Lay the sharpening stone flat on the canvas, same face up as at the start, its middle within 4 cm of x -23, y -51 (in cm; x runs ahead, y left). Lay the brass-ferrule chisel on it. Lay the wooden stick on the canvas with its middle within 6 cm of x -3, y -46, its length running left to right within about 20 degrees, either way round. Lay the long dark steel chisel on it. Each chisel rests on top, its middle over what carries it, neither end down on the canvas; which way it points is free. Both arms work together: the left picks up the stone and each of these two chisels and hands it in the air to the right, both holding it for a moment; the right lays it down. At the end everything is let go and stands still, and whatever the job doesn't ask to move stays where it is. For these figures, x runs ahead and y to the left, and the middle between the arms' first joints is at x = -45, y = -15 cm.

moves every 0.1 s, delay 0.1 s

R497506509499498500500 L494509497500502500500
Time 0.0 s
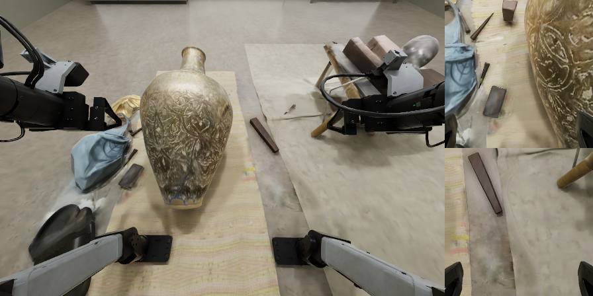C559 R577566306500588547600500501098 L424565308502589546600498499098

R493513517498496501500 L489518495499504499500
R486527534496492501495 L478537488500509498493
R479539548495489501495 L473547485503513497493
R473548559495486501487 L471557480507518497487
R470551564497486500489 L473559482511522498491
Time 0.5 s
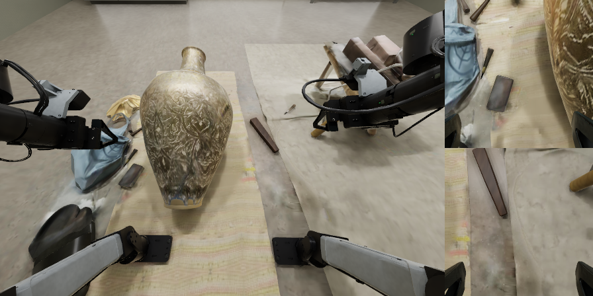C559 R573575315495591540600501508092 L414580303506591541600494498090

R467552565500486500485 L476562483515523499486
R465553564502485500490 L479562483518523500490
R464555562503486500485 L483559483522522503494
R463557560504486500490 L486555483524520505500
R462557556505486500495 L493546492522518506500
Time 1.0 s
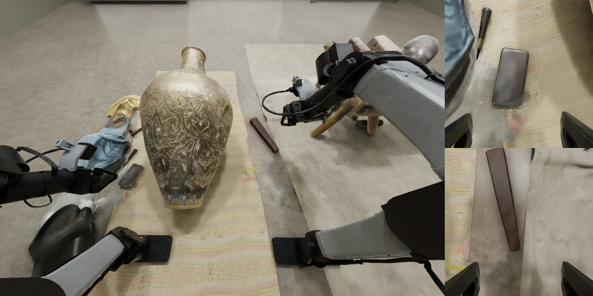C559 R560599338489594533597502525067 L404611289518587546598488483073

R462556552505486500500 L497540502519515506500
R470550540506489500500 L500526511515512506500
R476546531506491501500 L500518513512507504500
R485534520506494501500 L499505511509504503500
R490527513504496501500 L501500509507503501500
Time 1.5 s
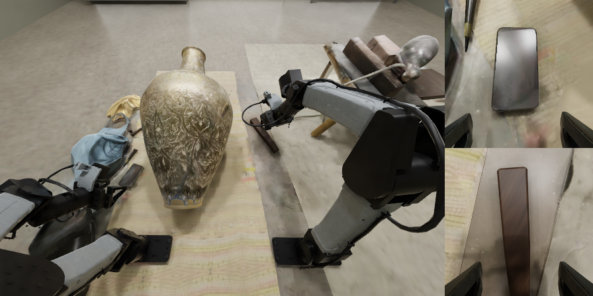C559 R550621352486593533593501537065 L402627287519581556596497471073

R492517508503496501500 L504497506505502499500
R493510505502497501500 L507498504504502497500
R493506503501497501500 L508498502503502496500
R493506501500497501500 L509498501503502495500
R493506499499497501500 L509499501502502496500
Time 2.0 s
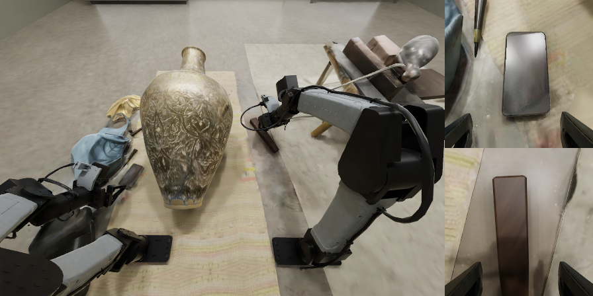C559 R549625355486592537593499538065 L401627289518579559595501470073

R494506498499497501500 L507500500501501496500
R494507498499497501500 L505500499
R496506498 L503500499
R498503499
hold
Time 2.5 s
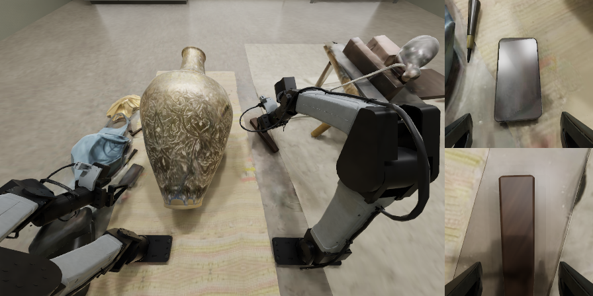C559 R548627355484592536591500540065 L403627289521577560595498469073

hold
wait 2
R501509499495500498500 L500509501
R501519499490500496500 L502518503
R501524499488500494500 L502523504
R502523497489500494500 L499522506
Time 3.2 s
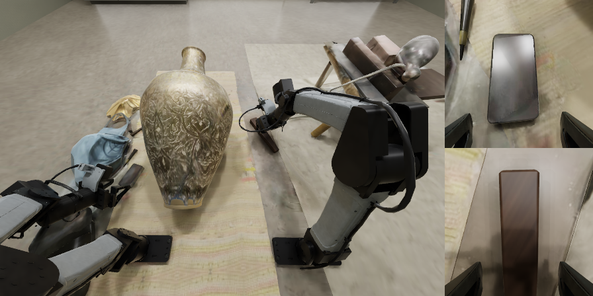C559 R547633355485594529591502541065 L405631289524577559595496468073

R503515495493500495500 L494516508501499504500
R504509497497500496500 L492513508501499504500
R505504500499501497500 L492509507501499504500
R504504501500501497500 L492507505501498503500
R504504501500501497460 L494504503500498503500
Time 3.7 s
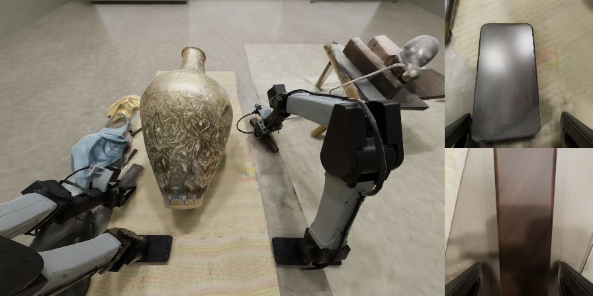C559 R547637354487596523591502542065 L405636291523577559594497467073

R504503500499501497460 L495502502
R504503499499501498460 L496501501
R503503498499501498467 L496501501
R503503498499501498467 L496502500
R503503498499500498467 L496502500
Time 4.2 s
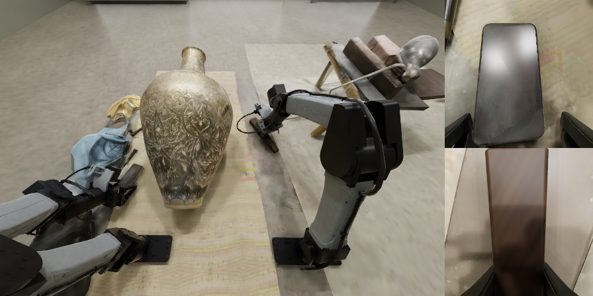C559 R547637355487596524591501542034 L405637291522577560595497468073

R502493499 L497502500
R502482499 L498501499
R510471495498492498490
R519461492498484498490
R530462489499474499490
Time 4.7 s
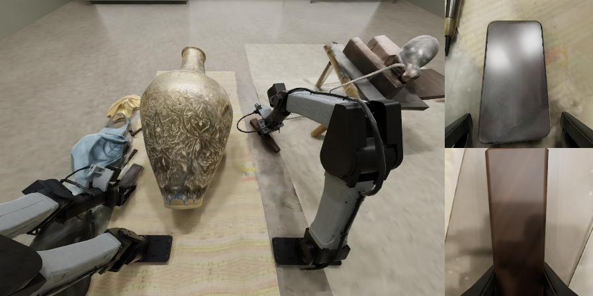C559 R549635353489597520588500547034 L404637291521578559595498469073

R540466485499467500490
R545469480500462501490
R543467478502459502490
R538467477504457504490
R535466476505457505490
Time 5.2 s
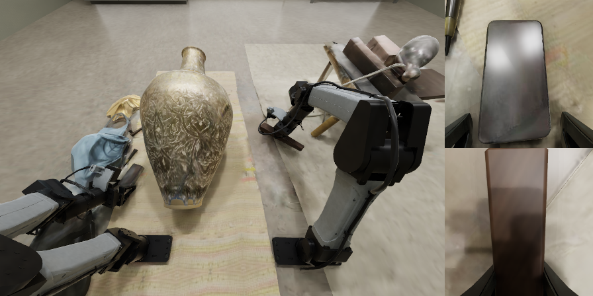C559 R566633346485599508567504574034 L404637291521578559595498469073

R531466477506458505490
R529465479508460506490
R521474482508465506490
R515484485508471506490
R505492490507480505490
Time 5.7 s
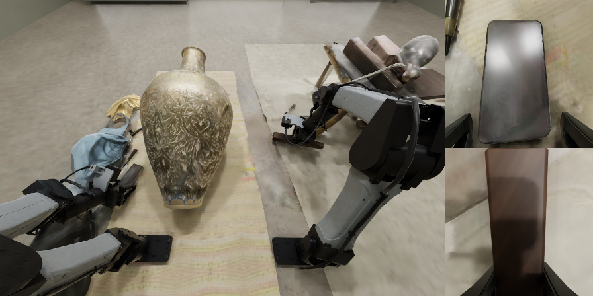C559 R581632338479598501526505596034 L404637291521578559595498469073

R498498493505488504490
R495494497505494504490
R496488502505497503490
R496484502505498503490
R496484501504499503490
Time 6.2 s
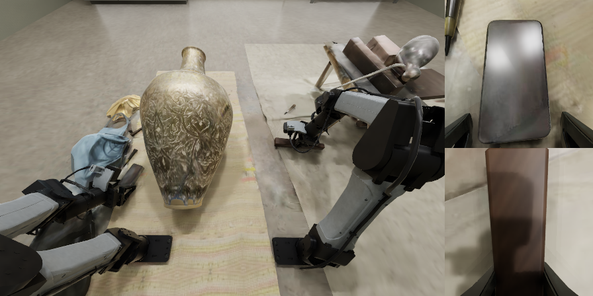C559 R582635336478597500516504599034 L404637291521578559595498469073

R496484500503500503490
R496484499503500504490
R496484499503500503490
R497485498502500502490
R498490498
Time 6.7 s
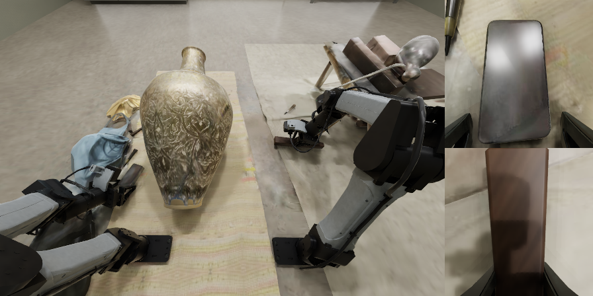C559 R581633337476597502516501599034 L404637291521578559595498469073

R499496497
R500501498
R500502499
R501502500
R501502501
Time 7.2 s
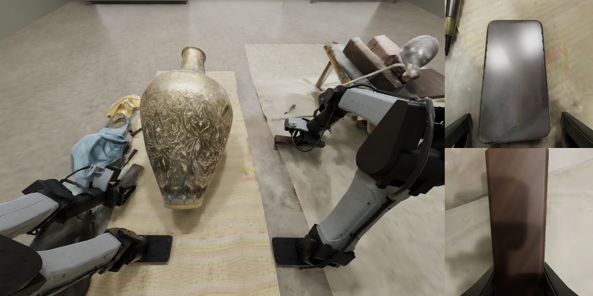C559 R580631336475597503515501599034 L404637291521578559595498469073

R501502501
R500502501
R501502501
R501502501
R501502501
R501502501
R501508501 L500500501500500500460
R501515501 L500500501500500500460
R500519501 L500500500500500500460
R500524499 L500500500500500500460
R500524499 L500500500500500500460
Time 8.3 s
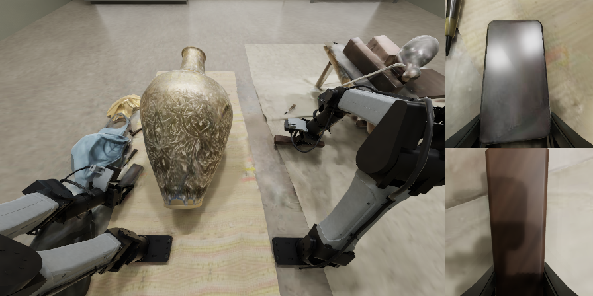C559 R581632336475597504515500599034 L404637291521578559595499469051

R501522499 L500500500500500500460
R501518500 L499493497
R500515500 L498486494
R500513499499500500529 L497466492501500501490
R500512498499500500529 L495447491502500503490
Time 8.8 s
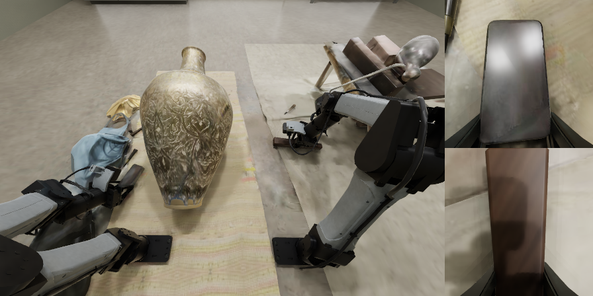C559 R581636336475597504515500599035 L405636290522579558595497468051

R500511497498500501525 L500425499505500507490
R500511497 L511415503506500507490
R499501497 L527414503507500506490
R499490497 L538417501507500504490
R494469495 L544422496507499503490
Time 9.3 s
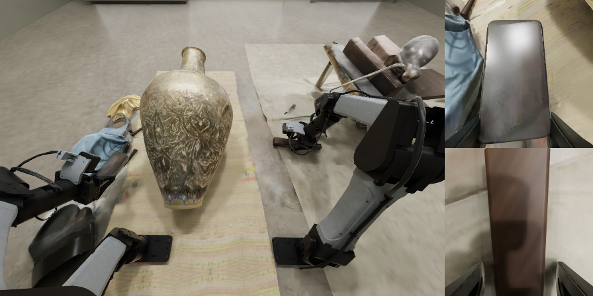C559 R581637336475597504515500599062 L405606291511576564594514467051

R489450493500500502500 L545424493508499503490
R475436484503499504500 L549427489510501502490
R461426474504498507500 L552431485511503501490
R447427464504497510500 L560443481510510498490
R440438454501496512500 L565454478508516495490
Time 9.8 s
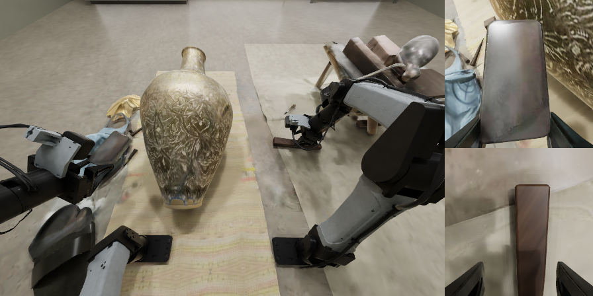C559 R575620333472596506513498599062 L426577288512567573588526461051

R439452446497496514511 L565473477503523493490
R440459444495497515511 L561487478499526491490
R441461442495497515514 L557499480495528493490
R441461441495497515509 L555504483494529494490
R443461439496496515514 L556513485492529496490
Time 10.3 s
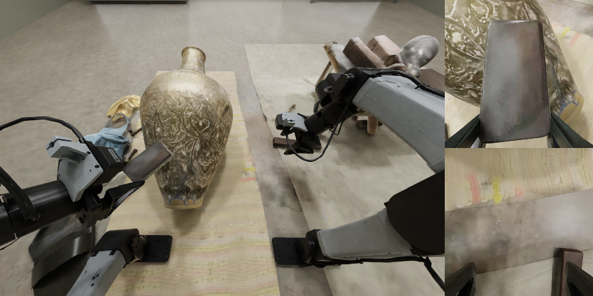C559 R552603314457590502505500600078 L455571277548567556564517425051

R445461438497496515510 L557521490490528497490
R448462435497496516511 L559525493491525500490
R450461434497495518506 L561523495494522500490
R453461434497494519500 L556517499498515498490
R455462434496493520500 L551511503502509496490
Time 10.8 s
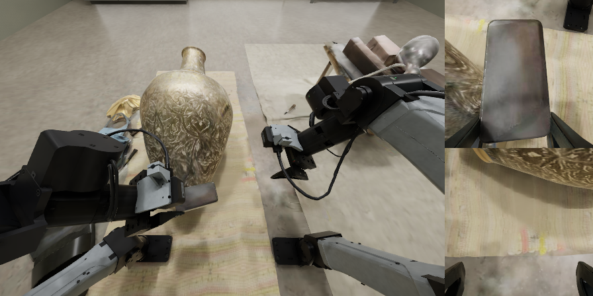C559 R531589290442582497494499600095 L478586265561579511521497402051

R454476442495493518500 L542502511505501494490
R454490450495494516500 L536495516507497492490
R459504470495498511500 L526489517507495491490
R465511489498502508500 L518488516507495492490
R472508503500505506500 L512487514506496492490
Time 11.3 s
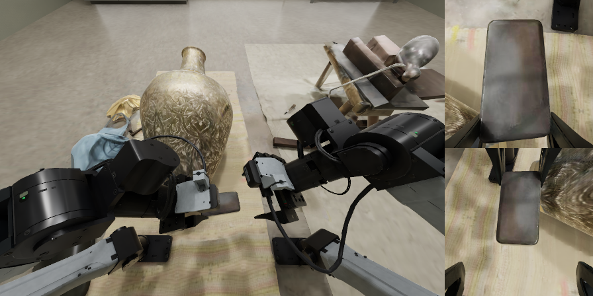C559 R515585268431571484480503598095 L490592265559580504514495401051

R477505506502505505500 L510488511506497493490
R485498508503505505500 L509489510506497493490
R491496507504504504500 L509489509505498494490
R495495507504503503500 L508489509505498494490
R497495505504502502500 L506490506504499495490
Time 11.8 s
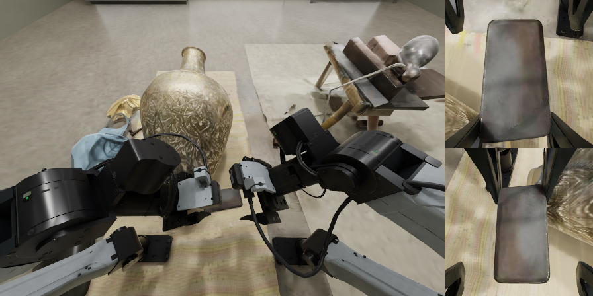C559 R509588268429568484483505598095 L491591267561579507517496401051

R498496503504502502500 L504492504503499496490
R498496503503502501500 L502495502502500498490
R499497502503501501500 L501497501
R499498502
hold
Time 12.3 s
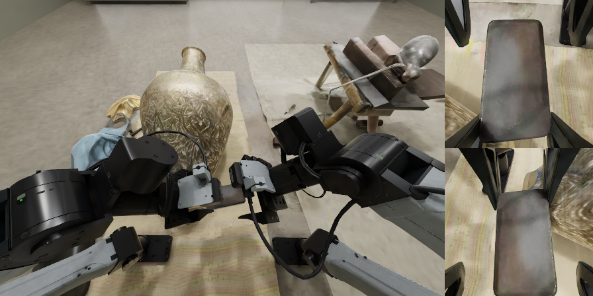C559 R508588269428568487484502599095 L493589268564576510517499402051

hold
hold
hold
hold
R500499499500500500460
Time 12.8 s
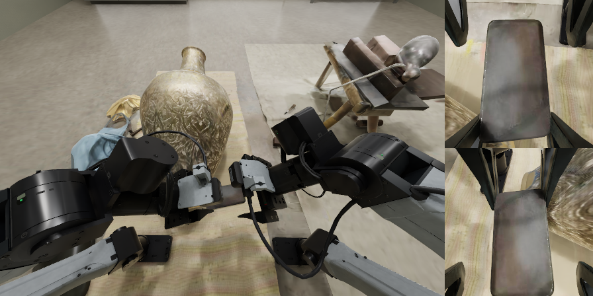C559 R508588269428568488485501599095 L493589268564576510517499402051

R500499500500500500460
R500499500500500500460
R500500500500500500460
R500500499499500500460
R500500499499500500460
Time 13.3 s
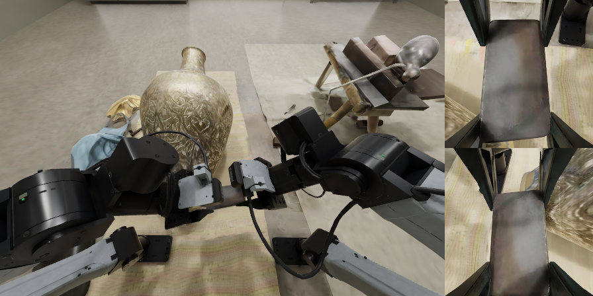C559 R508587269428568488485501599049 L493589268564576510517498401051

R500500499499500500460
hold
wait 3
L500499500501500499522
L500499500501500499522
L500500501501500499519
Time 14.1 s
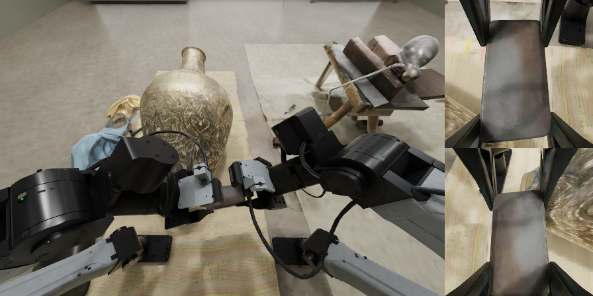C559 R508588269428568488485501599048 L493588268564576510517499401062

R498498501 L497505499
R497497502 L496510497497500504500
R497497502 L496510496497500504500
R506497504 L488502495497500504500
R515497506 L481493495497499503500
R535501512501503501490 L462479502497492505500
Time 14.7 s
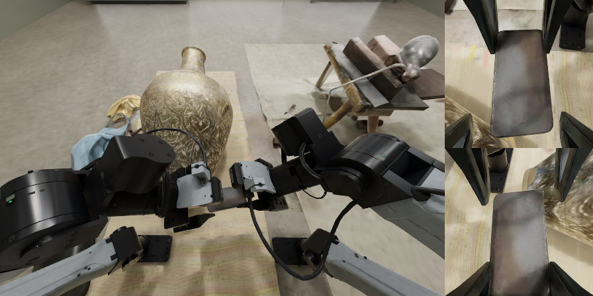C559 R510588269429569488486503599048 L492587268565575511517500401072

R550504515500506501490 L447467509497485506500
R561515520499517502490 L434472516495474511493
R565526522497526502490 L428487516492468516493
R567535520497534503490 L425505517487464520489
R568535519499537503490 L424513520485462523492
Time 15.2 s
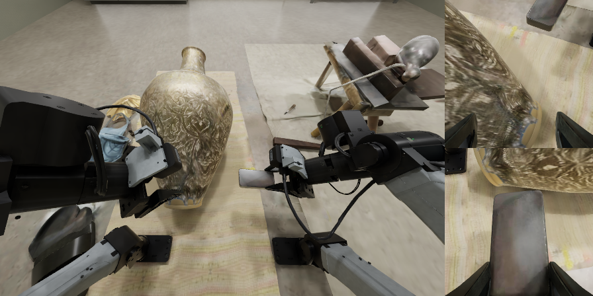C559 R537597283431571513523505597048 L468574278550580533552503414062

R570533517502538503490 L423518525482461524488
R572533517505539502490 L422520529481462524492
R574534511506540501490 L419522533481462521488
R575534506506540501490 L418522534482464519492
R575529500507539500490 L419525535483465516489
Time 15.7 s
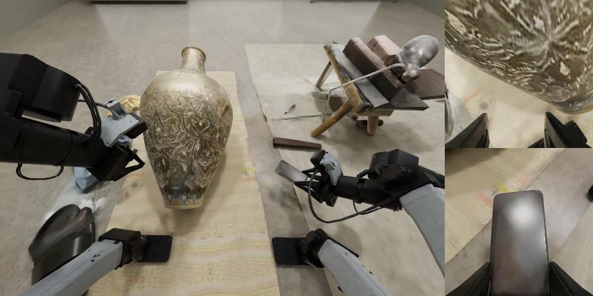C559 R569613288452572551576505564048 L438581294509596527588505453043

R574526496508538500490 L422525535485467513493
R558526493509530499490 L428533538487469511492
R543528493508523499490 L432539542488470511495
R521525498507512500490 L446550545488475511500
R509520503506505501490 L455558548488478511500
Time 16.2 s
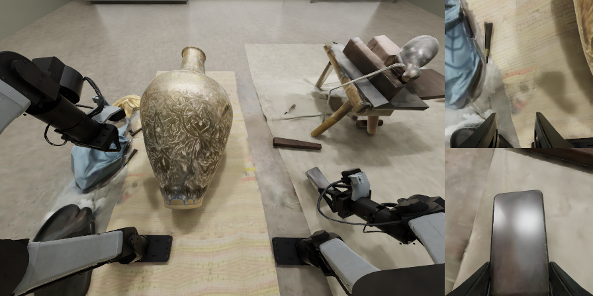C559 R592626283479571568596502528048 L413595308491599508598511484032

R503509505506501501490 L470563545489482511500
R501502505506500501490 L479564542491485512500
R498497504505500501490 L488557534494489511500
R495497503505500503490 L494549528496492509500
R493498502504500504490 L494535520498494507500
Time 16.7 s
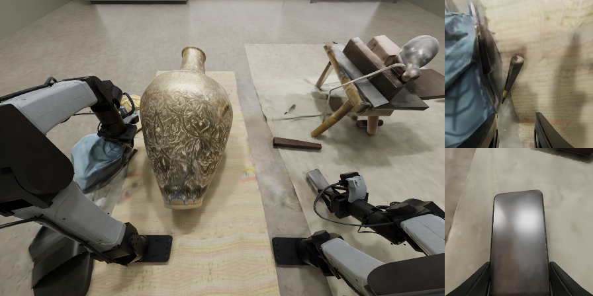C559 R594630284482570569597499526048 L404621325480598491598520497031

R493498501504500504490 L492526515499494505500
R494498501503500504490 L493515507499495504500
R496498500502500502490 L495508501499496503500
R497499500 L497504497497497503500
R498500499 L497503495497498502500
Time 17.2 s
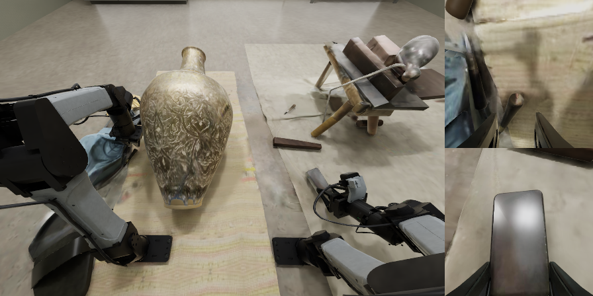C559 R593629285480567572597501526048 L403629332477597493597523501031

L498503494496498502500
L498504493496498502500
L499504493496498501500
L499503494496499501500
L500502495497499500500
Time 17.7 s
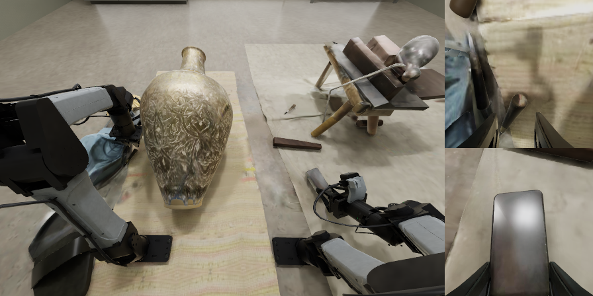C559 R593629285480566572597501526048 L402629331475596491597525502031

L500500497
hold
hold
hold
hold
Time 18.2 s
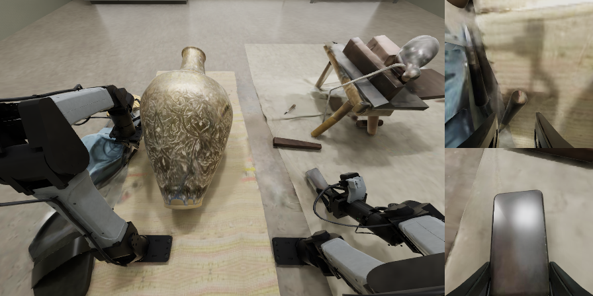C559 R593629285480566572597501526048 L402630330475596489597525502031

R500506500 L500503497
R500511500 L499507493500502500500
R501515500 L497513493
R503516501 L496516494
R504513501 L495514500502502500500
R505510501 L494514501502502500500
R505507501 L493514500
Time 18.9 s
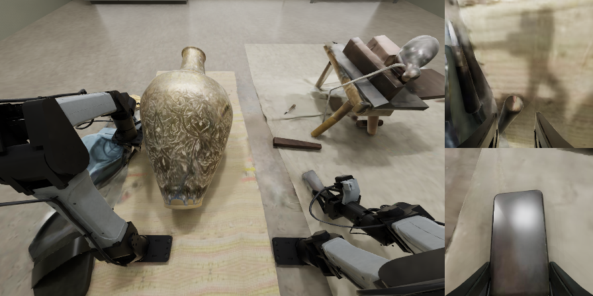C559 R592634284479567572597502526048 L402634329475596489597525501031

R504506501 L493514498
R503505501499500499527 L494512497500501500493
R502504501499500500527 L496511496499501500493
R501504500499500500524 L496509495499501500472
R501505499 L496507496499501500475
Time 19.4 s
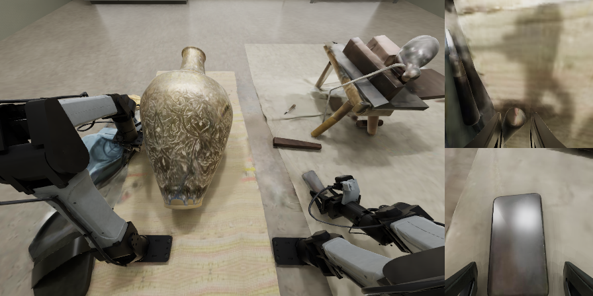C559 R593634285480565573597500526074 L401636329474596490597526501018

R501506498497500501500 L497507496499501499483
R500506498497500501500 L498507495499501499483
R501505498497501500500 L498507495499501499483
R502496498 L498507495
R502489497 L498507495
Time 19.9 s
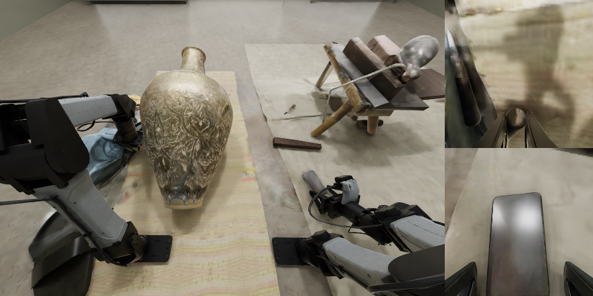C559 R592635285479565573597501526074 L401636329474596490597526501017

R502478495 L500506495
R502469494 L502505495
R501461490 L508506495499499494490
R497457486497500502500 L514506495499497489490
R493461484497499503500 L520506495499496483490
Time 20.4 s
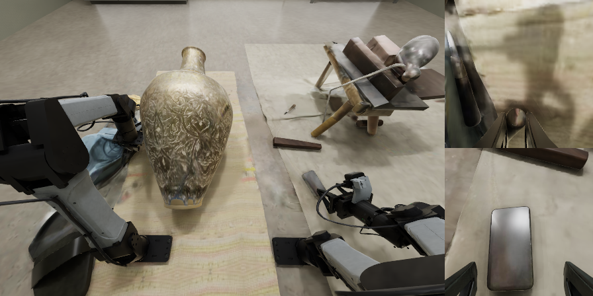C559 R596623284483566574597497524074 L401636329474596491597526500017

R489466484497498504500 L525506495499495478490
R487481488497498505500 L525506495499495479514
R488490492498498504500 L525507494499496482513
R490496495498498503500 L525508495498497485512
R494497497 L519505495498498490500
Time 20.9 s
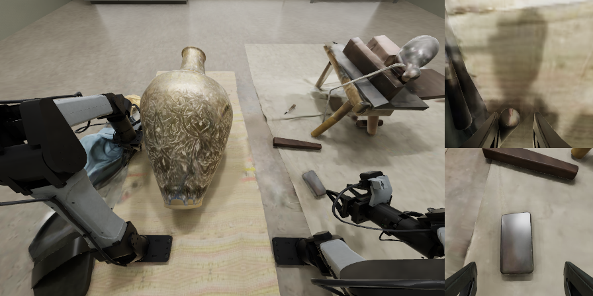C559 R594615280481566572597500525074 L402636329484598491599516504030

R497496497 L519505495498498490500
R498496498 L518505495498498490500
R500497498 L518505495498498490500
R501498499 L516505494498499491500
L516497492502500492500
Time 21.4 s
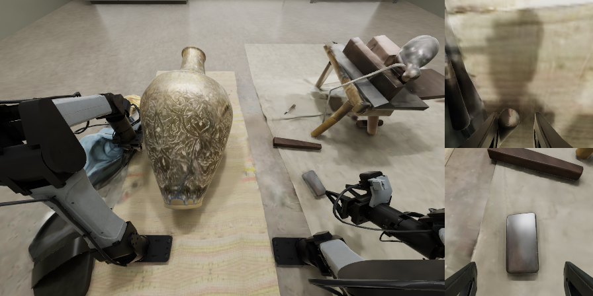C559 R593614280480566572596501526074 L403636329487599491599514506031

L514489490507501492500
L514488486516502492500
L508486487525502495500
L498484496534503500504
L487481507541503504500
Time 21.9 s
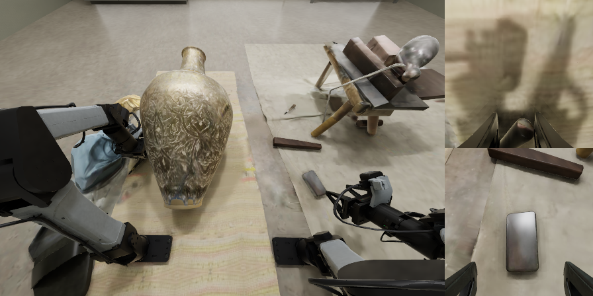C559 R593614280480567572596501526074 L411638318501600498600499507031

L482481514544503506506
L481481516544502507500
L481482519533502509500
L481483522523502510500
L482483523514502510500
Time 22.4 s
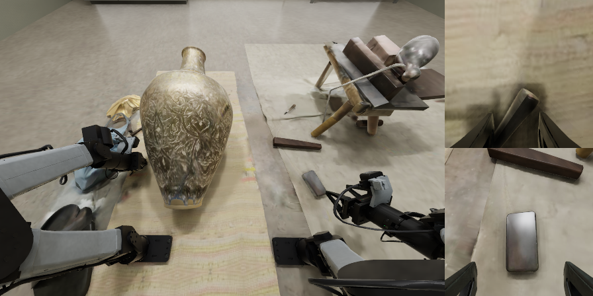C559 R593614280480567572596501526074 L412637313506594534599491506038

L482484520512501510500
L482485517510500510500
L481485516509500511500
L483486513508499510500
L485488511506499508500
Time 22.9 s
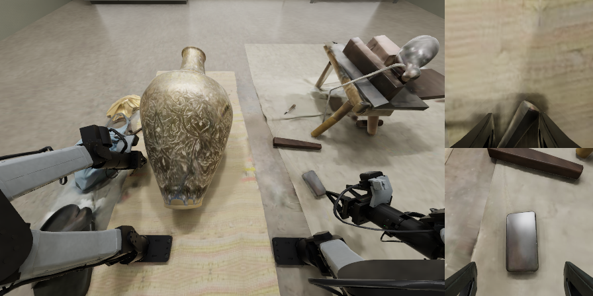C559 R593614280480567572596501526074 L411636316504591541600494504038

L489490508505499506500
L494495504503499503500
L498497502
hold
hold
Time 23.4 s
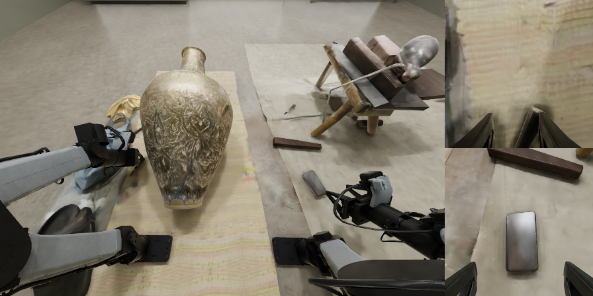C559 R593614280480567572596501526074 L408633319498589545600500505038

L502501499
L502501499
L502501499
L502501499
L502501499
L501501499
L501501499
L502501499
L501498498
L501494498
L501495490499514500500
L500495483500527500500
L500498479501538500500
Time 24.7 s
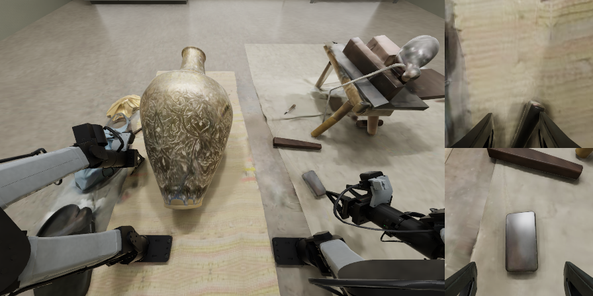C559 R593614280480567572596501526074 L407633316501590544600499500038

L504499479501544500500
L509502486502536500500
L510506492502526500500
L510511497501516499500
L508514498500510499500
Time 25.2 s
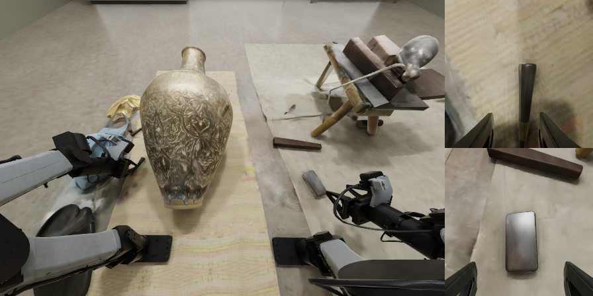C559 R593614280480567572596501526074 L407633310516590542593500464038

L506516499500506498500
L505514500500504498500
L504511502501503498481
L503508502501503499481
L503506502501503499471
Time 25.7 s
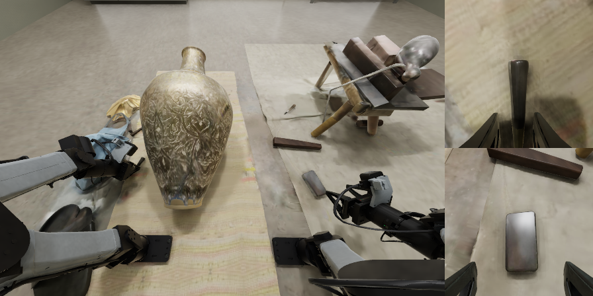C559 R593614280480567572596501526074 L408636309518590541592499461024

L503506501500503498481
L503506500500502498491
L504505500499502498491
L504505500499502498491
R491497504499495497500 L503494498
R483494508498491495500 L502482496
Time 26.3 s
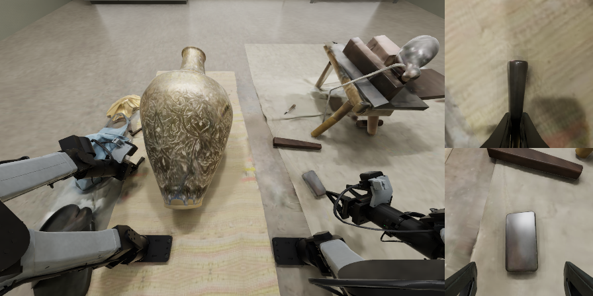C559 R593614280480567572596501526074 L408637310518589541592500461010

R467488514497482489500 L505458489498501500491
R456484516496477485500 L506434484499500502491
R447481514497474482500 L514416475500500505491
R445481510498474481500 L523416463497499506491
R446482504499476481500 L537426450494500505491
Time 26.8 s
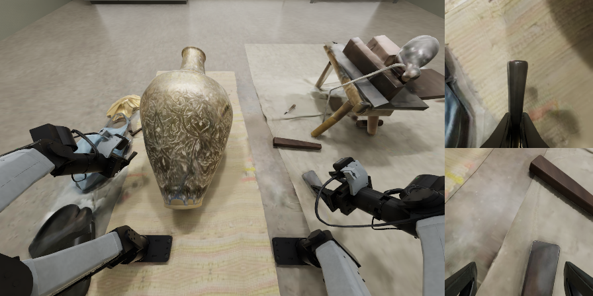C559 R573607287469572562578481560074 L410613306514588545591506460010

R449483500501478482500 L545434444492501503491
R454483496504480483491 L552440441493503501491
R459483495507482484491 L554443441495504499491
R462481494510483485489 L562453440495510495491
R463479495513483487494 L566461440495514491491
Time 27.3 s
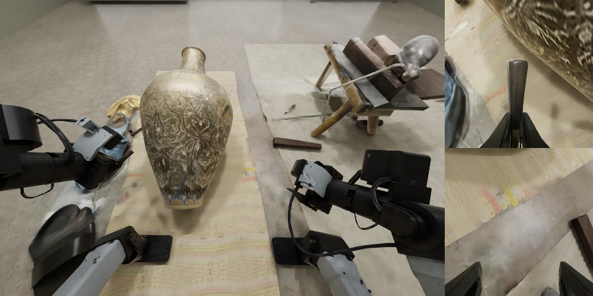C559 R551601283461576552544466583065 L428588291515588546587511451010

R464477494516484490491 L571477444490521487491
R465475493518484492493 L574488449486525484491
R465474491520485494490 L576500456481528485491
R464473491521485496493 L577506463479528486491
R464472489522486499495 L576513470479524490491
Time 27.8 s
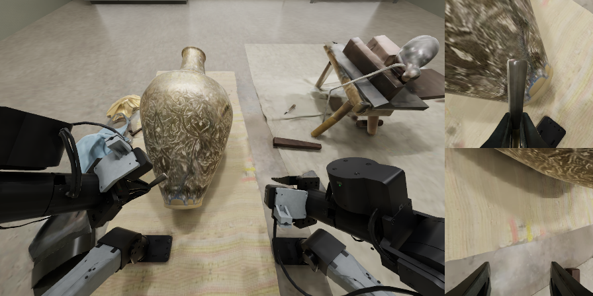C559 R532595274452575546504449586050 L459581271542588523558493419010

R464471488522486501500 L575518476481521492491
R463470486522487503500 L567518485486514494491
R462470485522488505500 L561515492491509494491
R461475488520491506500 L547508501496503494491
R461480491519493507500 L537503506499499495491
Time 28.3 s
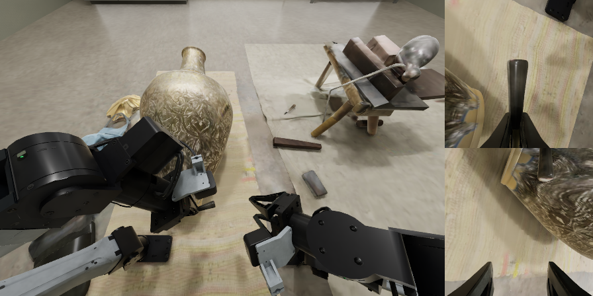C559 R515589260438567542471432567047 L488591262547587486530469410010

R468486504514499509500 L523499507501497496491
R473492512510503509500 L513497505501497497491
R483495515506504508500 L506496503502498497491
R489495511505503506500 L503496501
R492493507504502506500 L502497501
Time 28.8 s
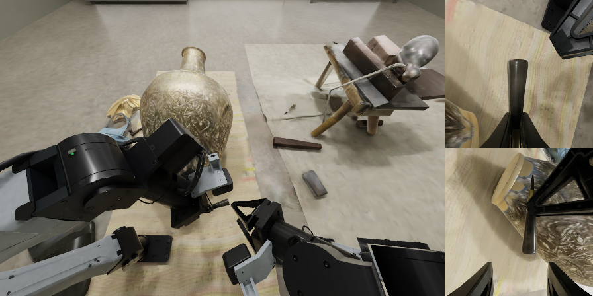C559 R508588260435561545471425560047 L493592264550586486531468411010

R494494504503502505500 L501497500
R495495504503502505500 L501498500
R495496505503502504500 L500498500
R497497505503502504500
R498497503502501503500
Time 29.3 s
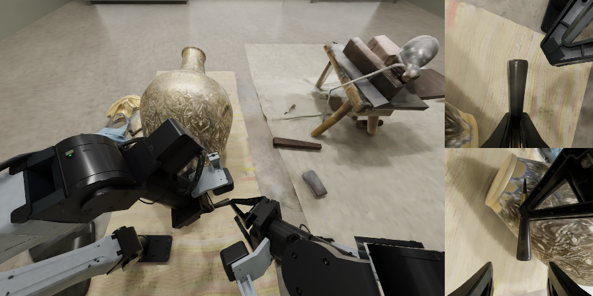C559 R507587261434559547474423558047 L493591264551585487531468411010

R499497501
R499497501
hold
hold
hold
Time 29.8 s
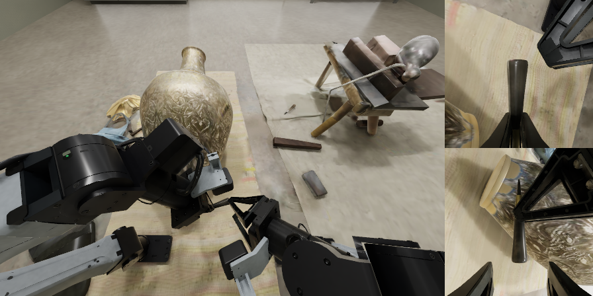C559 R506587262433556549476422557047 L493591264551585488532468411010

hold
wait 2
R495506504
R489512508
R486515510
R484514508
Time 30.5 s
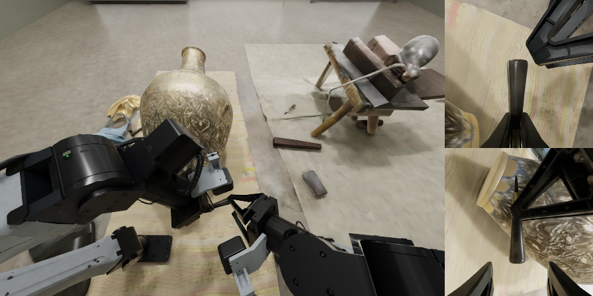C559 R505589265435557550476422557047 L493591264551585488532468411010

R486508504
R489503502499498502500
R492501500499498502460
R495501499499498501460
R496502499499498500475
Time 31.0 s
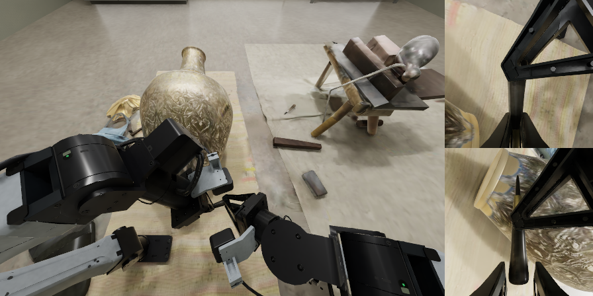C559 R502591266434556550476421557020 L493591264551585488532468411010

R497502499499499500486
R497502499499499500486
R497501499499499500486
R497501499
R497501499
R498501499
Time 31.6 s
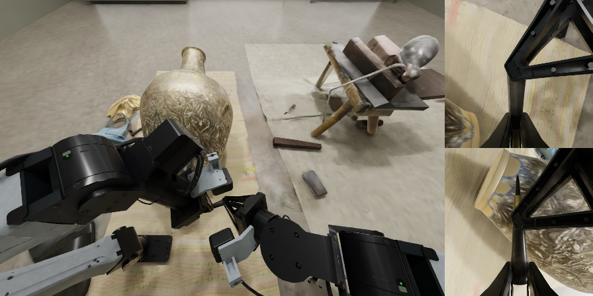C559 R502591266434557549476422557015 L493591264550586488532468411010

L502499500
L502499500500501499527
L502498500500501499527
L502498500500501499521
R502499500
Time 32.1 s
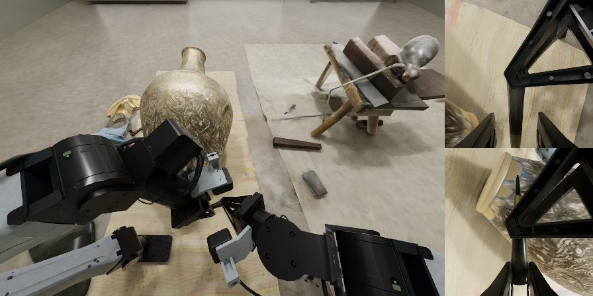C559 R500592266434557548475422558015 L493591264551585488532468411035

R503499501
R503499501
R513499504 L493490501
R523498507 L487480503
R540501517498504499490 L471467514503496501500
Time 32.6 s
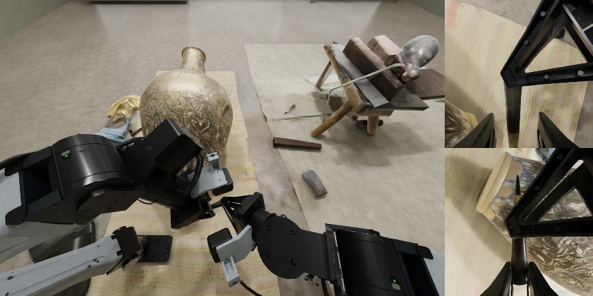C559 R502591267433557548476422558015 L493590264551585488531468410036

R550507522495507497490 L457460525505491502500
R556519527487516496490 L438466535509485506500
R557529526480521496490 L428473537511482510500
R556536522474526497490 L421483538511480514500
R556536519472528500490 L419489540510480516500
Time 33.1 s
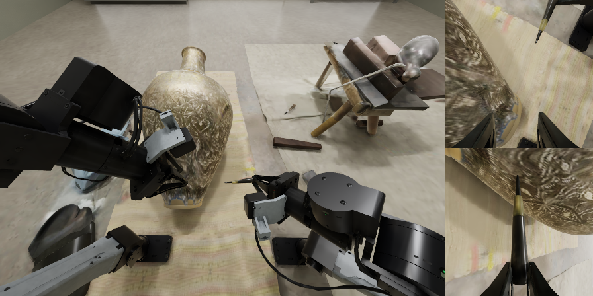C559 R524592282447559561497427568015 L475575280551586509550479416036

R555534513472530504490 L420496544507483517500
R556533510472531507490 L422502547503485517500
R557530505474532510490 L426510550500489515500
R557530501475533512490 L428514551498492513500
R556528496477532514490 L431521553497495510500
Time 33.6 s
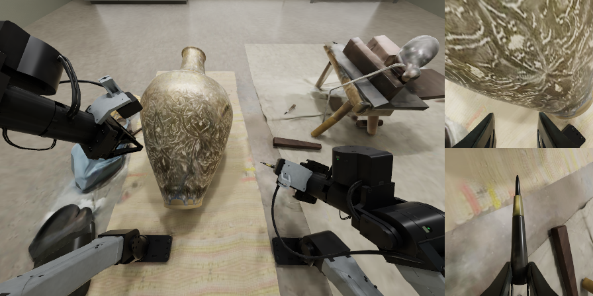C559 R555605292479578559544453577015 L441574302530592526575494434036

R555527493478532516490 L434525557498497508500
R554525489481532518490 L440534559498498505500
R553521487484532519490 L444539560498499504500
R550516485488531519490 L449544560
R547513486491529519490 L451547561500500502500
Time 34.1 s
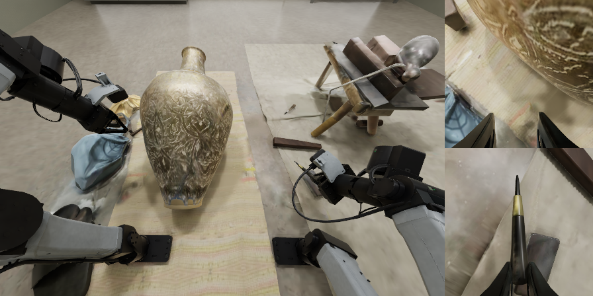C559 R583617288491589546586484548015 L418589326526594522578493438036

R536516488495523517490 L453550559502501502500
R526519490498518514490 L453552560503500502500
R511520496500508509490 L457554555504500502500
R499522499501502506490 L461554552505500501500
R492515500501499505490 L470551541504500501500
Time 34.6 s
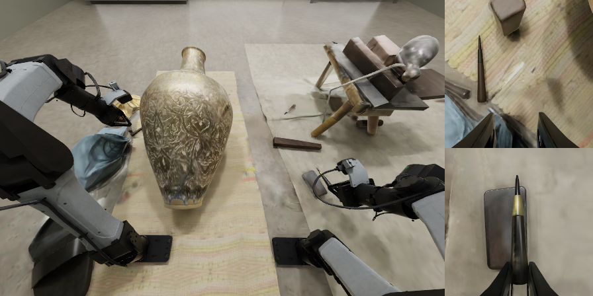C559 R596626284491590543597498524015 L401612350524594523578496438036

R492507501501498504490 L477547533504500501500
R494501502501498504490 L487537520503500500500
R492501501501498505490 L492529512
R491501499500499505490 L495517506
R491501499500499505490 L497513501
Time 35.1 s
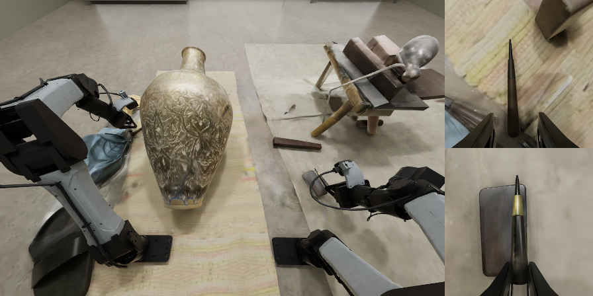C559 R596627284492589544597497525015 L396625358523594527577499437036

R491501498499499505490 L498512497
R493501497499499504490 L499512495497499498500
R494501497499499503490 L499512494497499498500
R497500498 L500512493496499498500
L500511494496499498500
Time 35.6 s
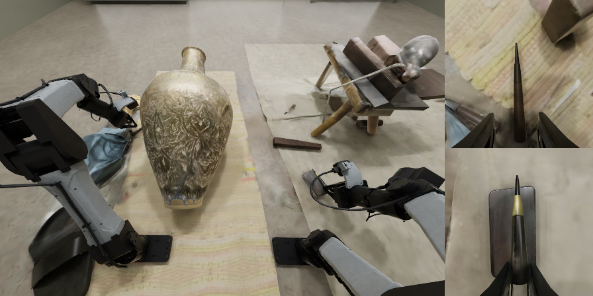C559 R594627284487589544597501526015 L396626359523593528577500437036

L499508495497499498500
L499504496
hold
hold
hold
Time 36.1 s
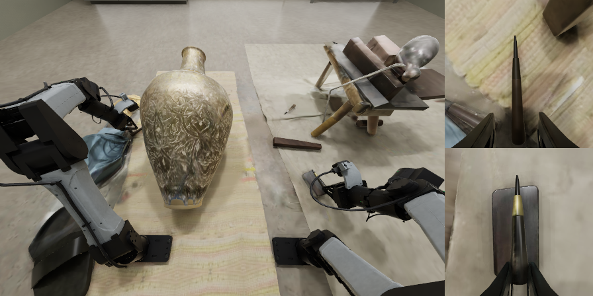C559 R593627284487589544596501526015 L395628358524593527578498437036

hold
hold
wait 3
R501506501 L501507502
R500512501500499500490 L502515502500499501500
R500516501500498500490 L502520503
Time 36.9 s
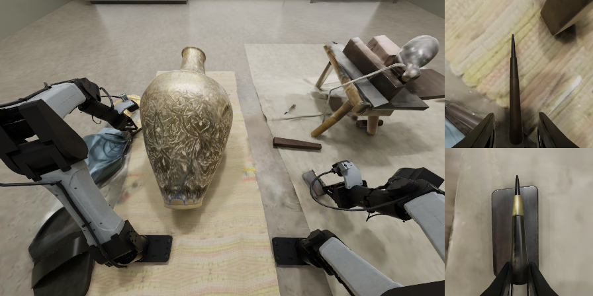C559 R593628284487589544596501526015 L395629357524593526578497437036

R499517500 L502521505
R500513501 L500517508502498501500
R501510502 L499517508502498502500
R501508502 L500515507
R501508502 L500514507
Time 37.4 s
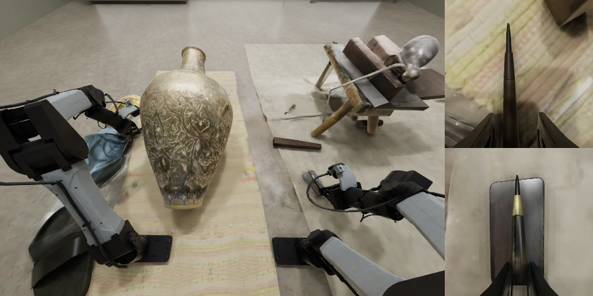C559 R593632284486589543596502527015 L396636357524594526579496439036

R501507502501499499518 L500511507501500501487
R501505501501499499518 L501509506501500501487
R501505501500499499529 L501506505501500501470
R500502501500500499515 L502505504500500501476
R500502500500500500508 L502505502500500501489
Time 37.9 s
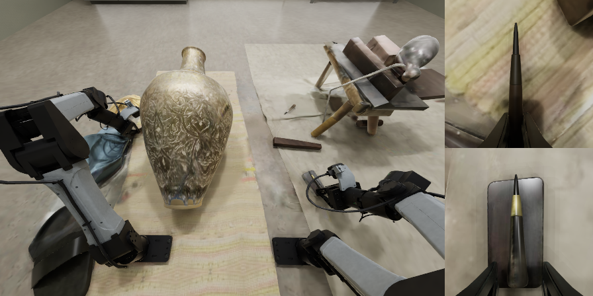C559 R593633284486589543596501528046 L395638358524593527579498439012

R500502500 L502505502500500501488
R500502500 L502505501499500501488
R499502500 L503505501
R500495499 L501494500
R500488497 L500482498
R496473498500497498500 L498456495502498501490
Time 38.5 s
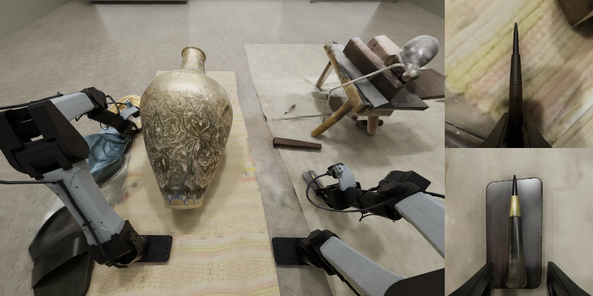C559 R593633284486589543596501528046 L395638358524593527579498439012

R493458500500494496500 L493431493505495502490
R477452505501486491500 L492404489509492503490
R459456506499478488500 L494381487514489504490
R447468503497475487500 L499373480517488504490
R448475499497477486500 L504378472517487503490
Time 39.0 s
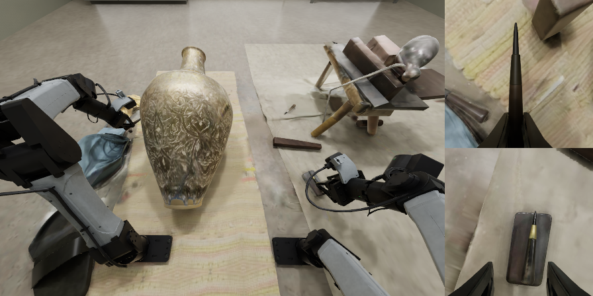C559 R584618288486588544588490547046 L397618355522592531582500443012

R455478497500480485500 L516392463515490500490
R459477497503482485500 L527406456512492498490
R463475497506484486500 L540419451510495496490
R465473497508485487500 L550426448509498495490
R466472496510485488500 L561435445508503495490
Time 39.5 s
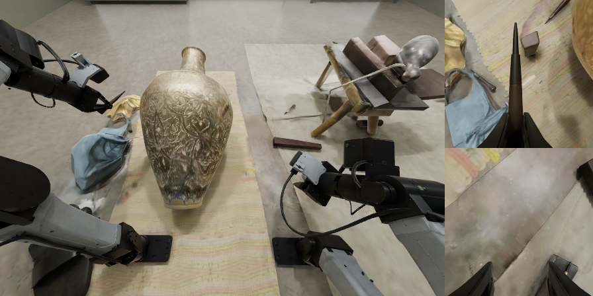C559 R559610287483589541557475579046 L407578340517585549588510453012

R467470495511486490500 L566442442507506494490
R468469493513486491500 L568454438505508494490
R468469492515486493500 L568463435503509493490
R469470490516486494500 L568476432501511493490
R470470490517486496500 L566484430499512492490
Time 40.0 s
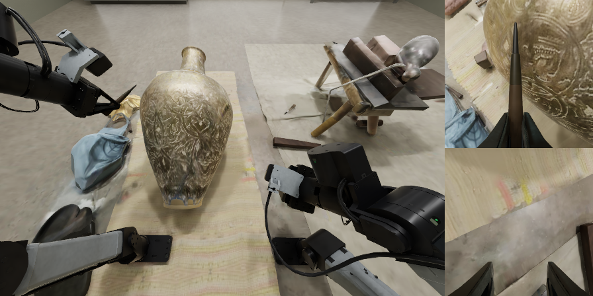C559 R540602281476585546524459588046 L435562319529582550581507442012

R470469490518487498500 L564497429496513492490
R469469489518487499500 L562504430494514492490
R469468487519487500500 L560516432491516492490
R468466487520487501500 L557523435489517493490
R468466486521487502500 L553530439486518494490
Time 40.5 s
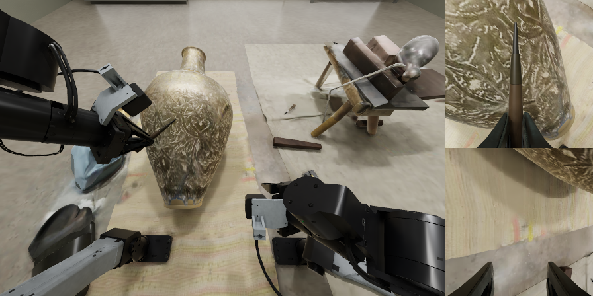C559 R526595271463579549495446584046 L461567293545583532565494424012

R467467485521488503500 L552533443485518495490
R467468484521489505500 L548532448486518496490
R467467485520490508500 L546531451487518497490
R469472493518494509500 L540524461491514497490
R471477501515497511500 L538521471493510497490
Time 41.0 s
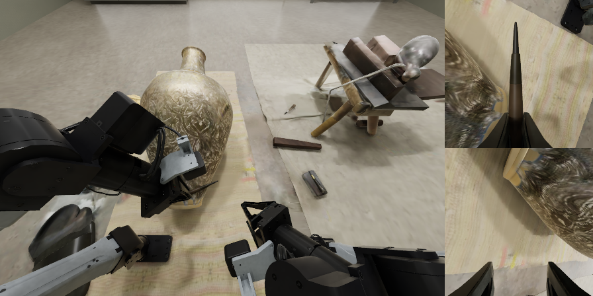C559 R513590259451571551469431566046 L482586268548588493538473411012

R477482510511501510500 L533512489497504496490
R482487513508502509500 L530504503500500494490
R488491512506503507500 L521495508503498493490
R493491510505503506500 L512491508504498493490
R495490508504503505500 L506490505504498494490
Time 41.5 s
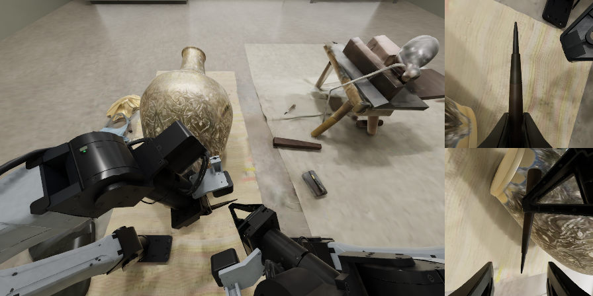C559 R507588259445564554470425559046 L492593263546587484532467411012

R496490508503503505500 L503491503503499496490
R497492508503504504500 L502491502503499496490
R497491507503504505500 L501491502503500496490
R498493505503503504500 L501491502503500496490
R499494504502503503500 L500492501502500497490
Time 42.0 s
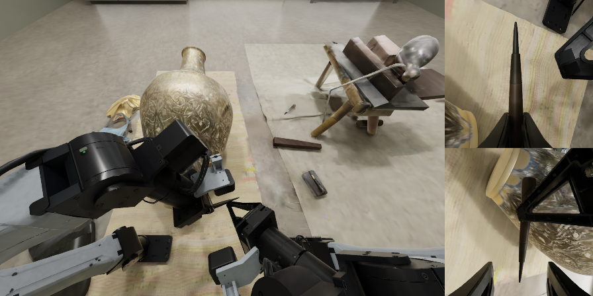C559 R505587260445562555472424558046 L493593263548587485532467411012

R500497503 L501494501
L501496501
L501497500
L501497501
L501497501
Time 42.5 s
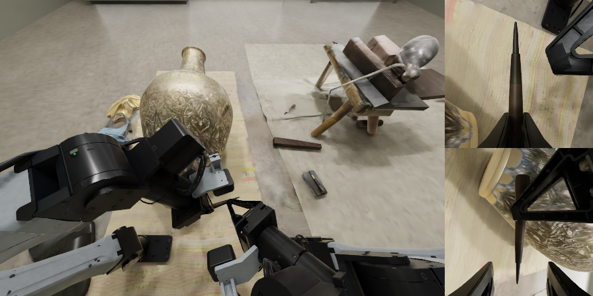C559 R505586261445560558474422557046 L493592263549586486531468411012

L501497501
hold
hold
hold
hold
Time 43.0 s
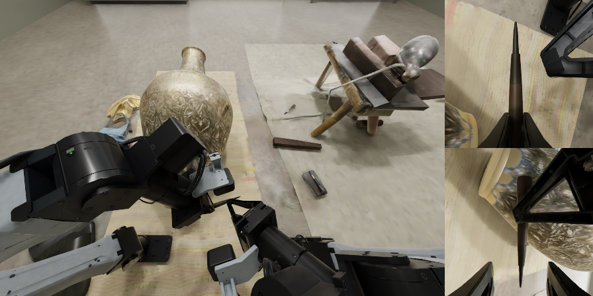C559 R505586261445560558475422557046 L494591263550586486531468411012

R496506506498499502500
R493511513497499505500
R491514514497499505500
R488510509498496505500
R486503503499494504500
R487501501499494503500
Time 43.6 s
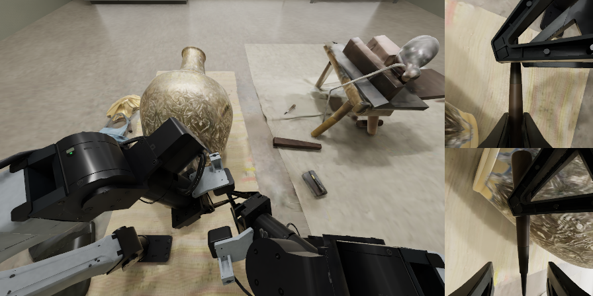C559 R505591267446560558479423560046 L494591263550586486531468410012

R491500499499495502460
R493501497500495501460
R495502497500496500475
R496501497500496500494
R496501498500497500494
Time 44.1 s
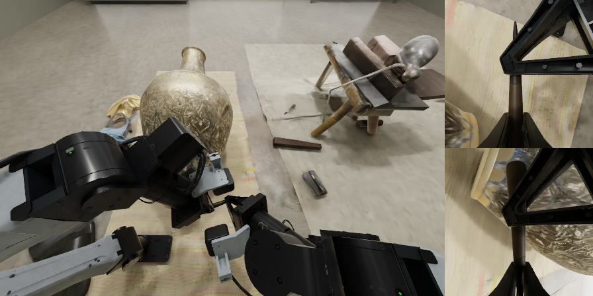C559 R503591268443560557480423561007 L493591263550586486531468411012

R496501498500497500494
R497501498
R498500498
R498500498
R499500498
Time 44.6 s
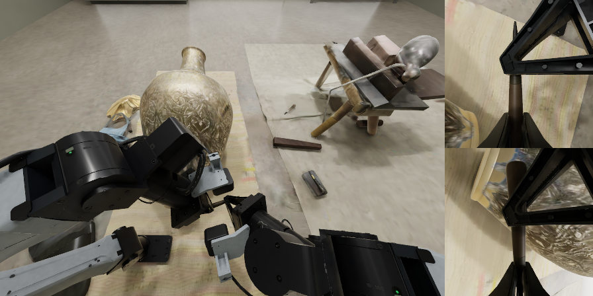C559 R502591268443559557480423560007 L493591264549586486531468411012

L501500500500500499525
L501500500500500499524
L501500500500500499519
hold
R502501502
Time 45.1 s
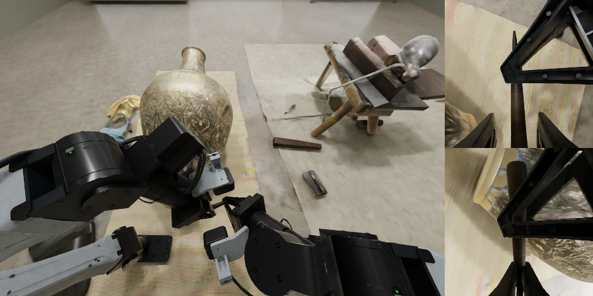C559 R502591267441560555477423559007 L494591264550585486531467411035

R502501502 L499502499
R513501506 L494495500
R525501509 L490488501
R539502522497505497494 L485479502
R547504531494506492494 L482471503
R546512544486510485494 L480472501
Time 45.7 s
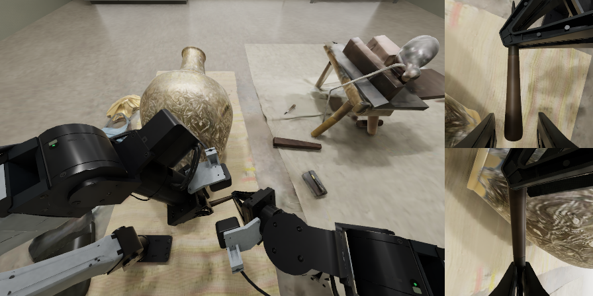C559 R510591273444559558483423562007 L492587265551585488532468411035

R541516547478511481494 L480477498499502502500
R537515552472510483494 L484488495498502503500
R537516554468508488494 L490496493497502503500
R544517552468506494494 L493501494497502503500
R547517548469504499494 L496501496498501503500
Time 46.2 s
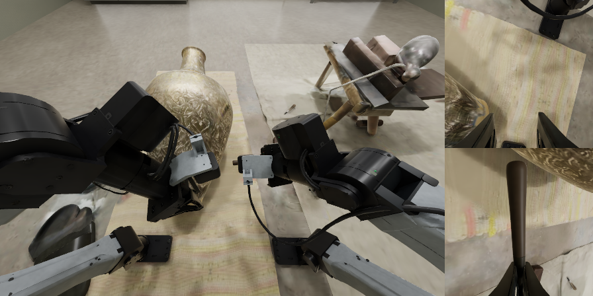C559 R531598300477585548492449586007 L487579266552585488531469410035

R549517543472501504494 L497501498
R550520541473501507494 L498500498
R552524537475501511494 L498500499
R553525535477501514494
R552526529481501517494
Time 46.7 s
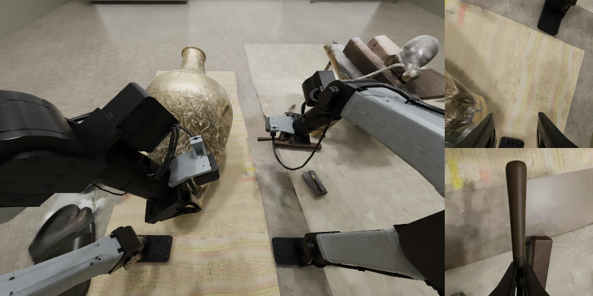C559 R556608326479595521508480598007 L487579265550585487531468411035

R551526525483502519494
R537528513486501518494
R525530505489500516494
R506526494492498513494
R493521491494497510494
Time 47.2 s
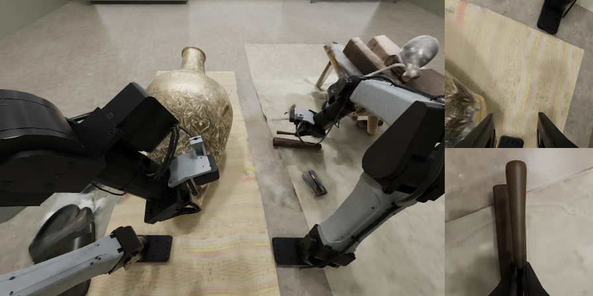C559 R580622338467594510519496598007 L486579265550586486531468411035

R489510492496497508494
R490506491496497506494
R490504490496498506494
R491504489495498506494
R491503489495498506494
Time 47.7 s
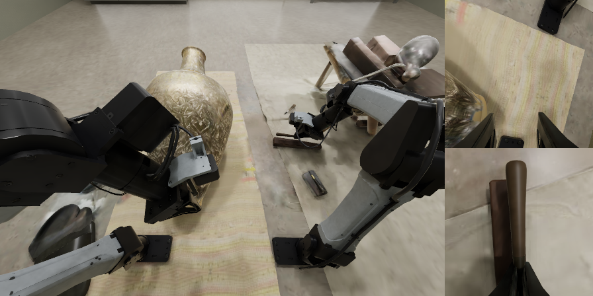C559 R580626339464593510517496598007 L486579265550586487531468411035

R491502489495498506494
R492502489494499505494
R494502491495500504494
R496501493496500502494
R498499497
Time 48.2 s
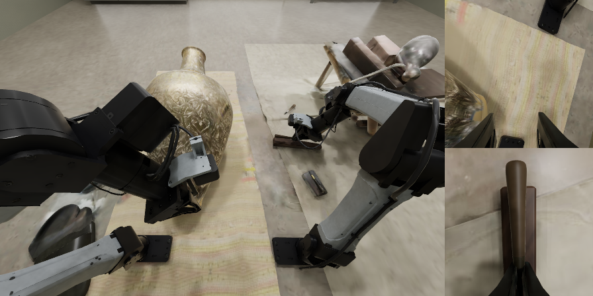C559 R578626337460591506516500599007 L486579265550586487531468411035

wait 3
R501499502
R501499502
R501499502
R501499502
R501499502
R501500502
hold
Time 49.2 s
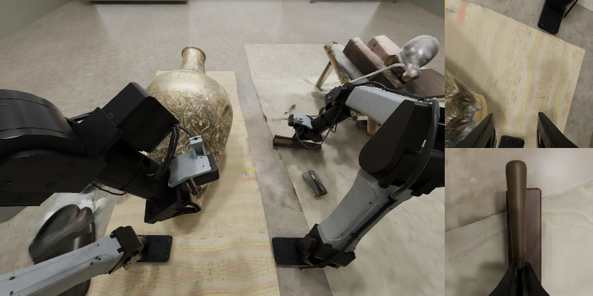C559 R577626336459591505516502599007 L486579265550586487531468411035

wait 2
R499506502
R498511504
R498515504
R498517503500501499494
R499516500
R499515498
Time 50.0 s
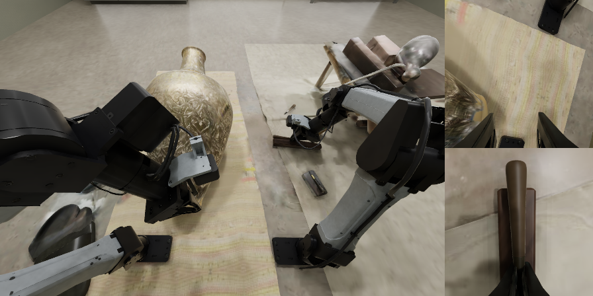C559 R577629338459591506515500599007 L486579265550586487531468411035

R499512497
R499510497
R499507497498501500526
R499505496498501500526
R499504496498501500537
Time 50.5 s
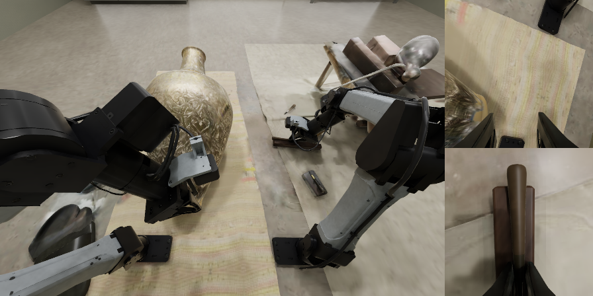C559 R577631338460591507516500599031 L486579265550586487531468411035

R499503496498501500519
R499504496498501500510
R499504496
R499503496
R499503496
R499497496
R499490495
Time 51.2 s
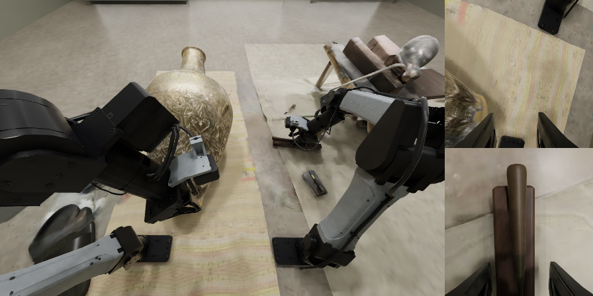C559 R577631338460591507516500599050 L486579265550586487531468411035

R499479494
R500468493
R501453492
R501443489
R501441487503500498500
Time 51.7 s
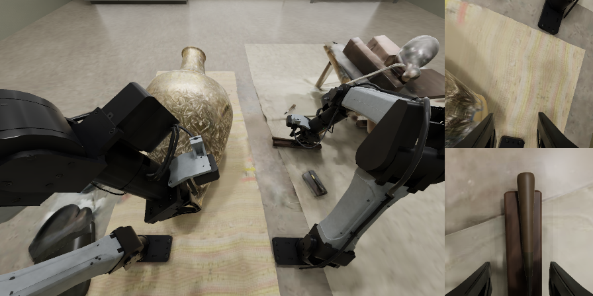C559 R576627336458591503516504599050 L486579265550586487531468411035

R502444485503500498500
R502460488
R503474490
R503483494
R504485496
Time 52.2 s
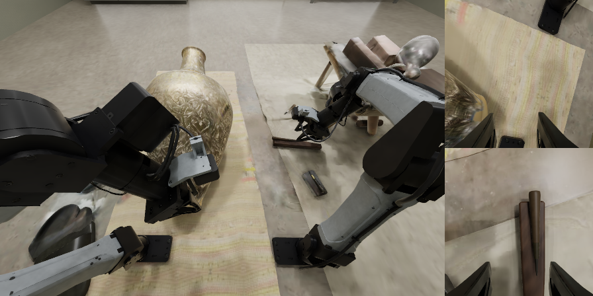C559 R575615333458591503516504599050 L486579265550586487531468411035

R504485498503500498500
R504485499503500498500
R504486500504500498500
R503488500504500498500
R503493500
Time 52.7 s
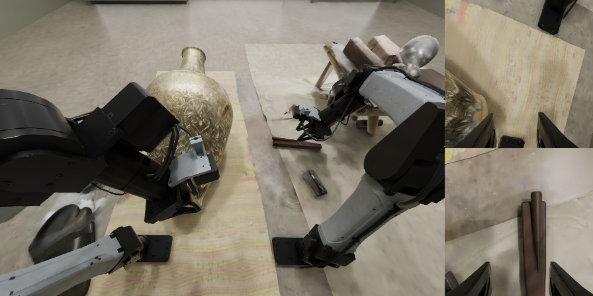C559 R575612333459591504516503599050 L486579265550586487531468411035

R502499499
R502503500
R501504500
R500503500
R500503500
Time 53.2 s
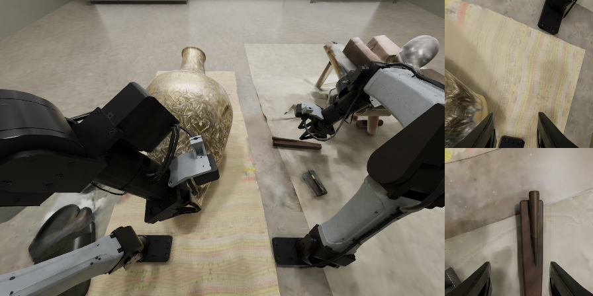C559 R576610333461592506516500599050 L486579265550586487531468411035

R500503500
R500503500
R500503500
R500503500
R500503500
R500503500
R500503500
R500503500
R499503500
R499503500
R499503500
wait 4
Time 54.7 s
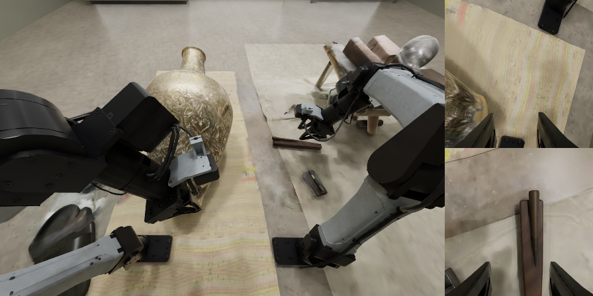C559 R576610333461592506516500599050 L486579265550586487531468411035

done
